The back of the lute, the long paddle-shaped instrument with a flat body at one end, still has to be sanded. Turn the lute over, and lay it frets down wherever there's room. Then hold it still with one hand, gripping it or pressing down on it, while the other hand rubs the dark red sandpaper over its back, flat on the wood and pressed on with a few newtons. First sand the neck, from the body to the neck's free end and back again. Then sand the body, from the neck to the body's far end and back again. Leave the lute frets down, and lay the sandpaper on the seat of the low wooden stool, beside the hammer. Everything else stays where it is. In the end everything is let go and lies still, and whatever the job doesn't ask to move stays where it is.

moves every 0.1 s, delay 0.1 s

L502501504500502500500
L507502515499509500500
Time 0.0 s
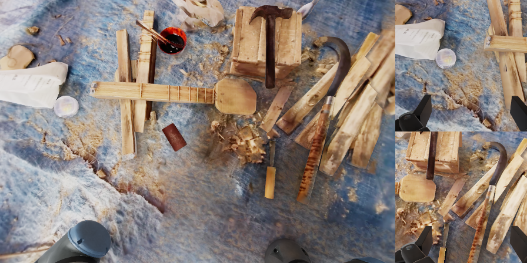C582 R589555246499586552600503497088 L376562255504589546600497496088

L516506531499519501500
L526511547498529502500
L540520560499536502500
L556529570498542502500
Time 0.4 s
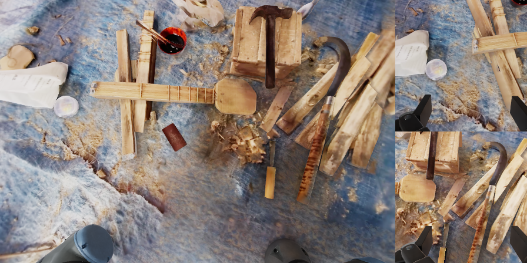C582 R589555246499586552600503497088 L383565267514590542596498471088

L574540573499546501500
L590550571499549501500
L604561563500550500500
L615569552501549500500
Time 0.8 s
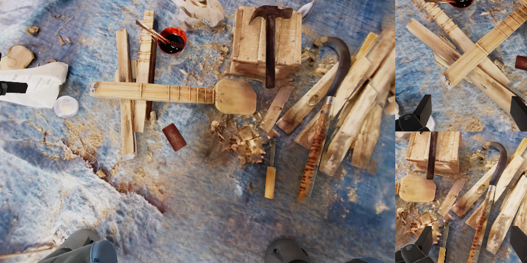C582 R589555246499586552600503497088 L410580292534590526564499423088

L618574537501546500500
L612572521501540499500
L599565509501534499500
L577552501501526498500
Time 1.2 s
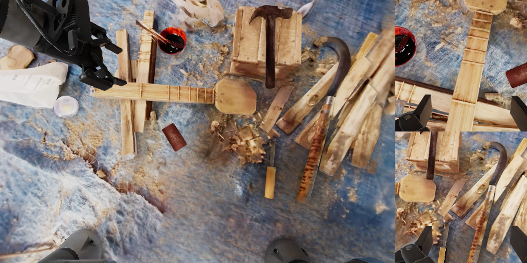C582 R589555246499586552600503497088 L447603305543590507517500402088

L549534498501516499500
L521515498500507500500
L506504500
hold
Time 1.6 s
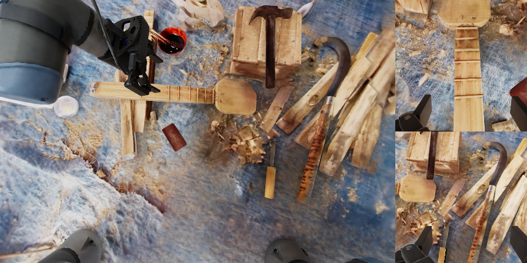C582 R589555246499586552600503497088 L468617305544590497493500400088

hold
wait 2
L504509501
L515531502500499499500
L527558501
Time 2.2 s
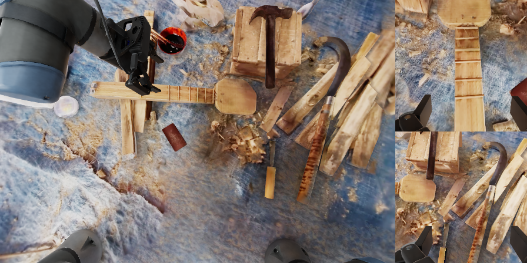C582 R589555246499586552600503497088 L469618305544590497493500400088

L536574496
L534571492499499499500
L524551491
L511525495
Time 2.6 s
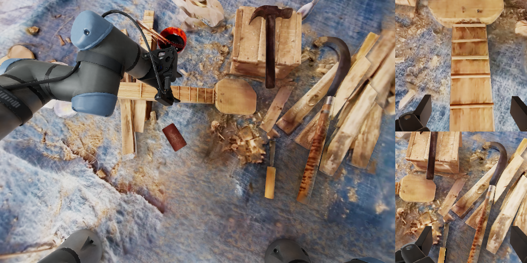C582 R589555246499586552600503497088 L481643304545589498494500400088

L503507498
hold
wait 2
R498501500 L502506500
R497502500500500502500 L504511500500499501500
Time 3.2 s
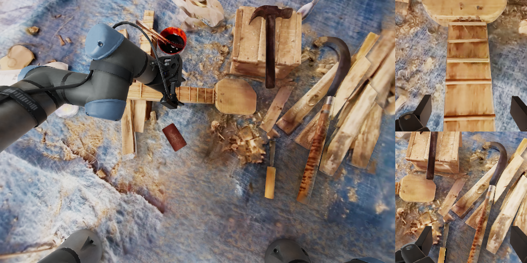C582 R589555246499586552600503497088 L483647303546589497495500400088

R495503500 L506516500
R496502500500500503500 L505512500
R492504499500499504500 L504510500
R489505499500499507500 L503507500
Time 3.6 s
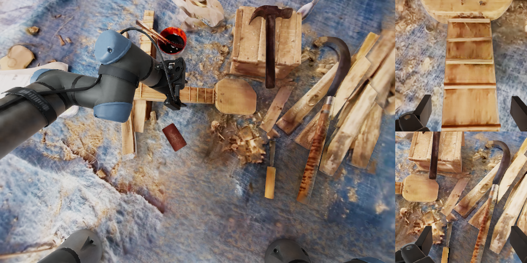C582 R588556246496586552600506497088 L484651303545589498496500400088

R488506499500499507500 L502507500
R487506499499500507500 L501504500500500501460
R486507499499500507500 L501502500500500501460
R485508499499499508500 L501500500500500500460
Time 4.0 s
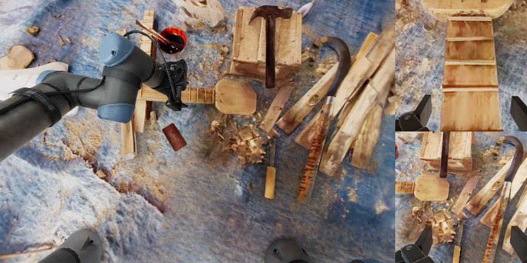C582 R583558246488585551599515498088 L485653303545589498496500400080

R490505500500499505500 L500500500500500500460
R491505499500499505500 L500500500500500500460
R489506499500500506500 L499500500500500500460
R485508498500500508500 L500500500500500500460
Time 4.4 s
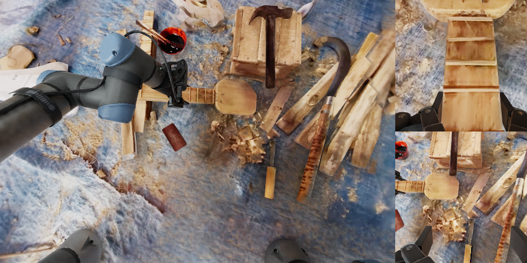C582 R579560245481584550598522499088 L485653303545590498496500400061

R490504499500500505500
R491504499500499505500 L499494499
R490504500500499505500 L499488499
R488506500500499507500 L498482498
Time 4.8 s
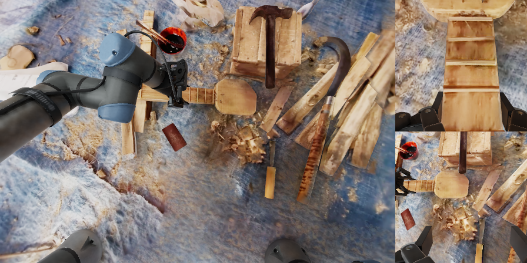C582 R575562245475583550596529500088 L485653303545590498496499400061

R489505500499500506500 L499483499
R491505499499500505500 L497485496
R492505499499500504500 L497487492
R492505499500499504500 L495487488501499500490
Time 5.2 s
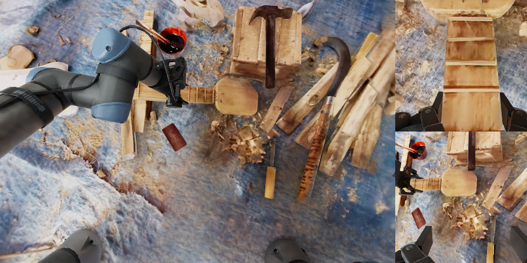C582 R571564245469581549593536499088 L485648301545590497496499400061

R492504499500499505500 L496488488
R492504500500500505500 L495488488501498500490
R493503500500500504500 L496488490
R493503500500500503500 L496490489500498500490
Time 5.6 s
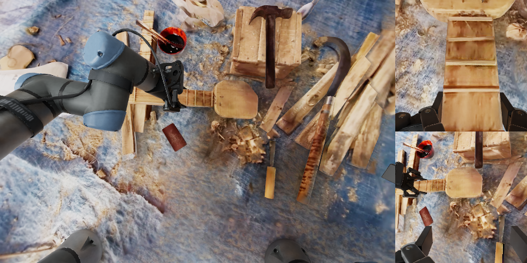C582 R568565244464579549591542500088 L483645297544590498497500400061

R493503499500499503500 L496492488500498500490
R492504499500500504500 L496494485500497500490
R493504499500500504500 L496493486501497500490
R493503500500500504500 L496493486501497500490
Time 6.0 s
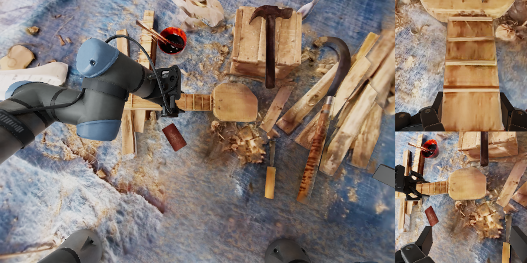C582 R566567244460578549589545500088 L482642292544590499500499400061

R493503500500499504500 L496493486
R494503500500500503500 L497494487501498500490
R494504499499500503500 L498493488500497500490
R493503499500500503500 L498492487500495500490
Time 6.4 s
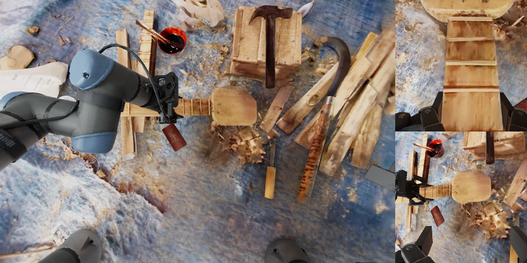C582 R563568244457576548587549501088 L480641287544590501503500400061

R493503499500499504500 L498491486499495500490
R493504500500500504500 L498491485500495500490
R493503500499500504500 L499491486500495499490
R493504500499500504500 L499491485500495499490
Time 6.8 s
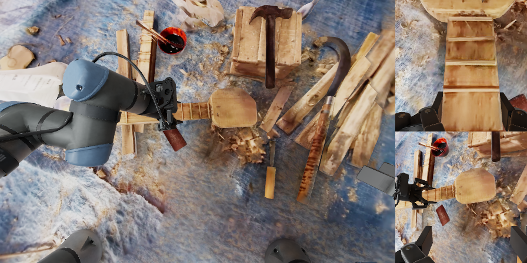C582 R561569244453574548585553501088 L480639282544590503509498400061

R494503500500499503500 L499492489499496500490
R493504499500499504500 L499491489498495500490
R492504499500500504500 L499492488497493499490
R490505499500500505500 L499491485497491499490
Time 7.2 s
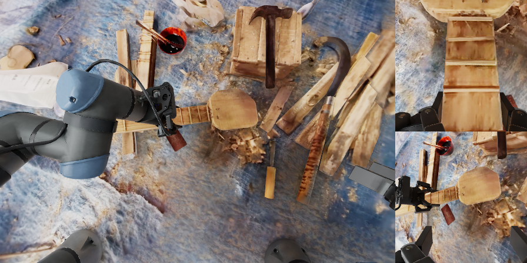C582 R558570244449572547582557501088 L479636277544589504516496401061

R490505500500500505500 L499491485497491499490
R491504499500499505500 L499491487497492499490
R490505499499499506500 L499490488497491498490
R488506499499499507500 L500489488496490498490
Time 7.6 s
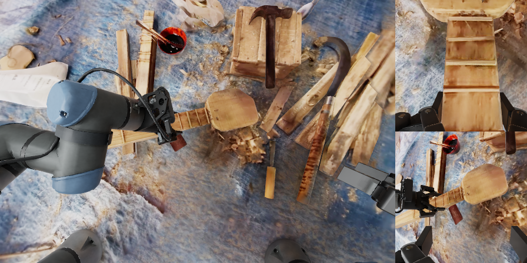C582 R555572243444569547578562502088 L479634272545589505526492404061

R486507499499500507500 L499488488495488498490
R490505499500500505500 L499491491496491498490
R489505499500499506500 L500490492495490497490
R488506499500499507500 L500489494495490497490
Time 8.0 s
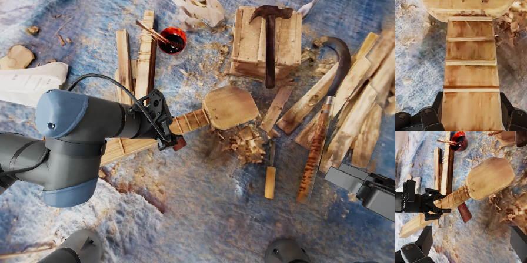C582 R551574243439564546573568502088 L479630268547588505538485409061

R485508499499499508500 L501486494493487496490
R490505499500500505500 L500491496496492498490
R490505500500499505500 L501491496495492497490
R489506499500499506500 L501491496495491496490
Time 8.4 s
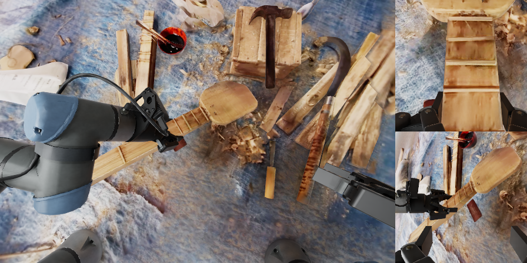C582 R546576243433559545567574502088 L479627266549587505549478416061

R485508499499499508500 L502488494493488494490
R490505499499500506500 L501491497496492497490
R489505499499500506500 L501491497496493496490
R488505499500499506500 L502490497495492495490
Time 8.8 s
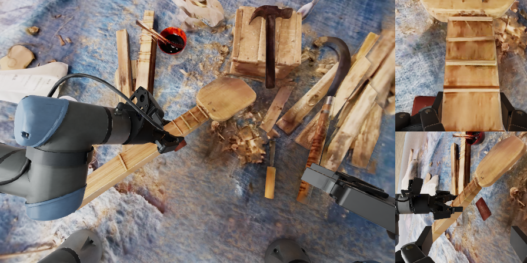C582 R542578242428554544561579502088 L480624264553585505557469423061

R485508498499499508500 L503487496493489493490
R490505499500499505500 L502491498496492496490
R490505499499500505500 L501492498496492496490
R488505499500499506500 L502491498495492495490
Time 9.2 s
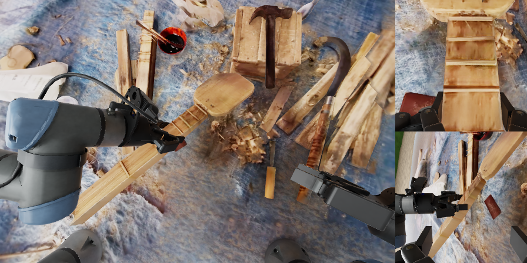C582 R538580242424548544554584502088 L480621263558581506562461432061

R485508499499499508500 L503488497493489492490
R490505499500499505500 L502492498496493495490
R490505499499500505500 L502492499496493494490
R489505499500499506500 L503490500496492494490
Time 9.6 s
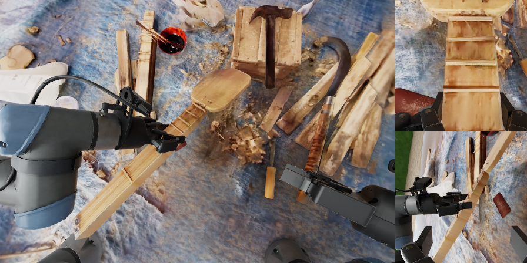C582 R534582242420543543548588502088 L481618262563578507566452442061

R485508498499499508500 L504488499494489491490
R490505499500499505500 L502492499496493495490
R490505499499500505500 L502492499496493494490
R489505499500499506500 L502491500496493493490
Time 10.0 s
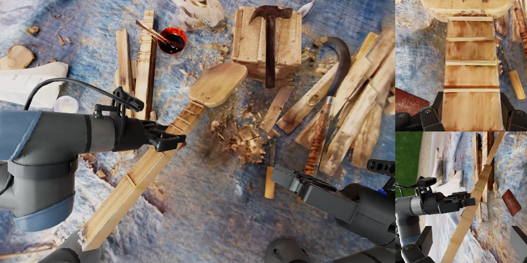C582 R530584241417536542541591502088 L482616262568573509567443453061

R485508498499499508500 L503488500495490491490
R490505499500499506500 L502492500497493494490
R490505499499500506500 L502492500497493494490
R489506499499499506500 L502491501497492493490
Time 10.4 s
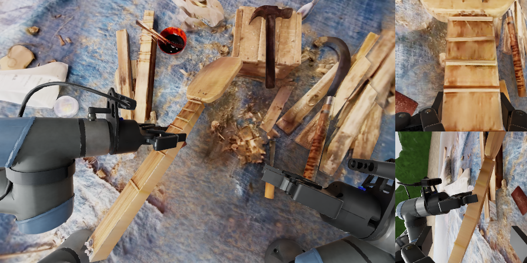C582 R526586241414530541533594502088 L483613262573567512566435463061

R485508498499499508500 L503489501496490491490
R490505499500499505500 L502492500498493494490
R490505499500500505500 L502493500498493493490
R489505499500500506500 L502492500497492492490
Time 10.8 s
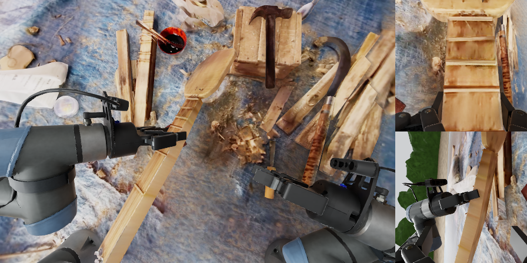C582 R521588241411523540526597502088 L484610262577561517563428472061

R485508498499499508500 L503489501496490489490
R490505499499499505500 L502493501497494493490
R490505499499499505500 L502494501498494493490
R489505499500499506500 L502493500498493492490
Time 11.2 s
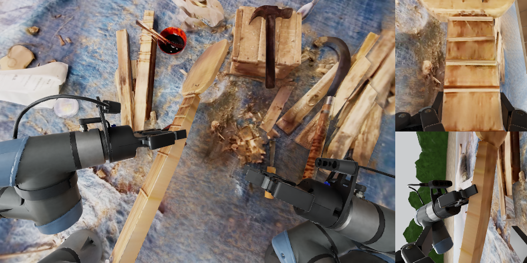C582 R517590240410517539518598501088 L485607262582553523557420481061

R485508499499499508500 L503490500497490489490
R490505499499500505500 L502493500498494493490
R489504500499500505500 L502494500498494493490
R489504500500500506500 L502493501499493492490
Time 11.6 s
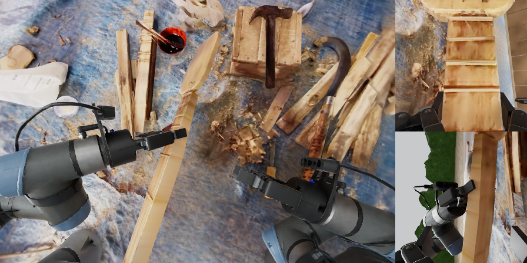C582 R513592240408510539511599500088 L486605262584545529550414488061

R485507500500499507500 L503491501498490488490
R485506501500499506500 L503491501498490488490
R485504502500499504500 L504492500498491488490
R486503502500500504500 L503492500499492490490
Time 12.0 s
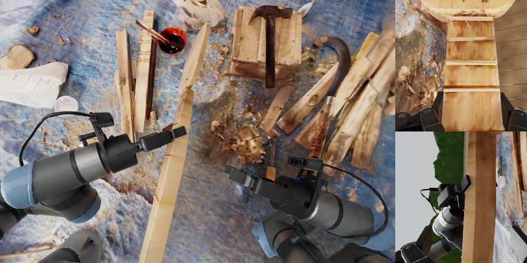C582 R508594240407503538503600500088 L487602262586534538539408495061

R490502501 L502495500499494493490
R491501502 L502495500499495493490
R491500503 L502495500500495493490
R490500504 L502495500500495493490
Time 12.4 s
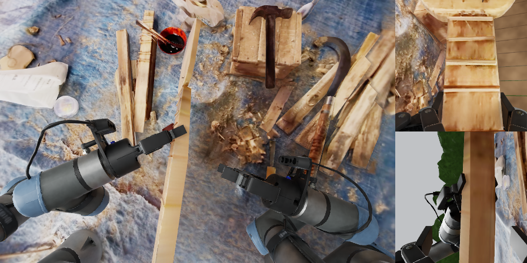C582 R505595241408500538500600500088 L487600263586527544531405499061

R491500503 L502495500500495494490
R493500503 L502496500500496494490
R494501502 L502497500500497495490
R494501503 L501497500500497495490
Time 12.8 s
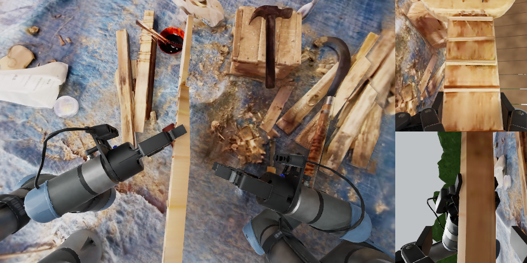C582 R502594242407500538500600501088 L488598262585519549522402500061

R494500502 L501496500500497496490
R494500502 L501496501501497496490
R495500502 L501497501501497496490
R496500502 L501497501501497496490
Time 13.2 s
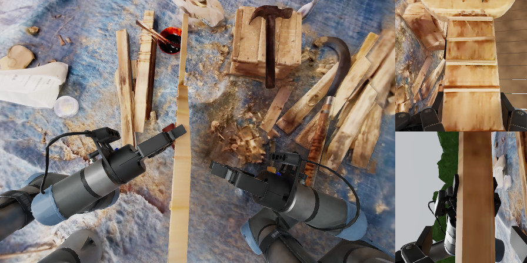C582 R500595243407500538500600500088 L489597263584515553517401501061

R496500502 L501497500500497496490
R496500501 L501497500500498497490
R496500501 L501498500500498497490
R497500501 L501498500
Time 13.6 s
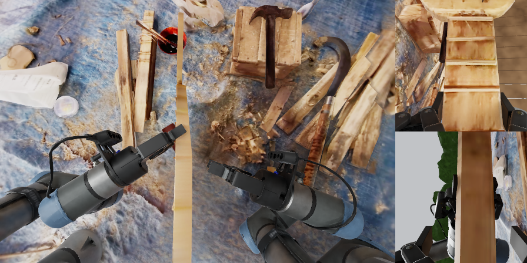C582 R498595243407500538500600501088 L489596263583511555512401501061

R497500501 L501498501501498498490
R497500501 L501497501501499498490
R498500501 L501498500
R498500501 L501497500500499497490
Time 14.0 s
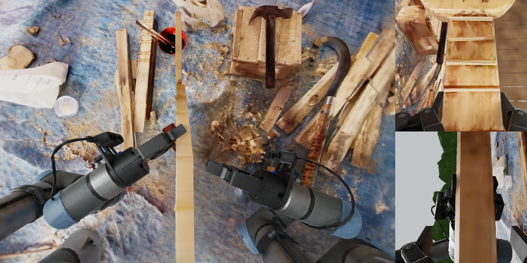C582 R498594243407500538500600501088 L489596263582508557510400501061

R497500501 L501497500500497496490
R497500501 L501497501501497495490
R497501501 L501497500501497496490
R497501501 L501497501501497496490
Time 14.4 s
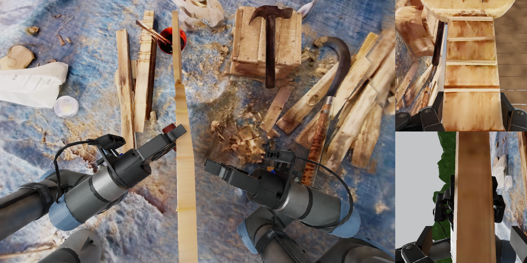C582 R497594244407500538500600501088 L489595263581504559505400501061

R497500501 L501496500501497496490
R498499501 L501498501501498497490
hold
hold
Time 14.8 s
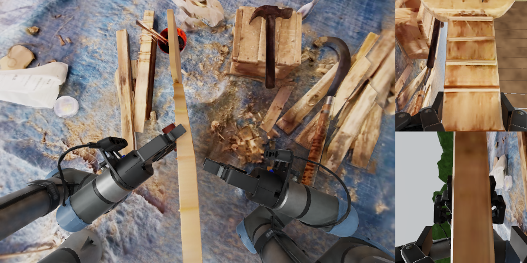C582 R496595244408500538500600500088 L490594263579500562501400500061

hold
hold
R494501502
R488502504
R485503506
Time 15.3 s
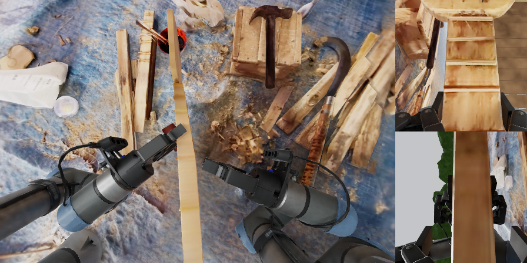C582 R495595245407500538500600501088 L490594263579500562500400500061

R485503506
R486503506
R490503504
R494502503
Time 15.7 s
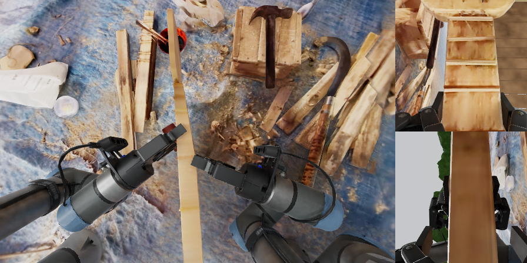C582 R490595247407500538500600501088 L490594263579500562500400500061

R495502502
R496501502500499501460
R498501501500499500460
R500501500500500500460
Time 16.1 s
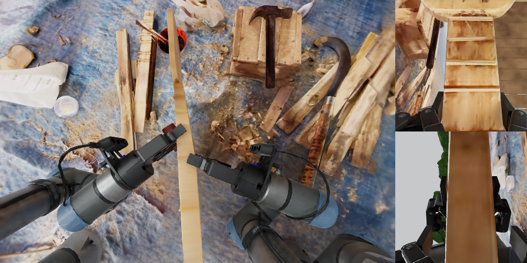C582 R488596247407500537500600501079 L490594263579500562500400500061

R500501500500501500460
R500501500500500500460
R500501500500500500460
R500501500500500500460
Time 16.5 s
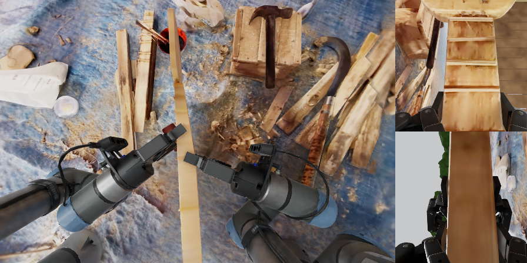C582 R488596247407499537500600501059 L490594263579500562500400500061

hold
hold
hold
hold
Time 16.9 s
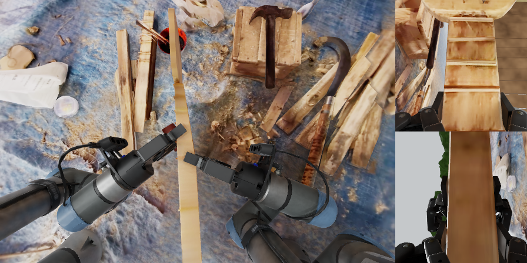C582 R488596247407499538499600501059 L490594263579500562500400500061

L500499500500500500527
L500499500500500500527
L500499500500500500527
L500500500500500500522
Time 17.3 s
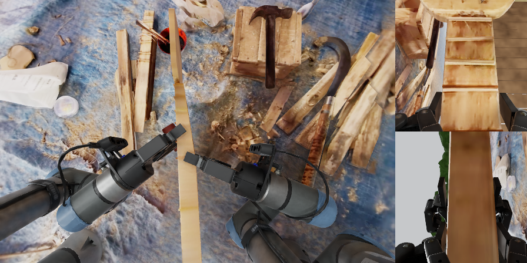C582 R488596247407499538499600501059 L490594263579500562500400500072

L500501500499500500510
hold
hold
hold
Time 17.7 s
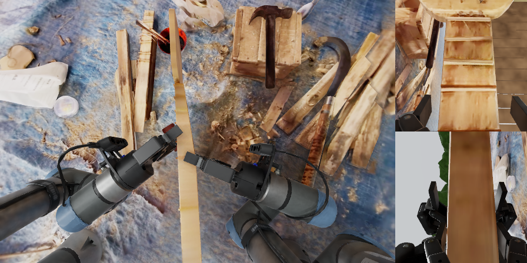C582 R488596247407499538500600501059 L490594263579500562500400500088

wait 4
L495500496
L490500493
L486499490
L487499490
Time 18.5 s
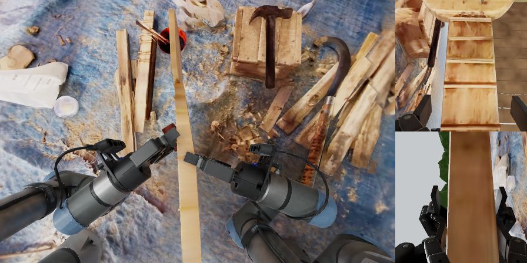C582 R488596247407499538500600501059 L488594261579501562500400501088

L487499490
R501505499500500496490 L487500491
R502509499500500492490 L486500491
R502515498501499487490 L487501494498500503500
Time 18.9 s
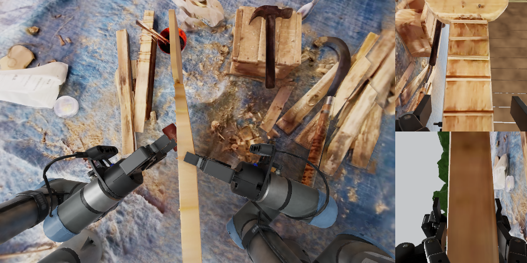C582 R488597247407502538502600501059 L483594258579501562500400501088

R502516498501499486490 L488501496497500505500
R503517497501500486490 L488501498496500507500
R502511498501500491490 L492501499498500505500
R502511498501500491490 L493501501497500506500
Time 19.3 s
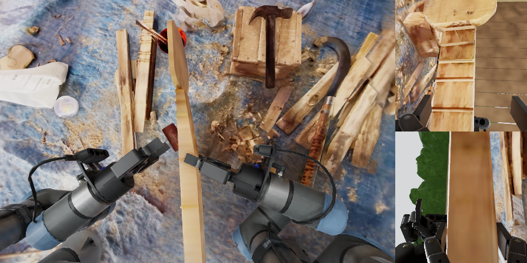C582 R489602246409517537519598502059 L479595256579508561506400505088

R502513498501500489490 L494503503495501507500
R503517498501500485490 L491502503494501509500
R501512498501500490490 L494502502496500506500
R502512498501499490490 L494502502496500506500
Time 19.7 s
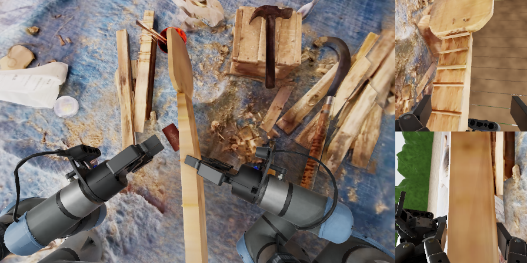C582 R490607246412529537532595504059 L476596257578519560515402511088

R502514498501500489490 L494503503495500507500
R503517498501499486490 L492502504494501509500
R501511498501500491490 L495501503496500506500
R502511498501500490490 L494501504496500506500
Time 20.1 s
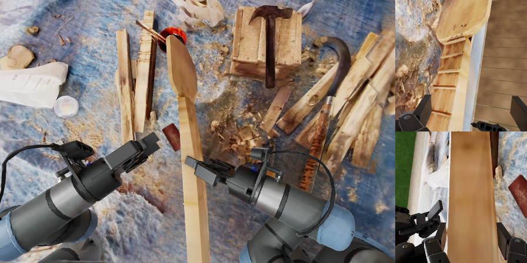C582 R491612245417540537545589505059 L474597258576529558524404517088

R502514497501500489490 L493502503496500507500
R503517497501500486490 L491502504495501509500
R502512498500500491490 L494502503496500506500
R502511498501500490490 L494501504496500506500
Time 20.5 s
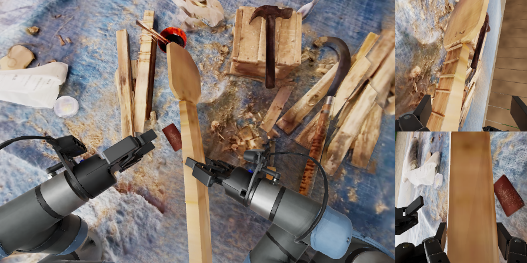C582 R492617244423551538557582506059 L472598259573539555532408523088

R503514498501499489490 L494502503495500507500
R503516497501499486490 L492502504495501510500
R502512499500500490490 L495502503496501507500
R501510499501500490490 L495502503496501506500
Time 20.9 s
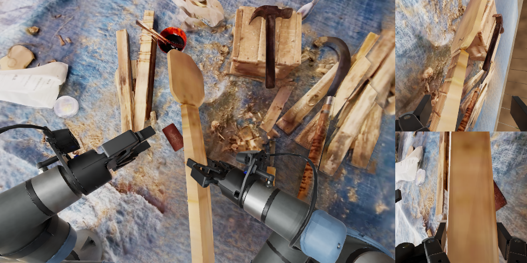C582 R493622243431561538568573507059 L469599260569550552541413528088

R502513499501500489490 L495503503495500507500
R503516497501499486490 L494504504494500509500
R502511498501500490490 L496503503496500506500
R501510498501500490490 L498504503496501506500
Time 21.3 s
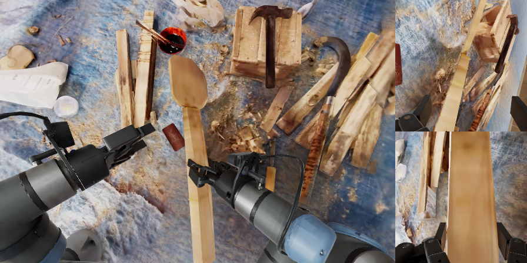C582 R494627242440570539578562508059 L468601261565559548548419534088

R502512498501500489490 L499506504496501507500
R503516498501499486490 L499508506494501510500
R502511499501499491490 L499507504496500506500
R501511499501500491490 L500506504496500506500
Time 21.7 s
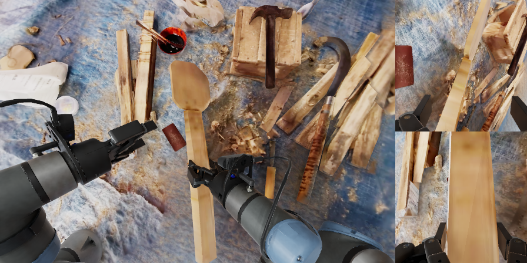C582 R495631242451578539586550509059 L467603262559567544556426538088

R502513498501500489490 L500508504495500507500
R503517497501500485490 L500510505494501509500
R502510498501500490490 L500507504496501506500
R502510498501500491490 L500507504496501506500
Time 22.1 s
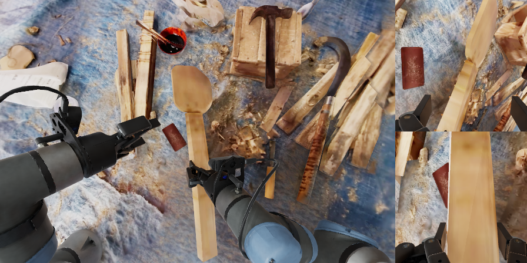C582 R496636241462583540592537510059 L467606263553575539562434542088

R502512498501500489490 L500508505495500508500
R503517498501499486490 L500510505494500510500
R502511499501500490490 L500507503496500506500
R503511499501500490490 L500507504495501506500
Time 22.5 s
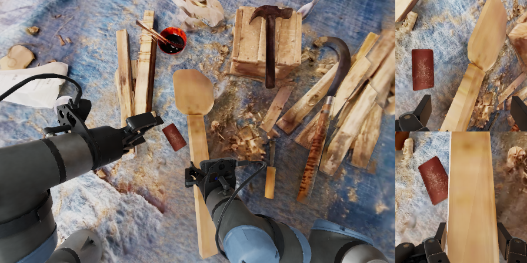C582 R497641240474587541596524511059 L467609265546582534568443546088

R502512498501500489490 L500508504495501507500
R503516497501499486490 L500510506494501509500
R502512498501500490490 L500507503496500506500
R502510499501500491490 L500508505494500508500
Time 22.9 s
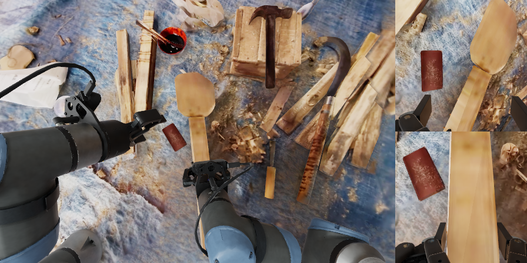C582 R498645239486590542599510511059 L467612266539588528573452548088

R502510499501500492490 L500511506493500511500
R501508499500500493490 L500510506494501509500
R501510499500500497490 L500509504495501507500
R500512500 L500508504495501507500
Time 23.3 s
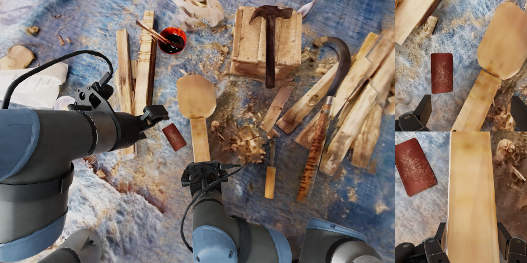C582 R498648239494590543599501511059 L467615268529593521578464551088

R501517500 L500509506494500509500
R500512500 L500507504496500506500
R500510500 L500509504494500508500
R500508500 L500512506492501511500
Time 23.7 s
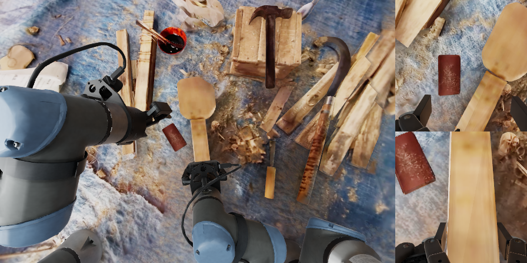C582 R498653239494590543599501512059 L467618269521597515581474553088

R500507500 L500509506494501509500
R500505500 L500510505494501509500
R500505500 L500511505493500510500
R501506500 L500511506492500511500
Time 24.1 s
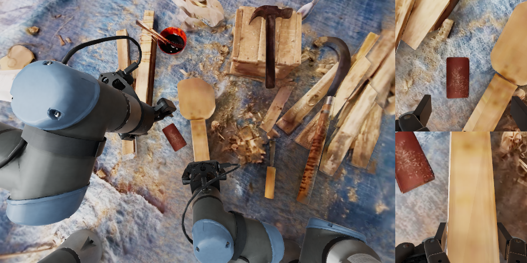C582 R498655239494590543599501511059 L467622271509599506584489554088

R501506500 L499509505495500508500
R500504500 L500504503498501504500
R500504500 L501502502
R500502500500500499529
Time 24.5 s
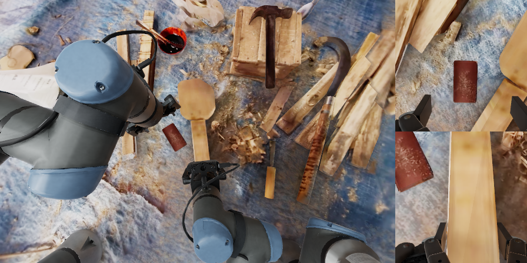C582 R498656239494590543599501512059 L467624272500600500584500554088

R500502500500500499529
R500501500500500499529
R500501500500500500523
R500500500500500500510
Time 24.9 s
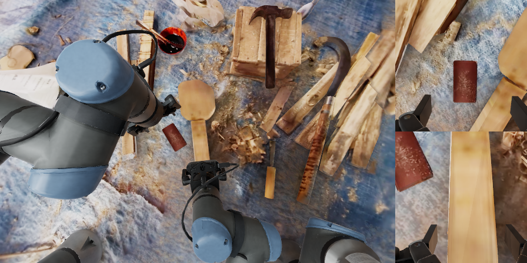C582 R498657239494590543599501512083 L467624272500600500585500553088

hold
hold
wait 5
R500495500
R500490500
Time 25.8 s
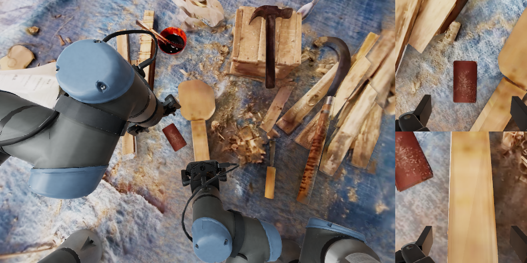C582 R498657239495590543599501512087 L467624272500600500585500553088

R500486500
R500487500
R500489500
R499490500
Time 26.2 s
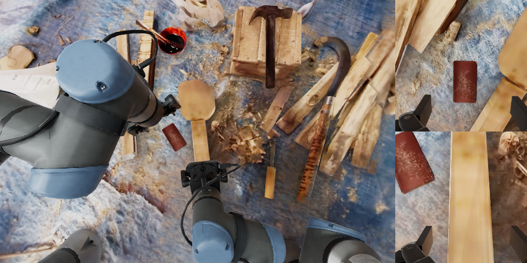C582 R499652239495590543599500512087 L467624272500600500585500553088

R499491500
R499491500
R500492500
R500493500
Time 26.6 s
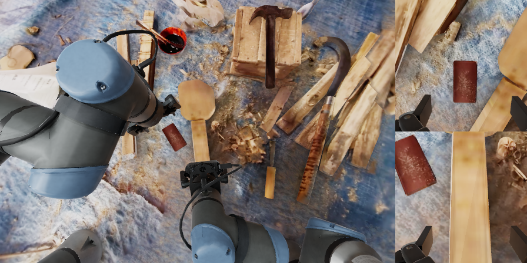C582 R498649239495590543599500512087 L467624272500600500585500553088

R500494500
R499495500
R499495500
R499495500
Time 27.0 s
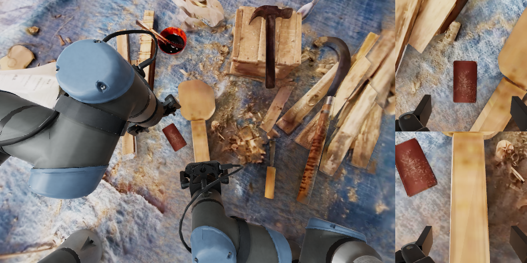C582 R499647239495590543599500512087 L467624272500600500585500553088

R500495500
R500496500
R500497500
R499498500500500500460
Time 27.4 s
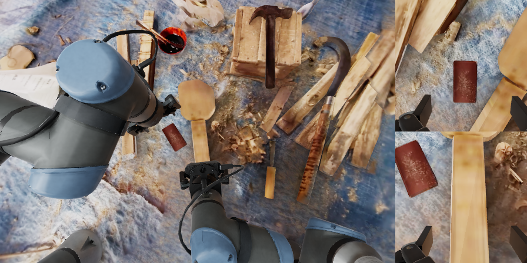C582 R499646239495590543599500512087 L467624272500600500585500553088

R499497500500500500460
R499497500500500500460
R500496500500500500460
R500497500500500500460
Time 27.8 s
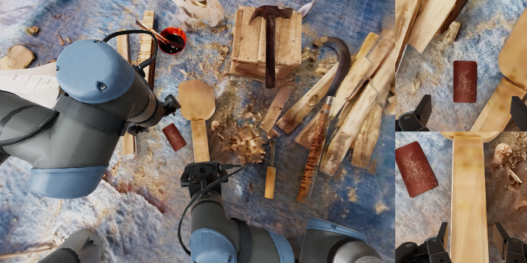C582 R498645239495590543599500512051 L467624272500600500585500553088

R500497500500500501460
R499497500500500501467
R499497501500500501483
R500497501500500500493
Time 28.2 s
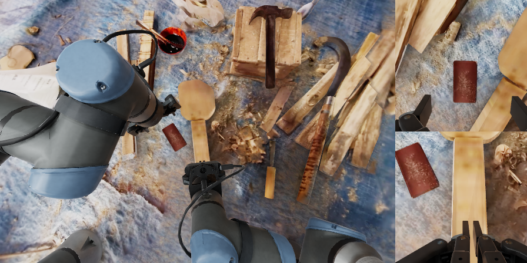C582 R498644239494590543599501512004 L467624272500600500585500553088

R500497501
R500497500
hold
hold
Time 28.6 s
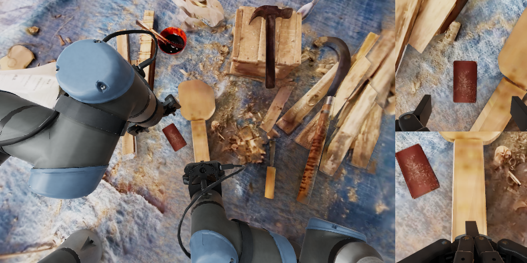C582 R498643239494590543599501512000 L467624272500600500585500553088

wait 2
R499501503500502502500
R496503511498506506500
R492506523495513513500
R489508537492518519500
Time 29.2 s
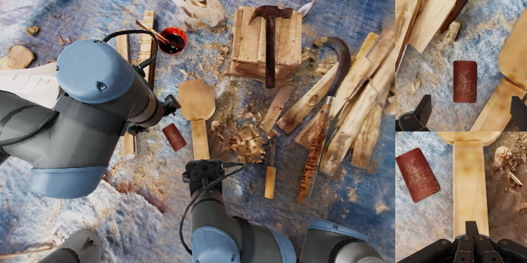C582 R497644241492590542600506507000 L467624272500600500585500553088

R489509550492523524500
R493508563492525528500
R501506572494526530500
R512505577496524531500
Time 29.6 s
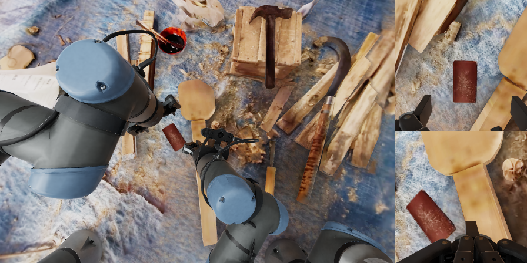C582 R494646260475589538591535477000 L467624272500600500585500553088

R522503576498522529500
R530502570499519527500
R533501560500516523500
R530501544501512517500
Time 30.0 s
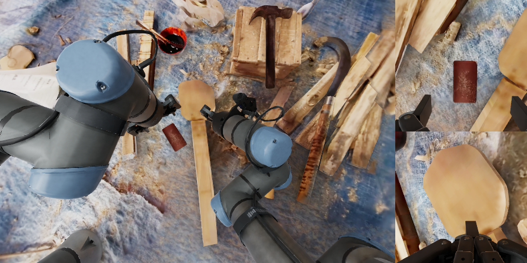C582 R501647287455577545563563455000 L467624272500600500585500553088

R521501527501507510500
R510501511501503504500
R503501503
hold
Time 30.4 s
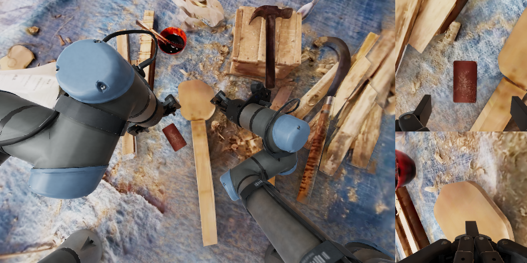C582 R508647297450571550551571451000 L467624272500600500585500553088

hold
hold
L500510501
L499536505
L498567506
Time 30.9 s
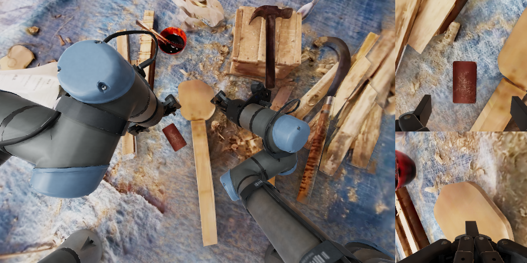C582 R508647297450571550550571451000 L467626273500600501585500553088

L496585504
L495580499
L495557497
L496527498
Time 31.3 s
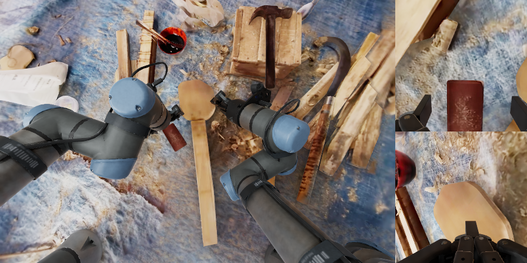C582 R508647297450571550550571451000 L466654274500600500585500553088

L498507499
hold
hold
hold
L500501499500500500476
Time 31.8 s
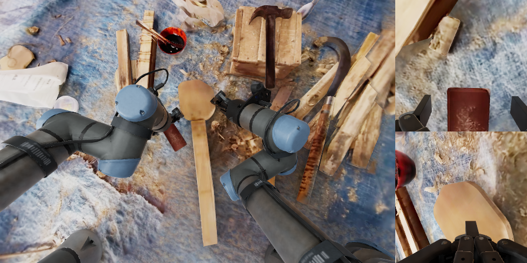C582 R508647297450571550550571451000 L465658274500600500585500553088

L500502499500500500476
L500503499500500500477
L500504499500500500491
L500504499
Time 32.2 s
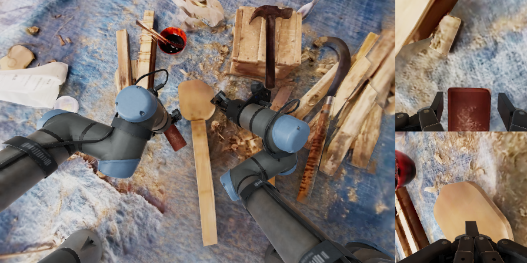C582 R508647297450571550550571451000 L465658273500600500585500553064

L501504499
L501504500
L501503500
L500503500
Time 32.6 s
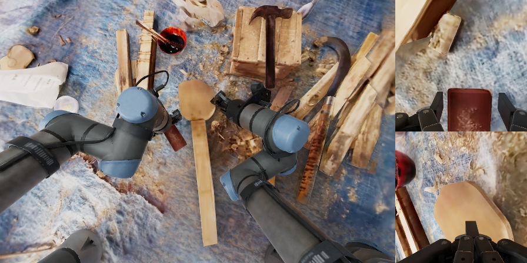C582 R508647297450571550550571451000 L465660273500600500585500553064

L500503500
L500504500
L500504500
L500502499
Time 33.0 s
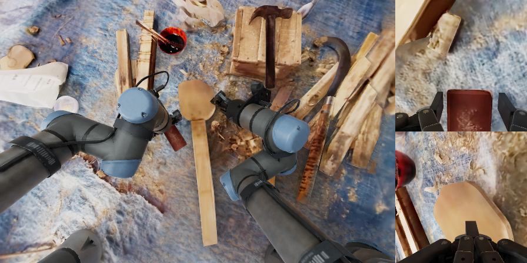C582 R508647297450571550550571451000 L465660273500600500585500553064

L500502500
L500503500
L500502500
L500502500
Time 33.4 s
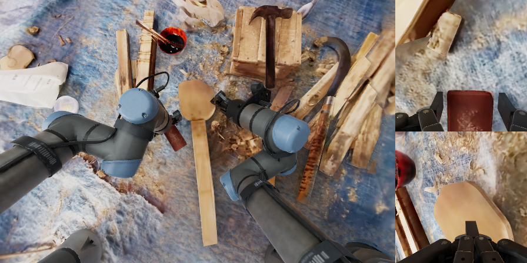C582 R508647297450571550550571451000 L465661273500600500585500553064

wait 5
L500502500
hold
hold
hold
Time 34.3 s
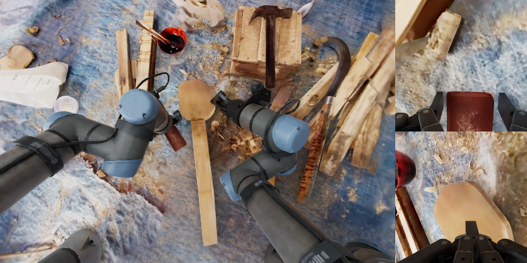C582 R508647297450571550550571451000 L465662273500600500585500553064

hold
hold
hold
L500501500
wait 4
L500502499
L500502499
L500502499
L500502499
L500502499
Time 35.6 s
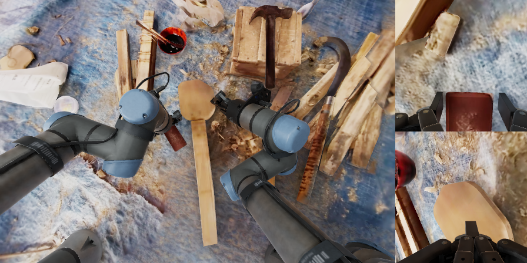C582 R508647297450571550550571451000 L465662273500600501585500553065

L500502499
L499502499
L500500500
hold
L500499499
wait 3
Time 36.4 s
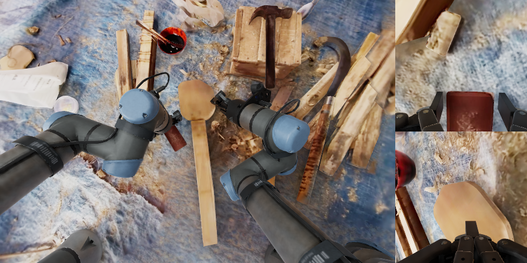C582 R508647297450571550550571451000 L465662273500600500585500553064

hold
L500498500
L500497500
L500498500
L500498501
hold
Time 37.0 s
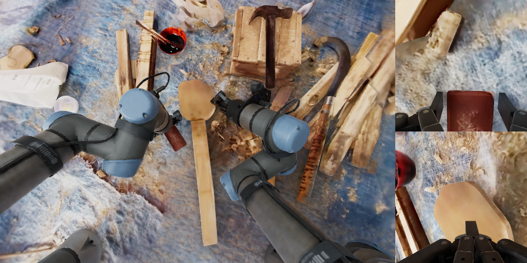C582 R508647297450571550550571451000 L465661273500600500585500553064

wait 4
L500499500500500500460
L500499500500500500460
L500500500500500500460
L500500500500500500460
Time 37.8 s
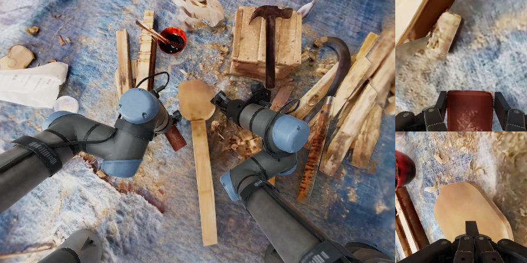C582 R508647297450571550550571451000 L465661273499600500585500553056

L500500500500500500460
L500500500500500500460
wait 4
L500496500
L500492500
L500487499
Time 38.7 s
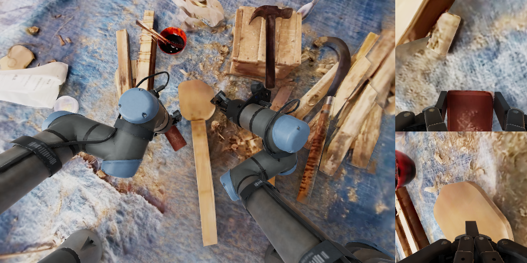C582 R508647297450571550550571451000 L465660273500600500585500553056

L500486499
L500484499
L500484500
L500483500
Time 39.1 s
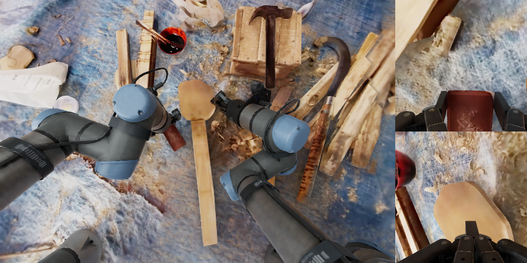C582 R508647297450571550550571451000 L465655273500600500585500553056

L500484500
L500489499
L500495499
hold
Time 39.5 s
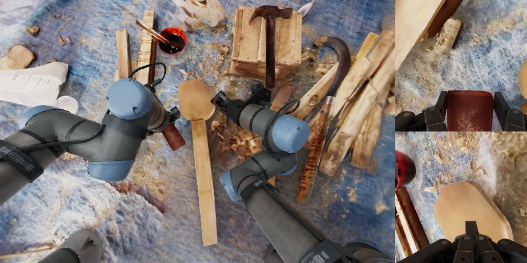C582 R508647297450571550550571451000 L465650273500600501585500553055

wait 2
L500500500499499500490
L501500500499496500490
L503501501499491500490
L504502500499486500490
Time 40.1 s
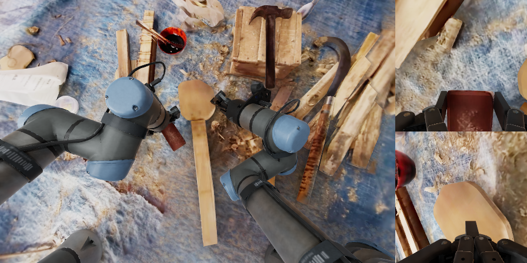C582 R508647297450571550550571451000 L465649273500600500583500556055

L506503500498481500490
L507503500498478500490
L508504501497475500490
L509503501497474500490
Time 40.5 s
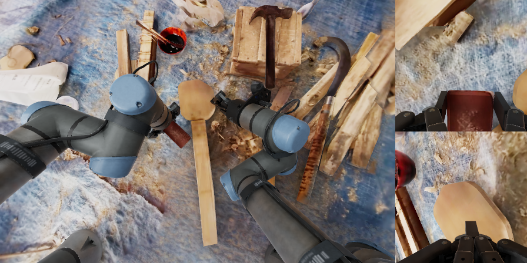C582 R508647297450571550550571451000 L467650274500600498567502574055

L509503501497472500490
L509503500497471501490
L508504500497471501490
L508504501497472502490
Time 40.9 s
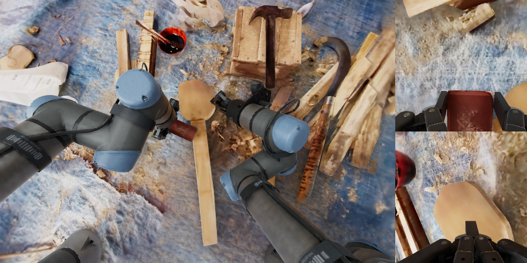C582 R508647297450571550550571451000 L470650274501600495541504591055

L508504501497474502490
L508503500497476502490
L506503499497479501490
L505503499498482501490
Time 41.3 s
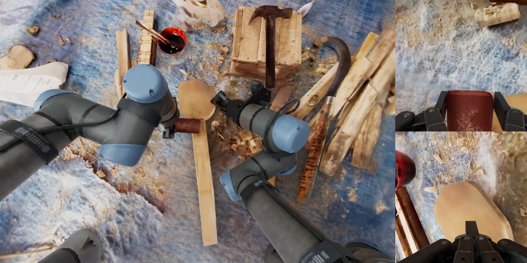C582 R508647297450571550550571451000 L473651275501600492505508600055

L504503500498487501490
L503502500499492501490
L501502500499497500490
L500502499
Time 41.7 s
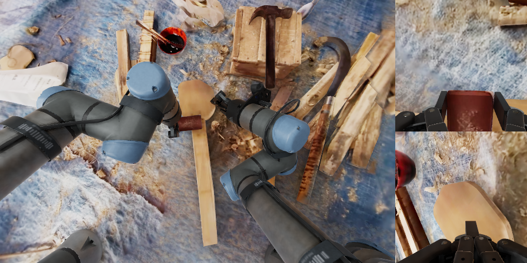C582 R508647297450571550550571451000 L474651275501600490489510599055

L500502499
L500502499
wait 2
R500504500 L500502500
R500508500 L500503500
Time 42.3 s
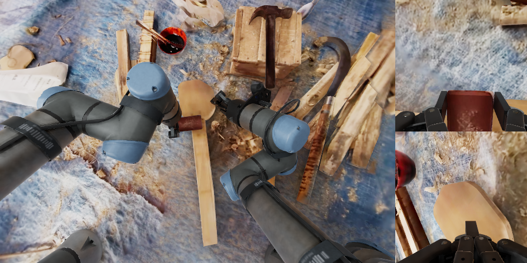C582 R508647297450571550550571451000 L474652274501599490489510599055

R500510500 L500503500
R499509500 L499502500
R499507500 L499502500
R499507500
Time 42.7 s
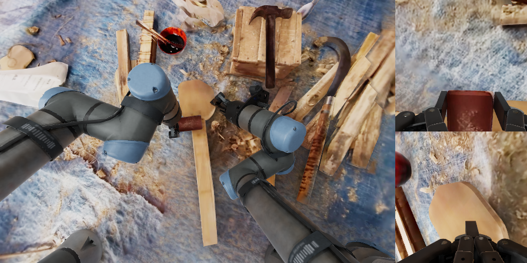C582 R508651297450571550551571450000 L474652274501599490489510599055

R500506501 L500502500
R500506501
R500504501
R500503500 L500502500
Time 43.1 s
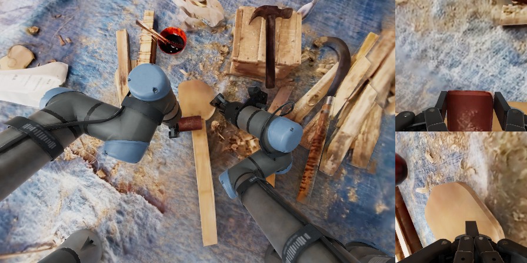C582 R508653297450571550551571450000 L474653274501599490489510599055

R500503500 L499502500
R500503500 L499502500
R500504500 L499501500
R500503500 L500501500
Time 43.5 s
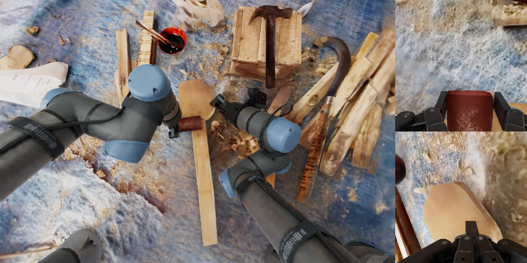C582 R508654297450571550551571451000 L474653274501599490489510599055

R500503501 L500502500
R500502501
R500502501
R500502500 L500501500
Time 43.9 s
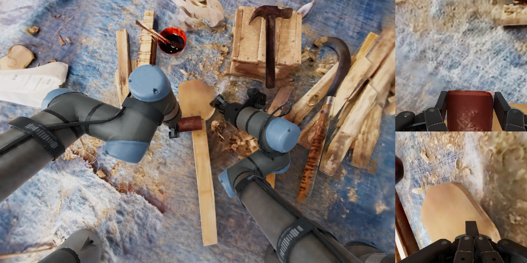C582 R508655297450571550551571450000 L474654274501599490489510599055

R500502500 L500502500
R500502500 L500502500
R500502500 L499502500
R500503500
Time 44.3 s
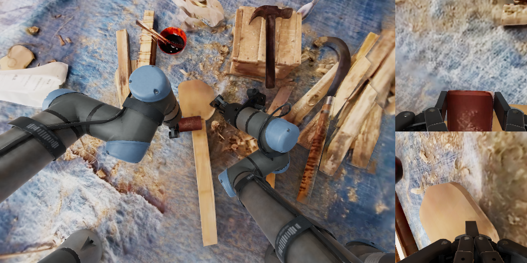C582 R508656297450571550551571451000 L474654274501599490489510599055

R500503500 L499502500
R500502500
R500501501
hold
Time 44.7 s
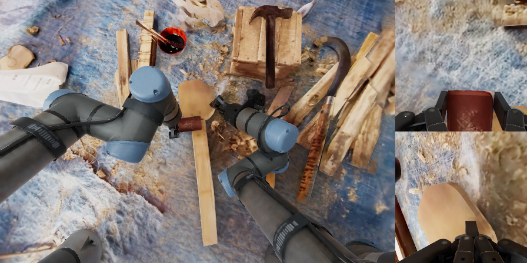C582 R508657297450571550551571451000 L474655274501599490489510599055

hold
hold
hold
R500500500
R501501500
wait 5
R500501500
hold
hold
hold
hold
L499500506501500500490
L499500512502500501490
L498500517503500501490
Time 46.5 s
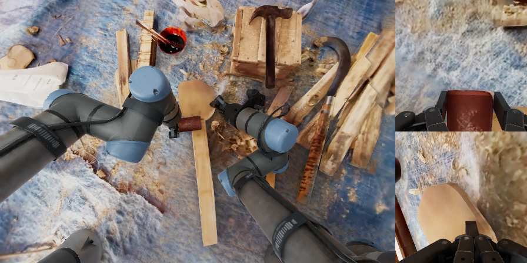C582 R508657297450570550550571451000 L474655275501600490489510599055

L498500517
L498500516503500500490
L498500516
L499500514503500500490
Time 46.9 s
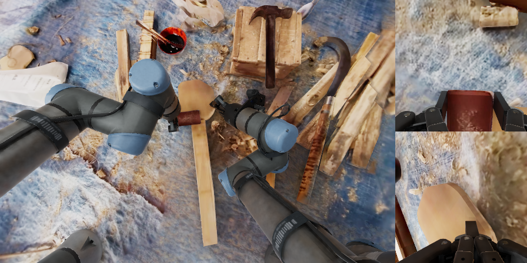C582 R508657297450570550550571451000 L473655281500600493489507599055

L499500513
L499499509
L499500508502500500490
L499501507
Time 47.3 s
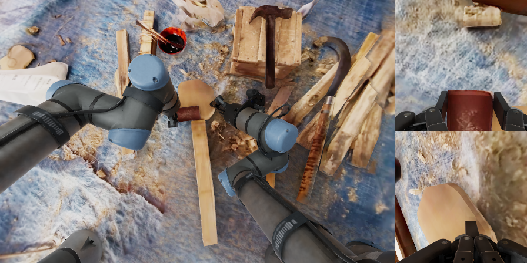C582 R508657297450570550550571451000 L472655285500600495489505599055

L499502508
L499502507
L499501507501500500490
L499501506
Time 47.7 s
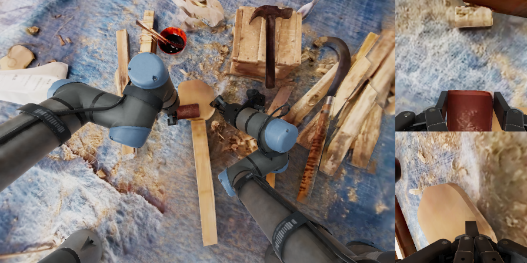C582 R508657297450570550550571451000 L472656288500600497489503599055

L499501506502500500490
L500501505
L500501505
L500501504
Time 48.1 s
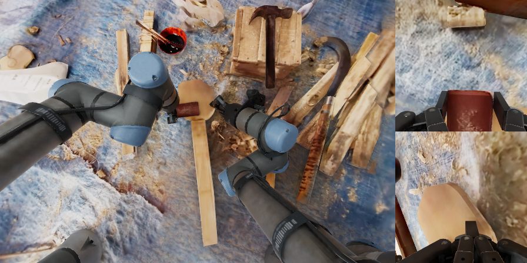C582 R508657297450570550550571451000 L472656289500600498489502599055

L499500504
L499500504501500501490
L499501503
L500501504
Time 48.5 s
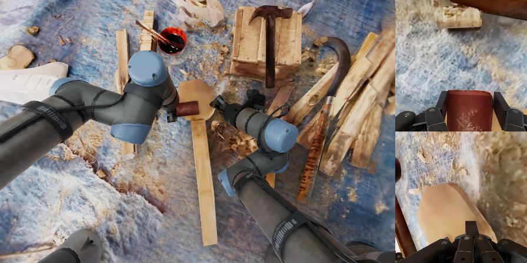C582 R508657297450570550550571451000 L471657290500600498489502599055

L501500503
L501500504
L500500502
L500501501
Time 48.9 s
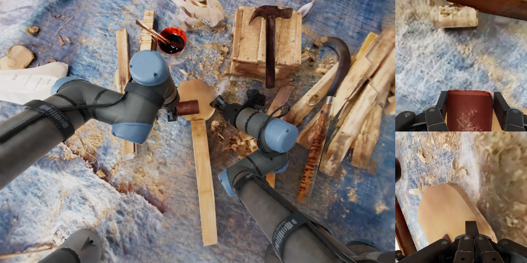C582 R508657297450570550550571451000 L471657292500600499489501599055

L500501500
hold
L500501500501500500514
L500501500501500500509
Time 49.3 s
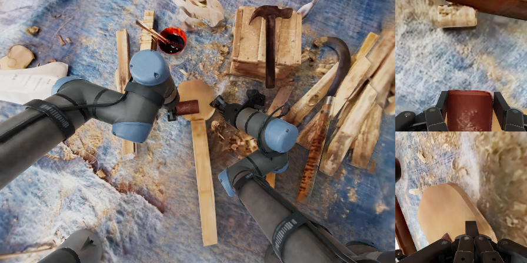C582 R508657297450570550550571451000 L471658292500600499489501599055

L500501500501500500509
L500500500500500500505
hold
hold
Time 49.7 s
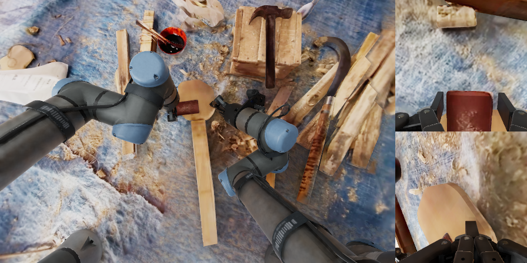C582 R508657297450570550550571451000 L471658292500600500489500599063

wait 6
L500501500
L500502500
L500503500
L500502500
hold
hold
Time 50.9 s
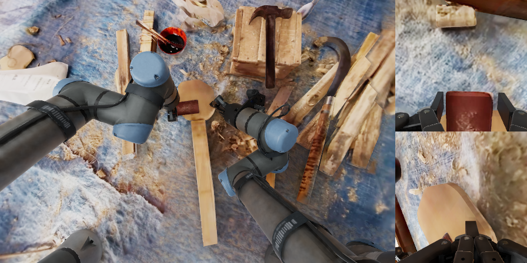C582 R508657297450570550550571451000 L471658292500600500489500599063

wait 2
L500500500500500500460
L500500500500500500460
L500500500500500500460
L500500500500500500460
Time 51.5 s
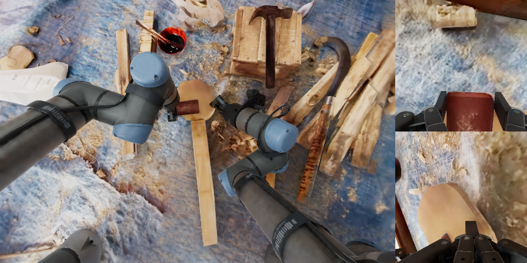C582 R508657297450570550550571451000 L471658292500600500489500599056

L500500500500500500460
L500500500500500500460
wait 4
L501497497
L501493493499500500490
L502491488498500500490
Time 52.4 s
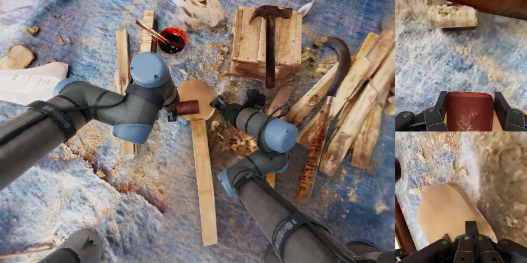C582 R508657297450570550550571451000 L471658291500600500489500599056

L502491486497500499490
L503493485
L502494488
L502496489499500500490
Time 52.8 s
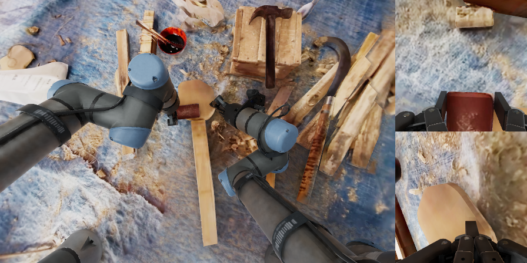C582 R508657297450570550550571451000 L472656287500600497489503599056

L502498490498500500490
L502498489
L502498490498500500490
L501498491
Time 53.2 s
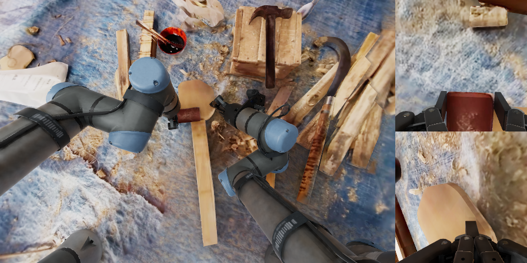C582 R508657297450570550550571451000 L473656283500600495489505599056

L501499492
L501498493499500499490
L502498494
L502498494
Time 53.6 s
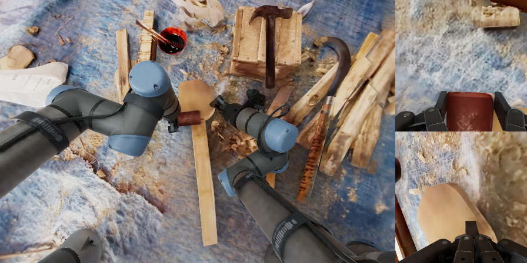C582 R508657297450570550550571451000 L473656280501600493489507599056

L501498495
L501498495499500500490
L501498496
L501498496
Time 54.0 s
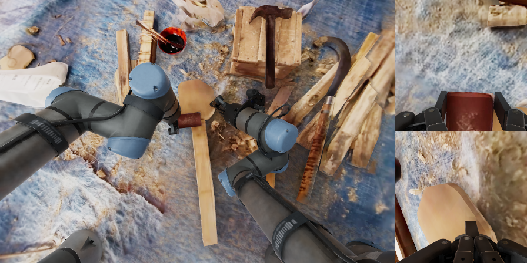C582 R508657297450570550550571451000 L473656278501600492489508599056

L501498497
L501498497
L501499497
L501498498
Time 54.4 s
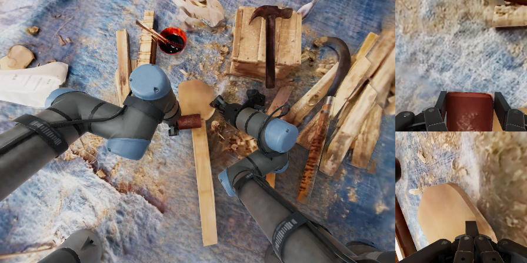C582 R508657297450570550550571451000 L473656277501600491489509599056

L501498497
L501498498499500500490
L501499497
L501498498
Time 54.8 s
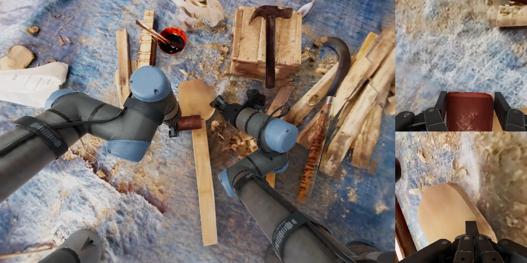C582 R508657297450570550550571451000 L474656276501600490489510599056

L500499497
L501499497
L501499497
L501498498
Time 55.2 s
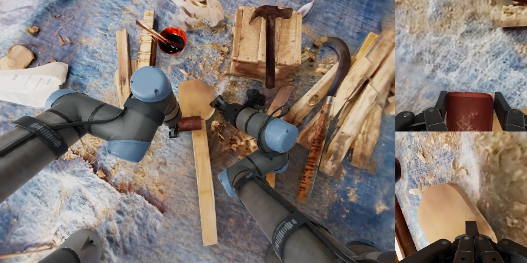C582 R508657297450570550550571451000 L474656275501599490489510599056

L500498499
L500498500
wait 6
L499500500499500502490
L497500500499500504490
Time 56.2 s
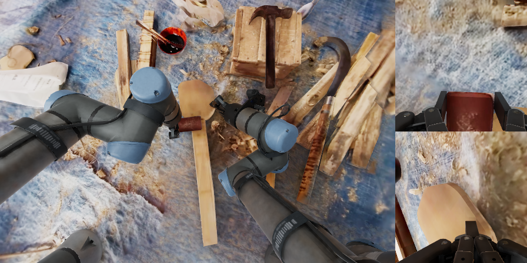C582 R508657297450570550550571451000 L474655274501600490489510599056

L497500500499500506490
L498502499499501506490
L500501494499501504490
L501501488
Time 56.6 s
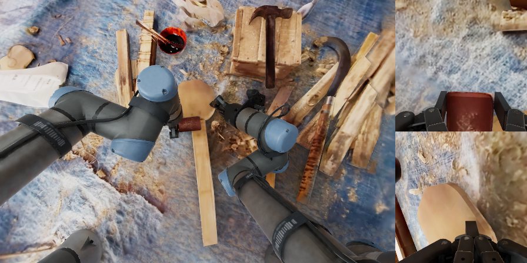C582 R508657297450570550550571451000 L473655274495599489489510599056

L502501482
L502500481
L502499482500500501490
L502499482
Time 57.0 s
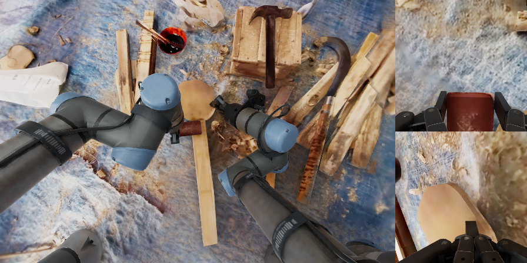C582 R508657297450570550550571451000 L474655269494599489489510599056

L502499483500500502490
L502499482
L501500488
L501500487
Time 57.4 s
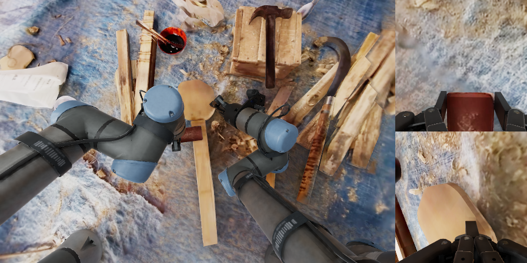C582 R508657297450570550550571451000 L474654263492599489489510599056

L501500487
L502499482499500501490
L502499482
L502499482
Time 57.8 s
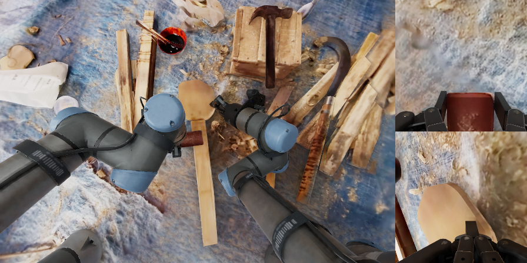C582 R508657297450570550550571451000 L475654259492599489489510599056

L501500482500500501490
L501499483
L501499483499501502490
L501500488
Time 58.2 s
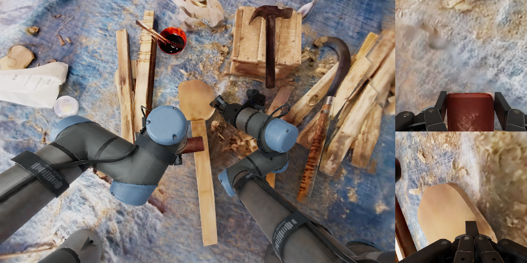C582 R508657297450570550550571451000 L475653253491599489488510599056

L501500488
L501500485
L502500481
L502499482
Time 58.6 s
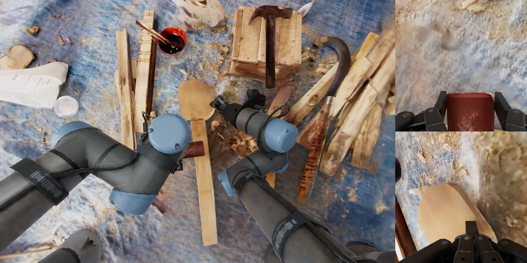C582 R508657297450570550550571451000 L476653248490599489489510599056

L502499482500500501490
L501499482
L501499483500500502490
L501499483
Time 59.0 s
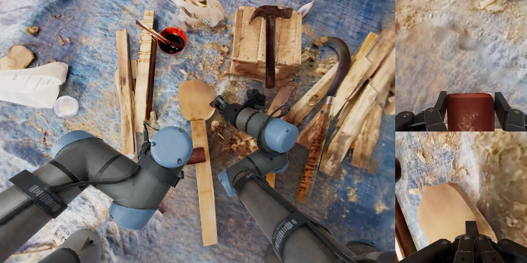C582 R508657297450570550550571451000 L477652242489599489489510599056

L501500487
L501500487502500501490
L501500486504500502490
L501500486504500502490
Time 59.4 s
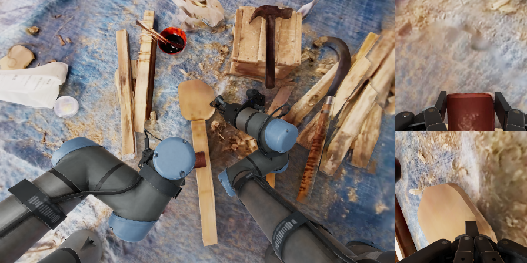C582 R508657297450570550550571451000 L477651238488599491488508599056

L501500486504500502490
L501501485505501502490
L501501486505501502490
L501501487
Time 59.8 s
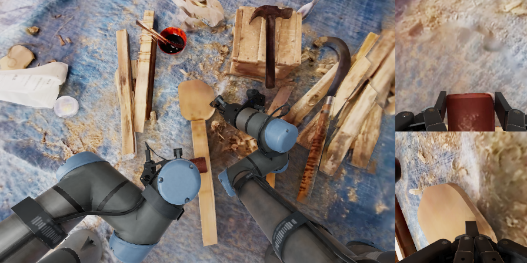C582 R508657297450570550550571451000 L478651233485599497489501599057

L501501485
L501501482
L501501482
L501501483499500501490
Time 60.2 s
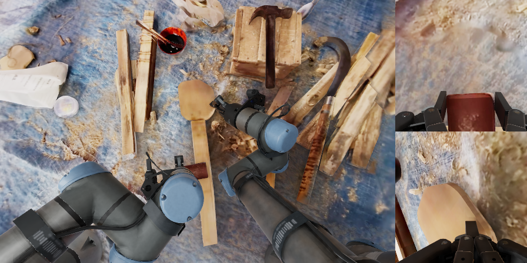C582 R508657297450570550550571451000 L478651228485599499489500599057

L501501482
L501501482499500502490
L501501485
L501501486
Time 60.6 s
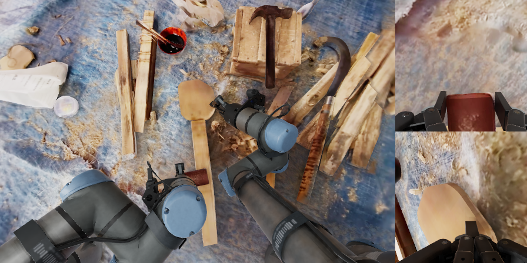C582 R508657297450570550550571451000 L479651222484599498489500599057

L501502484
L501502481
L501501482499500502490
L501501482
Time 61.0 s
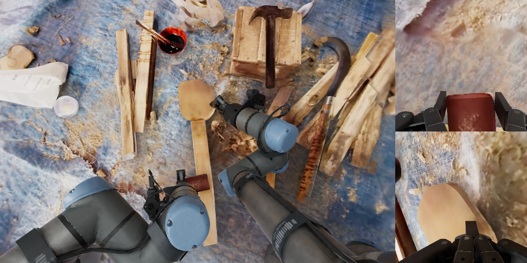C582 R508657297450570550550571451000 L480651217483599498489500599057

L501501482
L501502482
L500501485
L501501486
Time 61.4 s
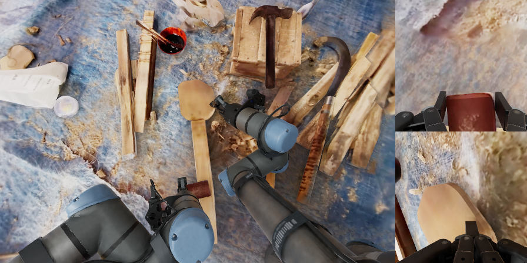C582 R508657297450570550550571451000 L480651211482598498488500599057

L501501484500500502490
L501501482
L500501482
L501501482
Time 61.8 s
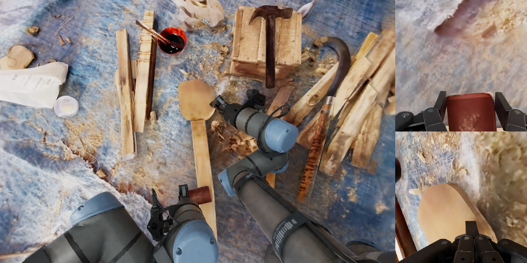C582 R508657297450570550550571451000 L481651206481598498488499599057

L501501482
L501501482499500501490
L500501487
L501501486
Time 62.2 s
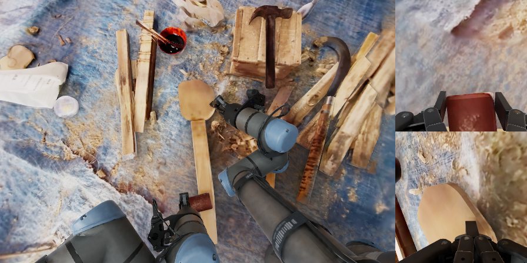C582 R508657297450570550550571451000 L481651200480598498488500599057

L501501484499501502490
L501501482
L500500500500500500490
L500500500
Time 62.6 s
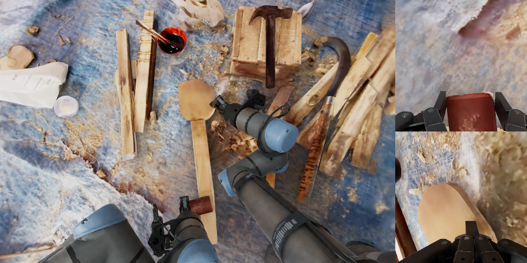C582 R508657297450570550550571451000 L482651196480598497489500599057

L498500511
hold
hold
hold
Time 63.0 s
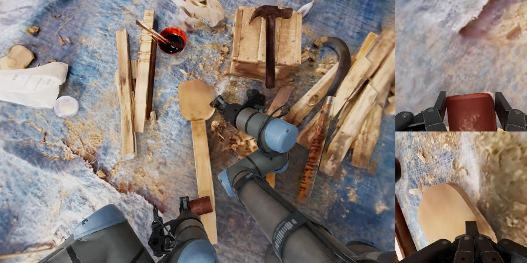C582 R508657297450570550550571451000 L481651197480598498488500599057

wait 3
L501500495
L501500489500500501490
L502501483
L502501482499500502490
L502501483
L501501483499500503490
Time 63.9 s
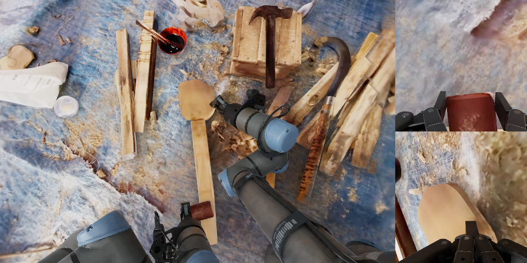C582 R508657297450570550550571451000 L482651192479598498488500599057

L501501483
L501501482
L501502482
L501501482499501501490
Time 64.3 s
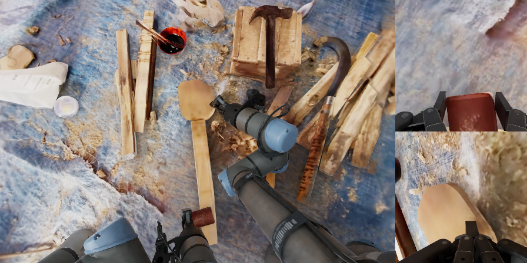C582 R508657297450570550550571451000 L483651187477597497488500599058

L501501482
L501501481
L502501482500500501490
L501501482
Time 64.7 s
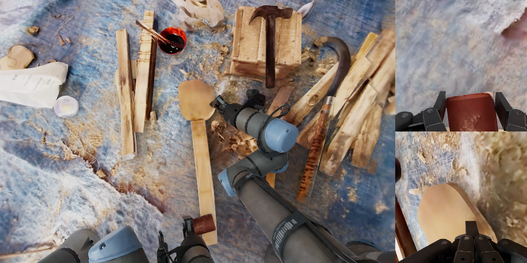C582 R508657297450570550550571451000 L483652181476597497489500599058

L501500486
L501501486499500501490
L501501485
L502501482
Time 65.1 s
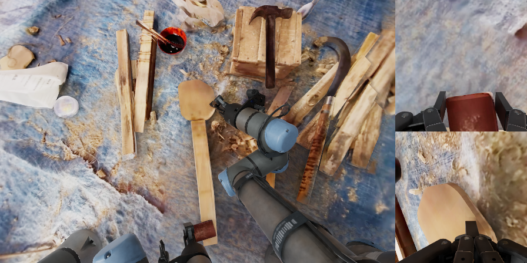C582 R508657297450570550550571451000 L484652176475597497489500599058

L502501482500500502490
L501501482
L501501482
L501501481
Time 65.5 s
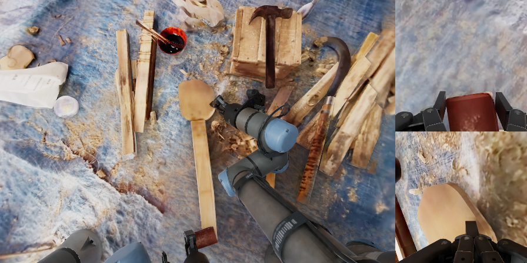C582 R508657297450570550550571451000 L485651170474596498489499599058

L501501486
L500501492499500501490
L500501497
L499501504499500502490
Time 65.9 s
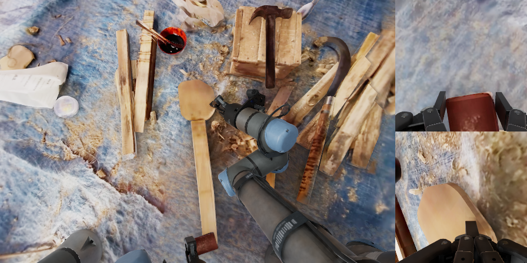C582 R508657297450570550550571451000 L485651166473596497489500599058

L498501510
L497501516
L498501517
L498501517500500501490
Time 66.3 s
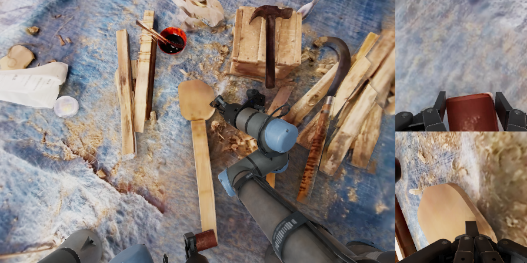C582 R508657297450570550550571451000 L484652170472596497489500599058

L498501516
L498500517500500502490
L499500513
L499501513
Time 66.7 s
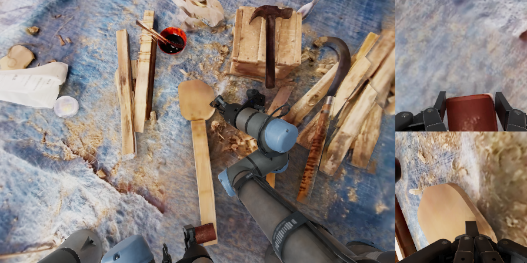C582 R508657297450570550550571451000 L484652175471596497489500599058

L498501514
L498501517500500501490
L498500517
L499500517
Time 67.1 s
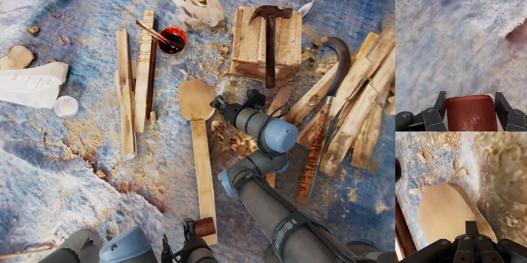C582 R508657297450570550550571451000 L483652180470595497489500599057

L498501517500500501490
L499501516
L499501513
L499500513500500501490
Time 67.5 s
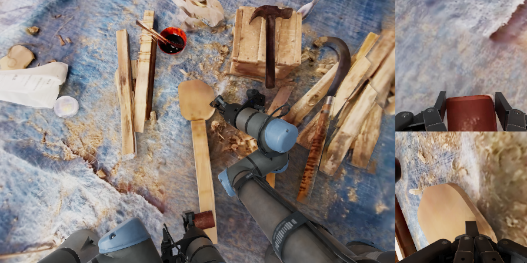C582 R508657297450570550550571451000 L483652186469595497489500599057

L498500514
L498500517499500502490
L498501517
L499501517
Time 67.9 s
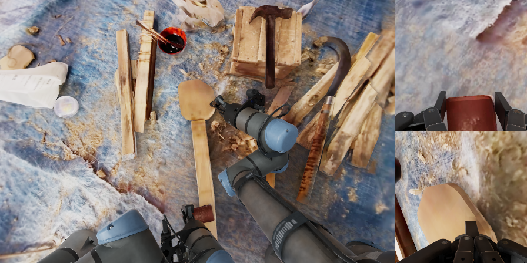C582 R508657297450570550550571451000 L482652191468595496489500599057

L498501517
L498501517
L499501513500499501490
L499500513
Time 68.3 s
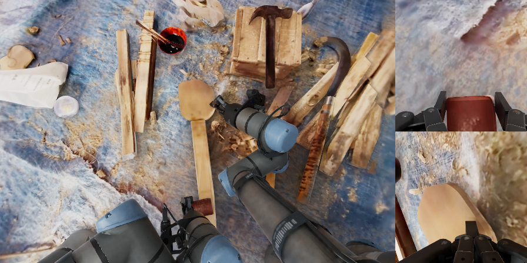C582 R508657297450570550550571451000 L481652197467594496489501599057

L499500514
L498500517500500501490
L499501517
L498501517
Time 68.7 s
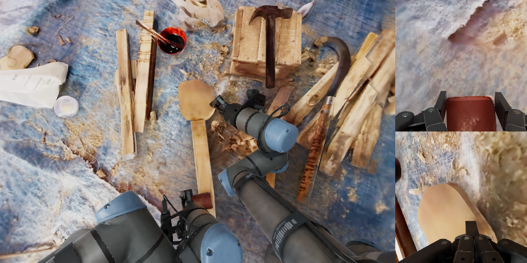C582 R508657297450570550550571451000 L481652202466594496488500599057

L498501517500500501490
L498501517
L499500513
L498501513500500501490
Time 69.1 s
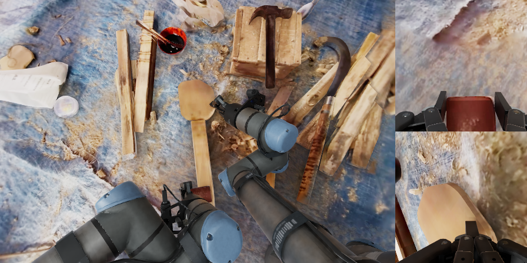C582 R508657297450570550550571451000 L480652208465594496488500599056

L499500514
L498501517
L498501517499500501490
L498501516
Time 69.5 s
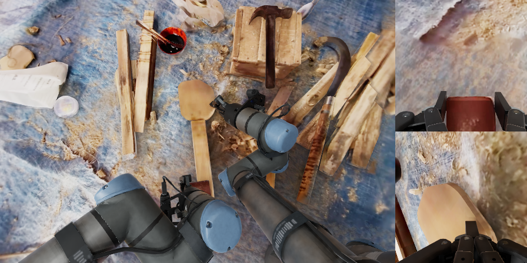C582 R508657297450570550550571451000 L479652214465593496488500599056

L498500516500500502490
L498500517
L499501513
L499501513
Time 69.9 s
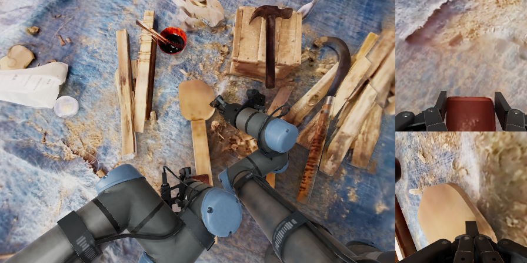C582 R508657297450570550550571451000 L479652219463593496489500599056

L499501514
L498501518500500501490
L498501517
L498501517
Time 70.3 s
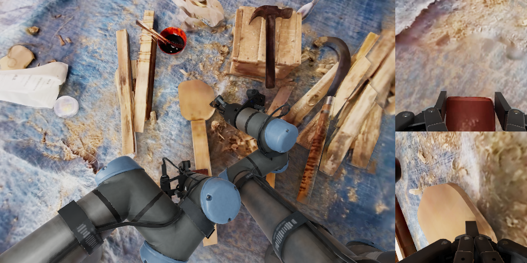C582 R508657297450570550550571451000 L478652224463593496489500599056

L498501517499500501490
L498501517
L499501513
L498501513498500501490
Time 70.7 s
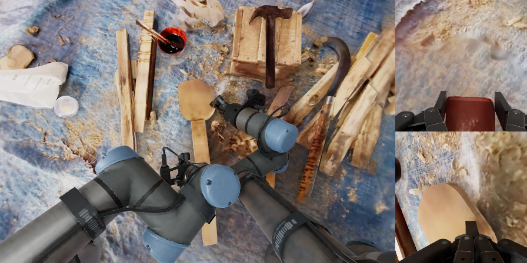C582 R508657297450570550550571451000 L477652230462592495489501599056

L499501514495500501490
L498501513495500501490
L499501512494500501490
L498502513494500501490
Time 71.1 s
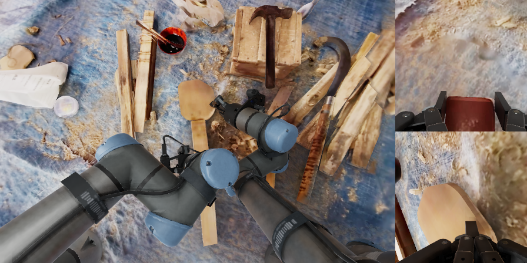C582 R508657297450570550550571451000 L477652235461592491489505599056

L499502512494500500490
L498503512
L498502513499500501490
L498503517
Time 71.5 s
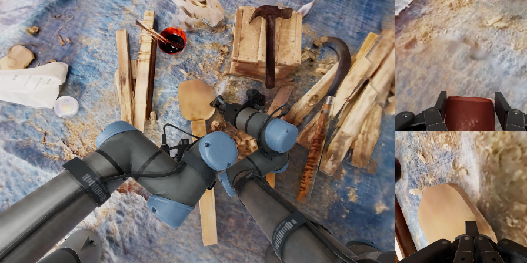C582 R508657297450570550550571451000 L476652239461591486489511599056

L498503517
L498503517
L498502517500500501490
L499502517
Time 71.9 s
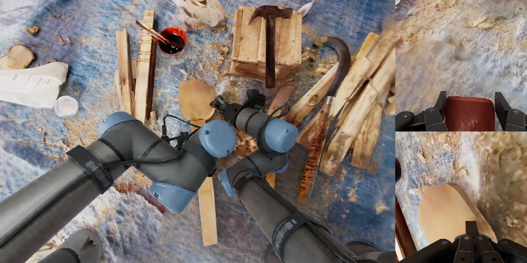C582 R508657297450570550550571451000 L475653245460591486489511599056

L498503516
L499503511
L498502512500500501490
L499502514
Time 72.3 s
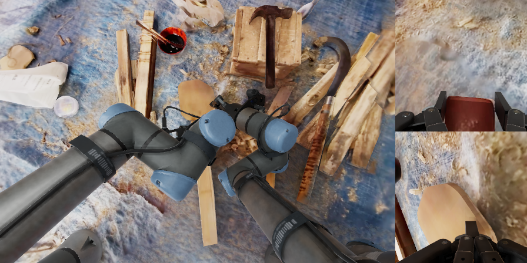C582 R508657297450570550550571451000 L475653250459590486489511599056

L498503517
L498503516500500501490
L497503516
L497503517
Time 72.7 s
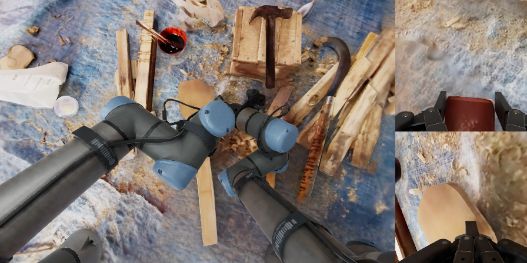C582 R508657297450570550550571451000 L474654256458590486489510599057

L498503517500500501490
L498503517
L499502512499500502490
L498503512
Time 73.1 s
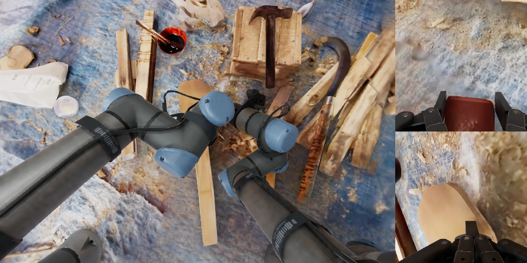C582 R508657297450570550550571451000 L474655262458589486489510599057

L498503513
L498504517
L500500500
L500500500
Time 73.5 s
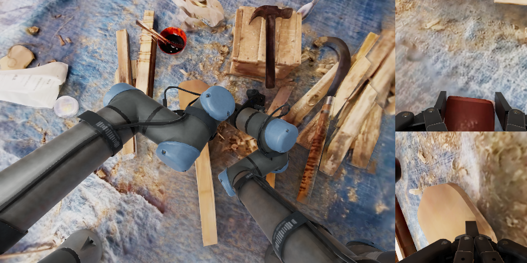C582 R508657297450570550550571451000 L473655265457589486489511599057

L501498488
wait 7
L499501505
L498502511
L497503516500500501490
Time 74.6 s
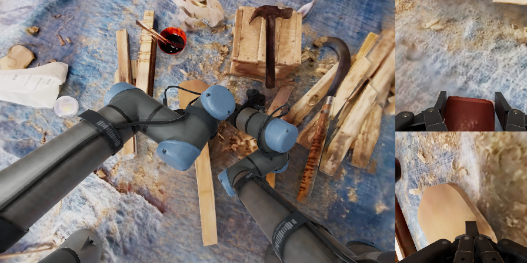C582 R508657297450570550550571451000 L473655264457589485489511599056

L497503517
L497503517
L497503517500500502490
L497503517
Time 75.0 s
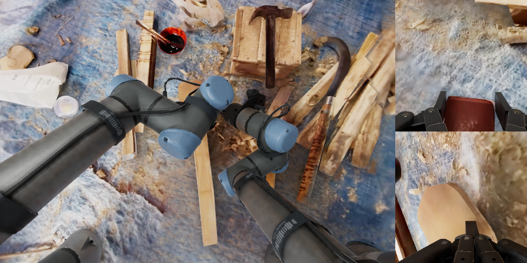C582 R508657297450570550550571451000 L473655270456589485489511599057

L497503514
L497503510
L498502505500500501490
L497501509502500502490
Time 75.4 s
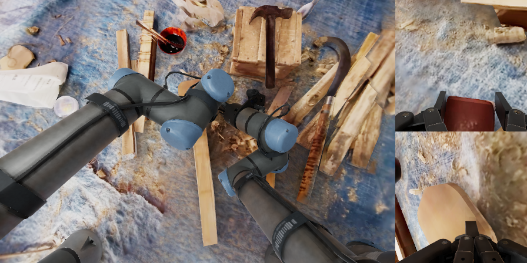C582 R508657297450570550550571451000 L472656274455588485489511599057

L496501514503500502490
L496501518504500501490
L496501518504500500490
L500500500500500500490
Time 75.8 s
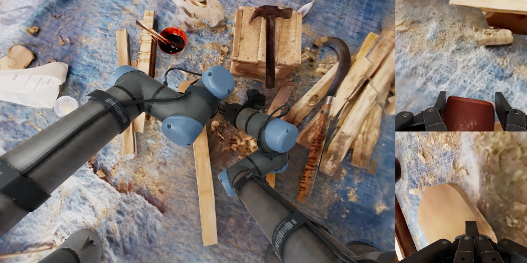C582 R508657297450570550550571451000 L472656278453587488489508599057

L500500500
L502500489
L501499497
hold
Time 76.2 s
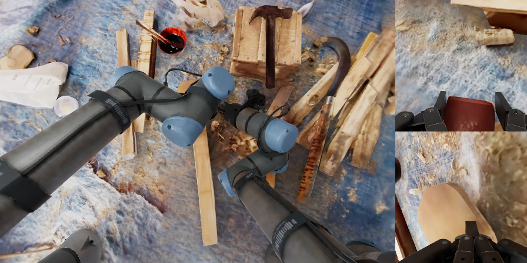C582 R508657297450570550550571451000 L472656278453587488489508599057

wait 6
L498500506501500500490
L497500512503500501490
L496500517504500501490
L496501517504500501490
L495502517503500501490
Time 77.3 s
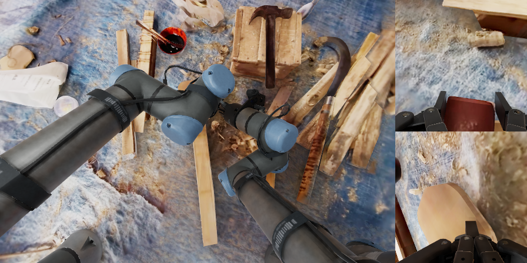C582 R508657297450570550550571451000 L471656281452587491489504599057

L495502517504500501490
L497502513
L498503510501500502490
L498506508499500504490
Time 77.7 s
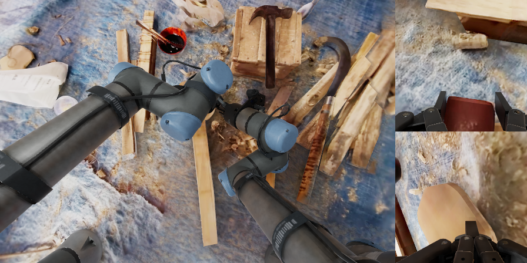C582 R508657297450570550550571451000 L470656286452587494489500599057

L498507506499500504490
L499507503500500504490
L499505506
L499504512
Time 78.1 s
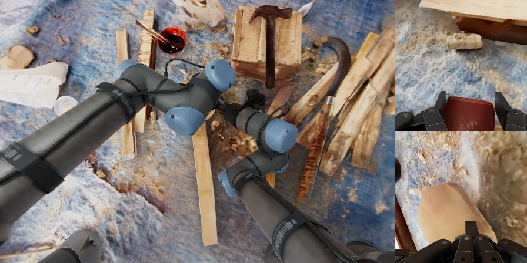C582 R508657297450570550550571451000 L469657288448585494489500599057

L498504517
L497503518
L496502518499499501490
L497502517
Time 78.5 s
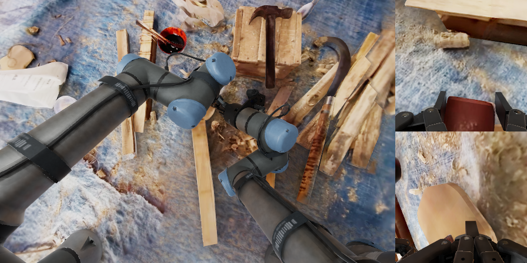C582 R508657297450570550550571451000 L469657293447585494489500599057

L497503517500500502490
L498503511
L497503511
L497503513
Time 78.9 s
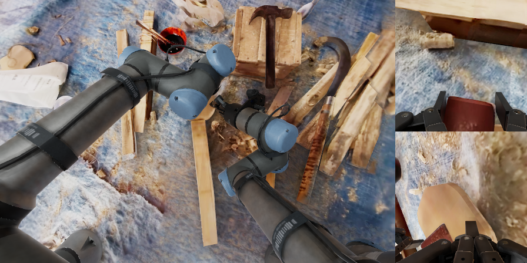C582 R508657297450570550550571451000 L468657298446584494489500599058

L497503518
L497502517499500501490
L497502517
L497502517
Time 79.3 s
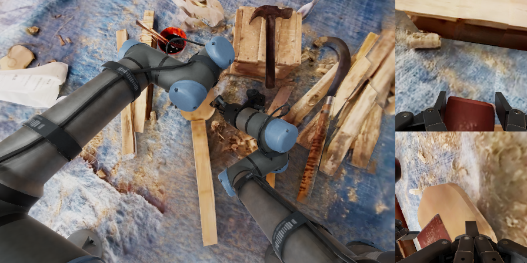C582 R508657297450570550550571451000 L468657304446584494489500599057

L497503517500500501490
L497503511
L497503512
L497503514500499501490
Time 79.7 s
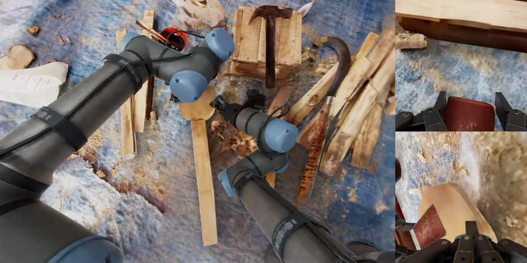C582 R508657297450570550550571451000 L467657309445583494489500599057

L496503518
L497503517500500502490
L496503517
L497503517
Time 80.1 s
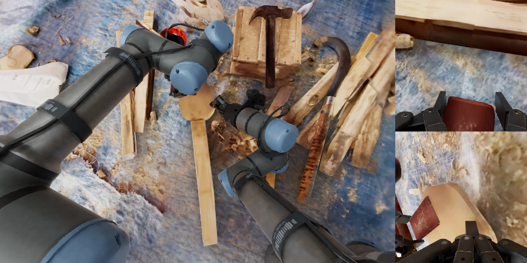C582 R508657297450570550550571451000 L466657315444583494489500599058

L496503517
L497503511
L498502505499499502490
L499502500
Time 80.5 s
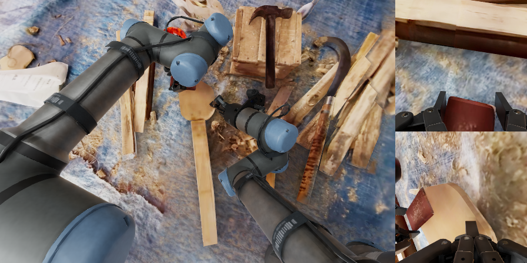C582 R508657297450570550550571451000 L466657320443582494489500599057

L500502494
L500503488
L501503482
L502502482499501501490
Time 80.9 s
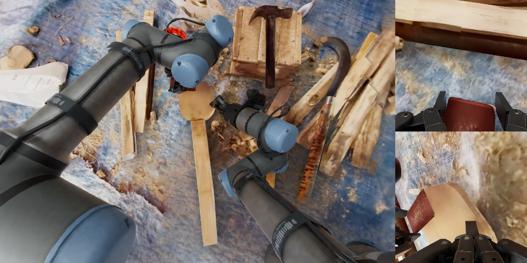C582 R508657297450570550550571451000 L465658318442581493488500599058

L503501482
L502501483500500502490
L502501483
L501501487
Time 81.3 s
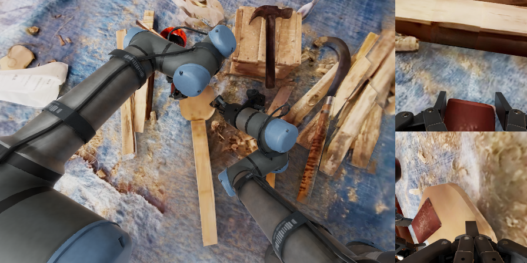C582 R508657297450570550550571451000 L466658311441580493489500599057

L502502487
L502501486
L502501483
L502501483499500501490
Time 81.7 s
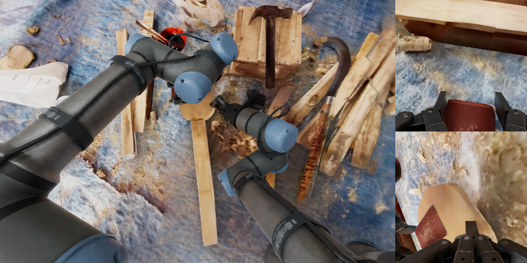C582 R508657297450570550550571451000 L467658306441580493488500599057

L502501484
L502501483
L502501483500500501490
L502501487
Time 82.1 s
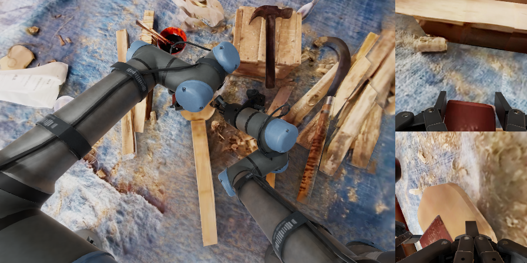C582 R508657297450570550550571451000 L467658301440580492488501599057

L502500488
L501501489
L501501489
L501501491500500501490
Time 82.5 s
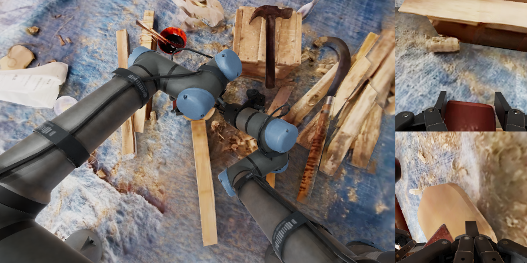C582 R508657297450570550550571451000 L468658296439579493488500599056

L501500491
L501500491
L501501491
L501501493
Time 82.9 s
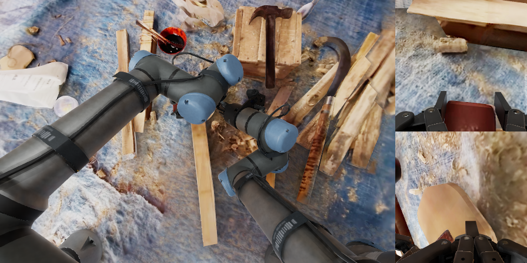C582 R508657297450570550550571451000 L468658293439579493488500599056

L501501494
L501501494
L501501495
L501501495
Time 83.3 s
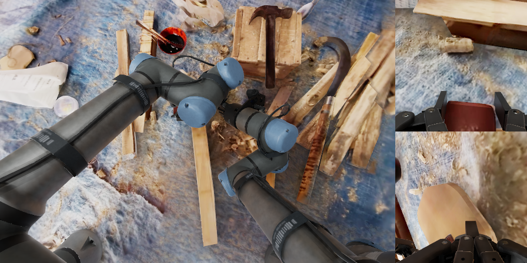C582 R508657297450570550550571451000 L468658291439579493488500599056

L500501496
L500501496
L500501497
L501501496
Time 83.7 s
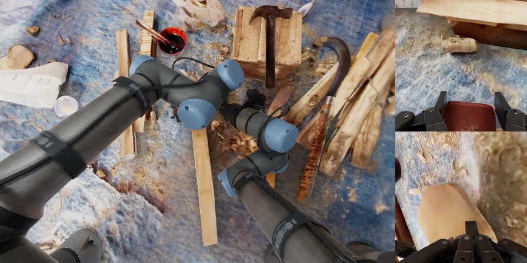C582 R508657297450570550550571451000 L469658290439579493488500599056

L501501496500500501490
L501501496
L500501496
L500501496
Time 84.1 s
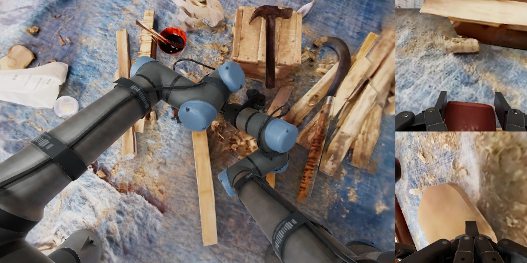C582 R508657297450570550550571451000 L469658289438578493488500599056

L500501496
L501501496
L501501496
L500501496
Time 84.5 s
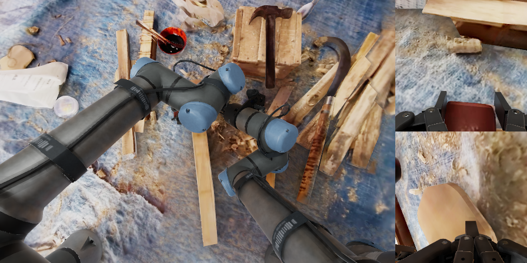C582 R508657297450570550550571451000 L469658288438578493488500599056

L500501497
hold
hold
hold
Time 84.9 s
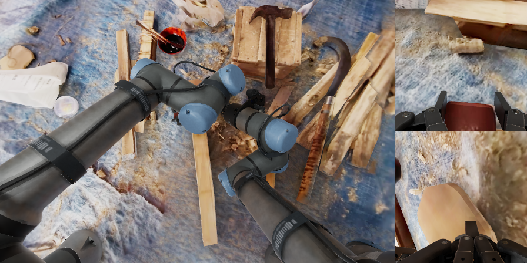C582 R508657297450570550550571451000 L469658287438578493488500599056

R500499499 L500495500
R500497499 L500489500
R500497499 L500488501
R500491498 L500487502500506500490
R501487496 L500487503500512499490
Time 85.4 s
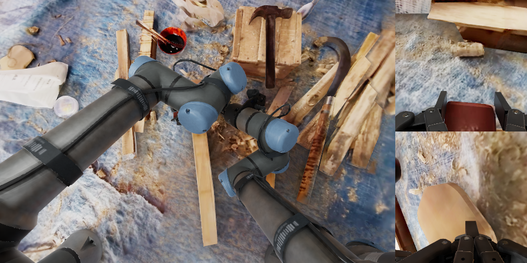C582 R508657296450571550551571450000 L469655287438578493489500599056

R501484494 L500486503501514499490
R501486492 L500487503501513499490
R501487490 L500488503501512499490
R502487489 L500488503501512499490
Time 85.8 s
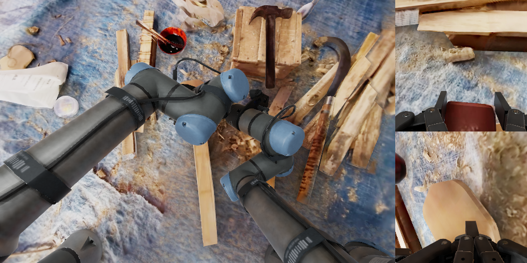C582 R509652294450571550551571450000 L469650288438579503505500600056

R501490490 L500490503501510499490
R502490490 L500490503501510499490
R502490489 L500489503501511499490
R503489487 L500488503501512499490
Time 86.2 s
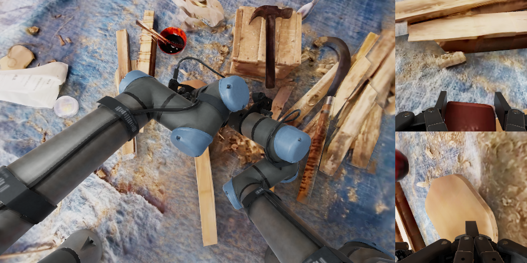C582 R510649290450571550551571450000 L469647289440579512519499598056

R502491489 L500490502501510500490
R502493490500500500540 L500490503500509499490
R502493490500500500540 L501490503500509499490
R502493489500499501540 L500489503501510499490
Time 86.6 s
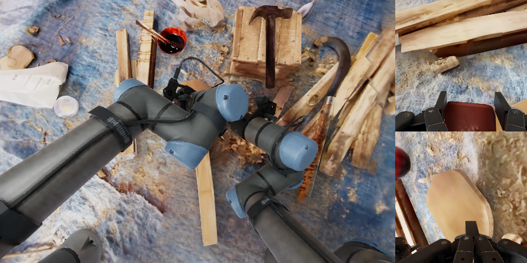C582 R511646286450571550551571450007 L469643289443580520531498595056

R501493490500499501540 L500491502501510500490
R500495493500500501540 L500493502501507500490
R501495494500500500540 L500493502500506499490
R501497493500500500534 L500493502501506499490
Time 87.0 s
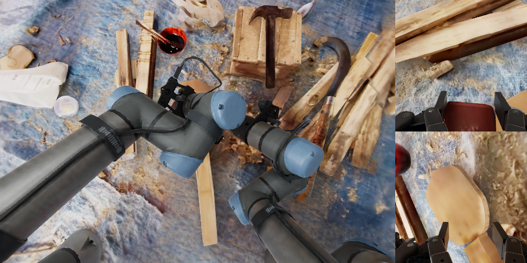C582 R512645283449571549550571450059 L470640290446580527542498591056

R501496492501500500522 L500493502501507499490
R501497493501500500508 L500494502501506500490
R501496494 L500494502500506500490
R501497495 L500494502500505500490
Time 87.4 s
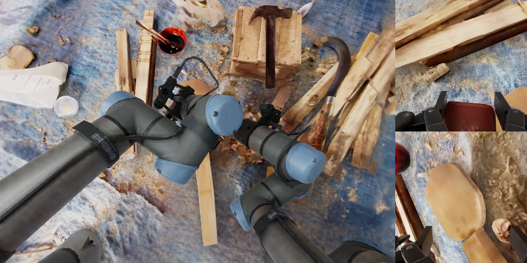C582 R513644281450571550550571451087 L470638290449580531549497587056

R500497495 L500494502500505499490
R500497496 L499495502501504499490
R500497496 L499495502501504499490
R500498496 L499496501501504500490
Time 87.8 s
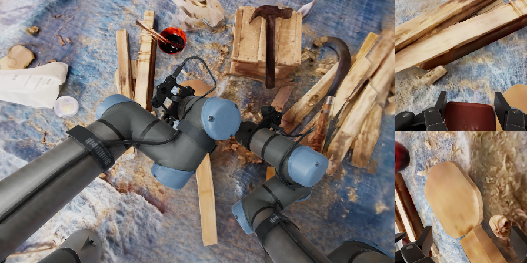C582 R513644279450571550551571451087 L470636290452581534554496584056

R499497496 L499496501500503500490
R500498497 L499496501500503500490
R500497497 L500496502
R500498498 L500496502501503500490
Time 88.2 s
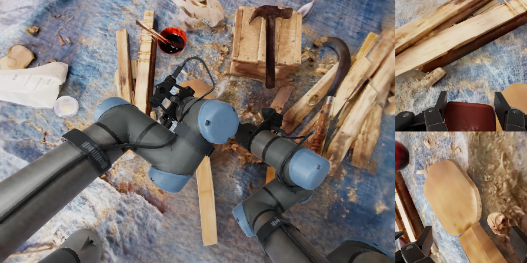C582 R514643278450571550551571451087 L470635290453581536557496582056

R500498497 L500497502
R499498497 L499497502501503500490
R499498497 L500497502500503499490
R499498498 L500496501500503499490
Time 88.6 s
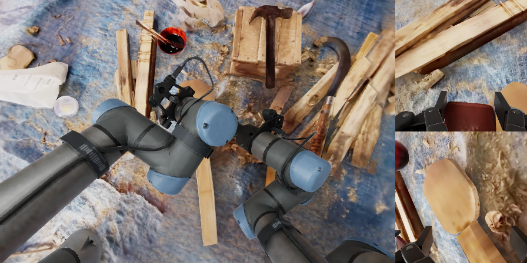C582 R514643276450571550551571451087 L470634291455580538560496580056

R500498498 L500497501500502499490
R500498497 L499497501501502500490
R500497497 L499497502501503500490
R500498498 L499497502
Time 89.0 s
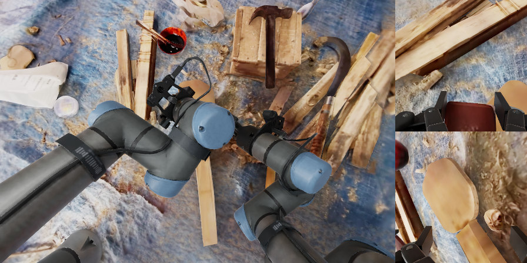C582 R514643276450571550551571451087 L470634291457581540563495578056

R499498499 L499498501
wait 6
L503499504500501500490
L512497512499504499490
L524494525499507499490
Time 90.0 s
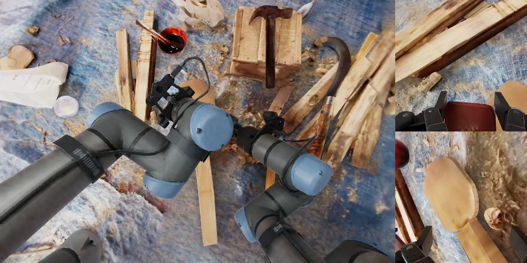C582 R514643275449570550551571451087 L470633292458581541565495576056

L537493538498511498490
L547490548498514498490
L556489554498517498490
L560487559499519498490
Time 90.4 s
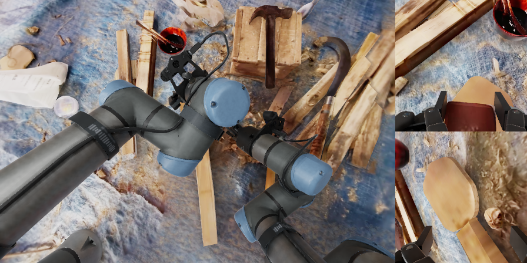C582 R514643275449570550551571451087 L484629306466582545575494566056

L564486561500521499490
L566485562501523499490
L566485560502523500490
L564485556503524500490
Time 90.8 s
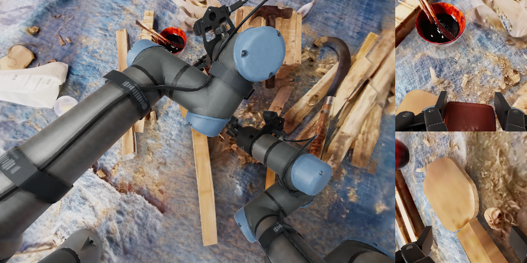C582 R514643275449570550551571451087 L507622329481582553589493544056

L560485550504523501490
L554486543505522501490
L548487537505520501490
L540489530505518501490
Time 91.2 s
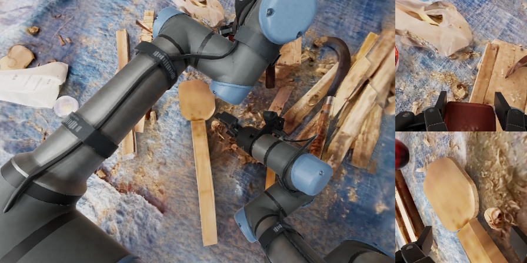C582 R514643275449570550551571451087 L528616347497579561598492516056

L533492523505515502490
L523495516504510502490
L515498510502506501490
L507501504
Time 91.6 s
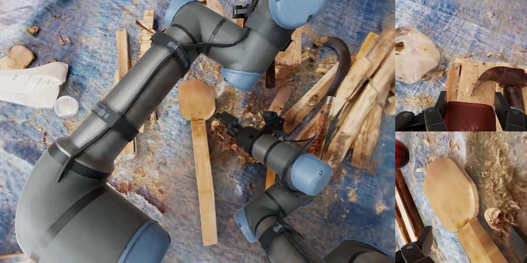C582 R514643275449570550551571451087 L539612355506575566600493499056

L502504500
L500504500
L500503500
hold
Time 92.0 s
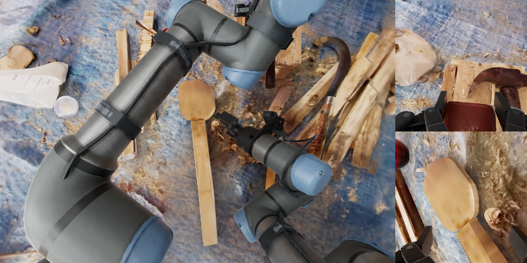C582 R514643275449570550551571451087 L540612355507575565600493497056

L500503500
L500503500
L500503500
L500502500
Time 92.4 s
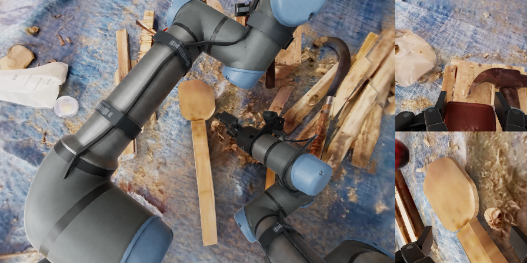C582 R514643275449570550551571451087 L540612356507575565600493497056

hold
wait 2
L500506501
L500512502
L500516504500501500490
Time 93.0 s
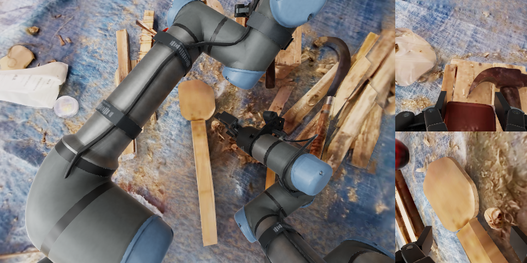C582 R514643275449570550551571451087 L540614356507575565600493497056

L500516504
L500516504
L500516504
L500511503
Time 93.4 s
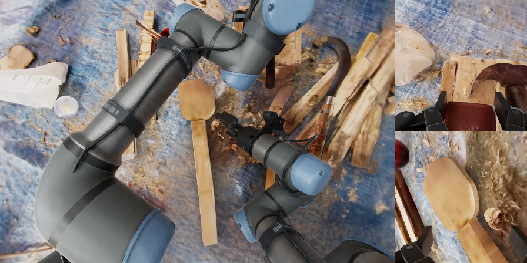C582 R514643275449570550551571451087 L540619357508576565600493496056

L500511501
L500511500
L500513500
L500511500
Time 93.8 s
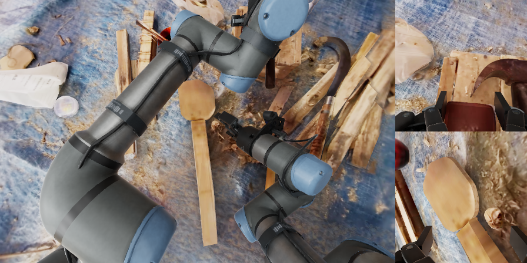C582 R514643275449570550551571451087 L540624358508576565600493496056

L500509500
L500507500
L500506500
L500503500500501500514
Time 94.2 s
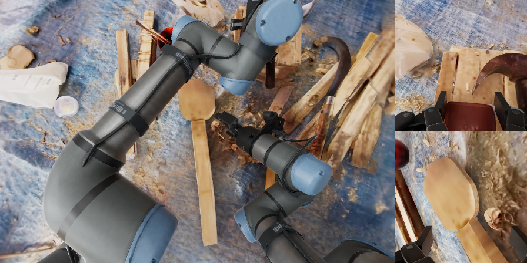C582 R514643275449570550551571451087 L540627358508576565600493496056

L500501500500501500512
L500500500501501500512
L500498500501500500509
L500498500
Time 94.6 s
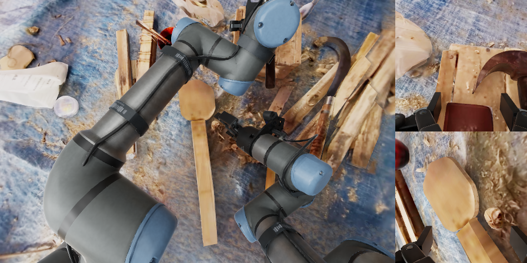C582 R514643275449570550551571451087 L540628358508575565600493495068

L500496500
L501497500
L501497500
L501497500
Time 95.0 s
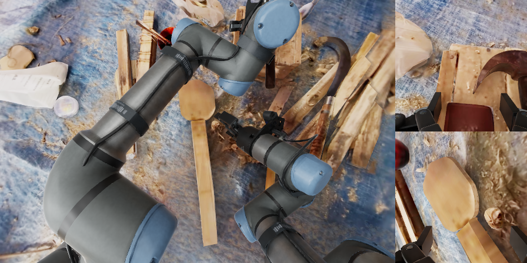C582 R514643275449570550551571451087 L540628358508575565600493496068

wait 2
L500493500
L500487500
L500482500
L500484500
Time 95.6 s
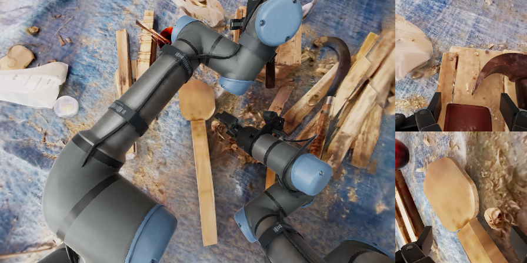C582 R514643275449570550551571451087 L540626358508575565600494496068

L500485500500500500520
L500484500500500500520
L500480500500500500519
L500480500500500499508
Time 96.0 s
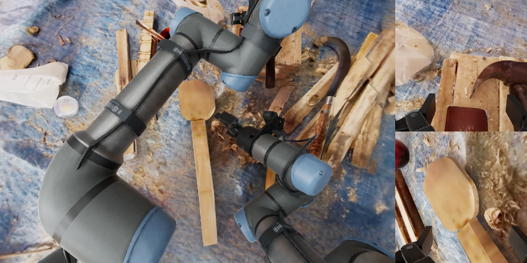C582 R514643275449570550551571451087 L540621358508576565600494496084

L500480500
L500487500
L499493501
L499497501
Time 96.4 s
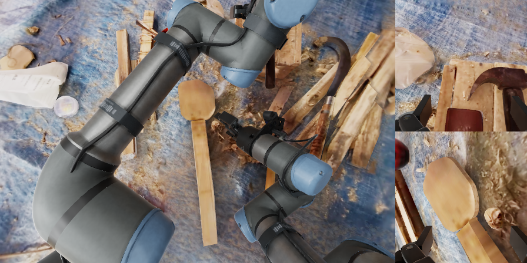C582 R514643275449570550551571451087 L540616357508576565600493496088

L499497501
L500498500
L500498500
L500498500
L500498500
L499498500
L500498500
hold
L498495496499499501500
L493488484494498502500
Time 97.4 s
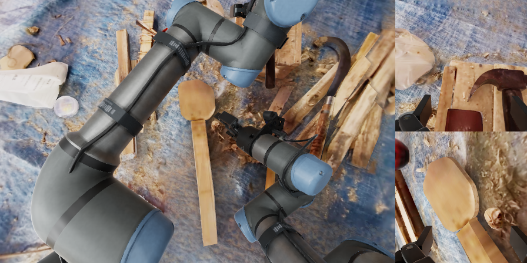C582 R514643275449570550551571451087 L540615357508576565600493496088

L486474467488497503500
L480464451483496503500
L475461443482495504500
L475465446485495504500
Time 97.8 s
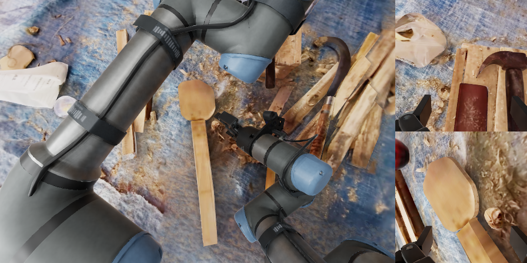C582 R514643275449570550551571451087 L534606345503585553600496501088

L482476461490496503500
L492489481495498502500
L498497495
hold
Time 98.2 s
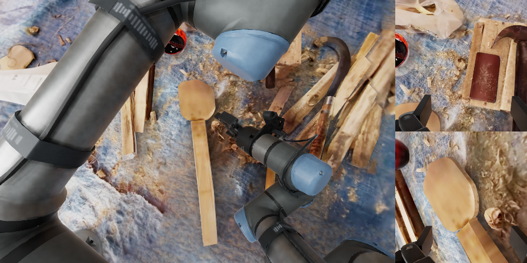C582 R514643275449570550551571451087 L529598332498591542600500505088

L500503500
L500503500
L500503500
L500503501
L500503501
L500503500
hold
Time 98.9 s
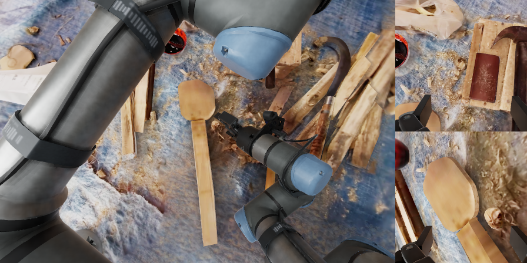C582 R514643275449570550551571451087 L529597332497591542600500505088

hold
hold
hold
hold
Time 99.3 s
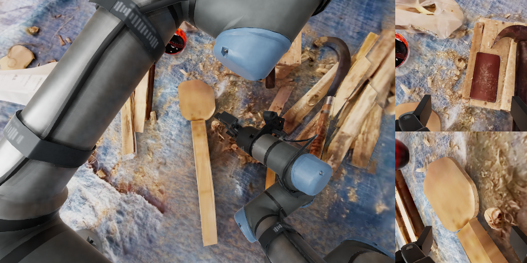C582 R514643275449570550551571451087 L529598332497591542600501505088

hold
hold
hold
hold
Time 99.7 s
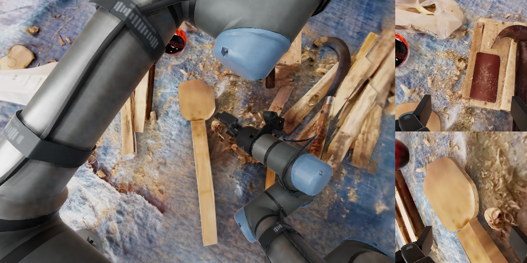C582 R514643275449570550551571451087 L529598332497591542600501505088

hold
hold
hold
hold
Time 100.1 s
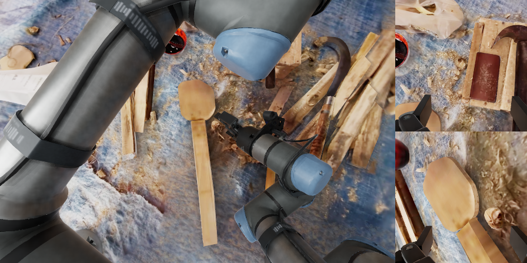C582 R514643275449570550551571451087 L529598332497591542600501505088

hold
hold
hold
hold
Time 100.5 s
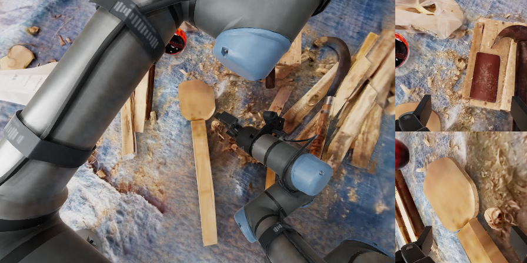C582 R514643275449570550551571451087 L529598332497591542600501505088

done
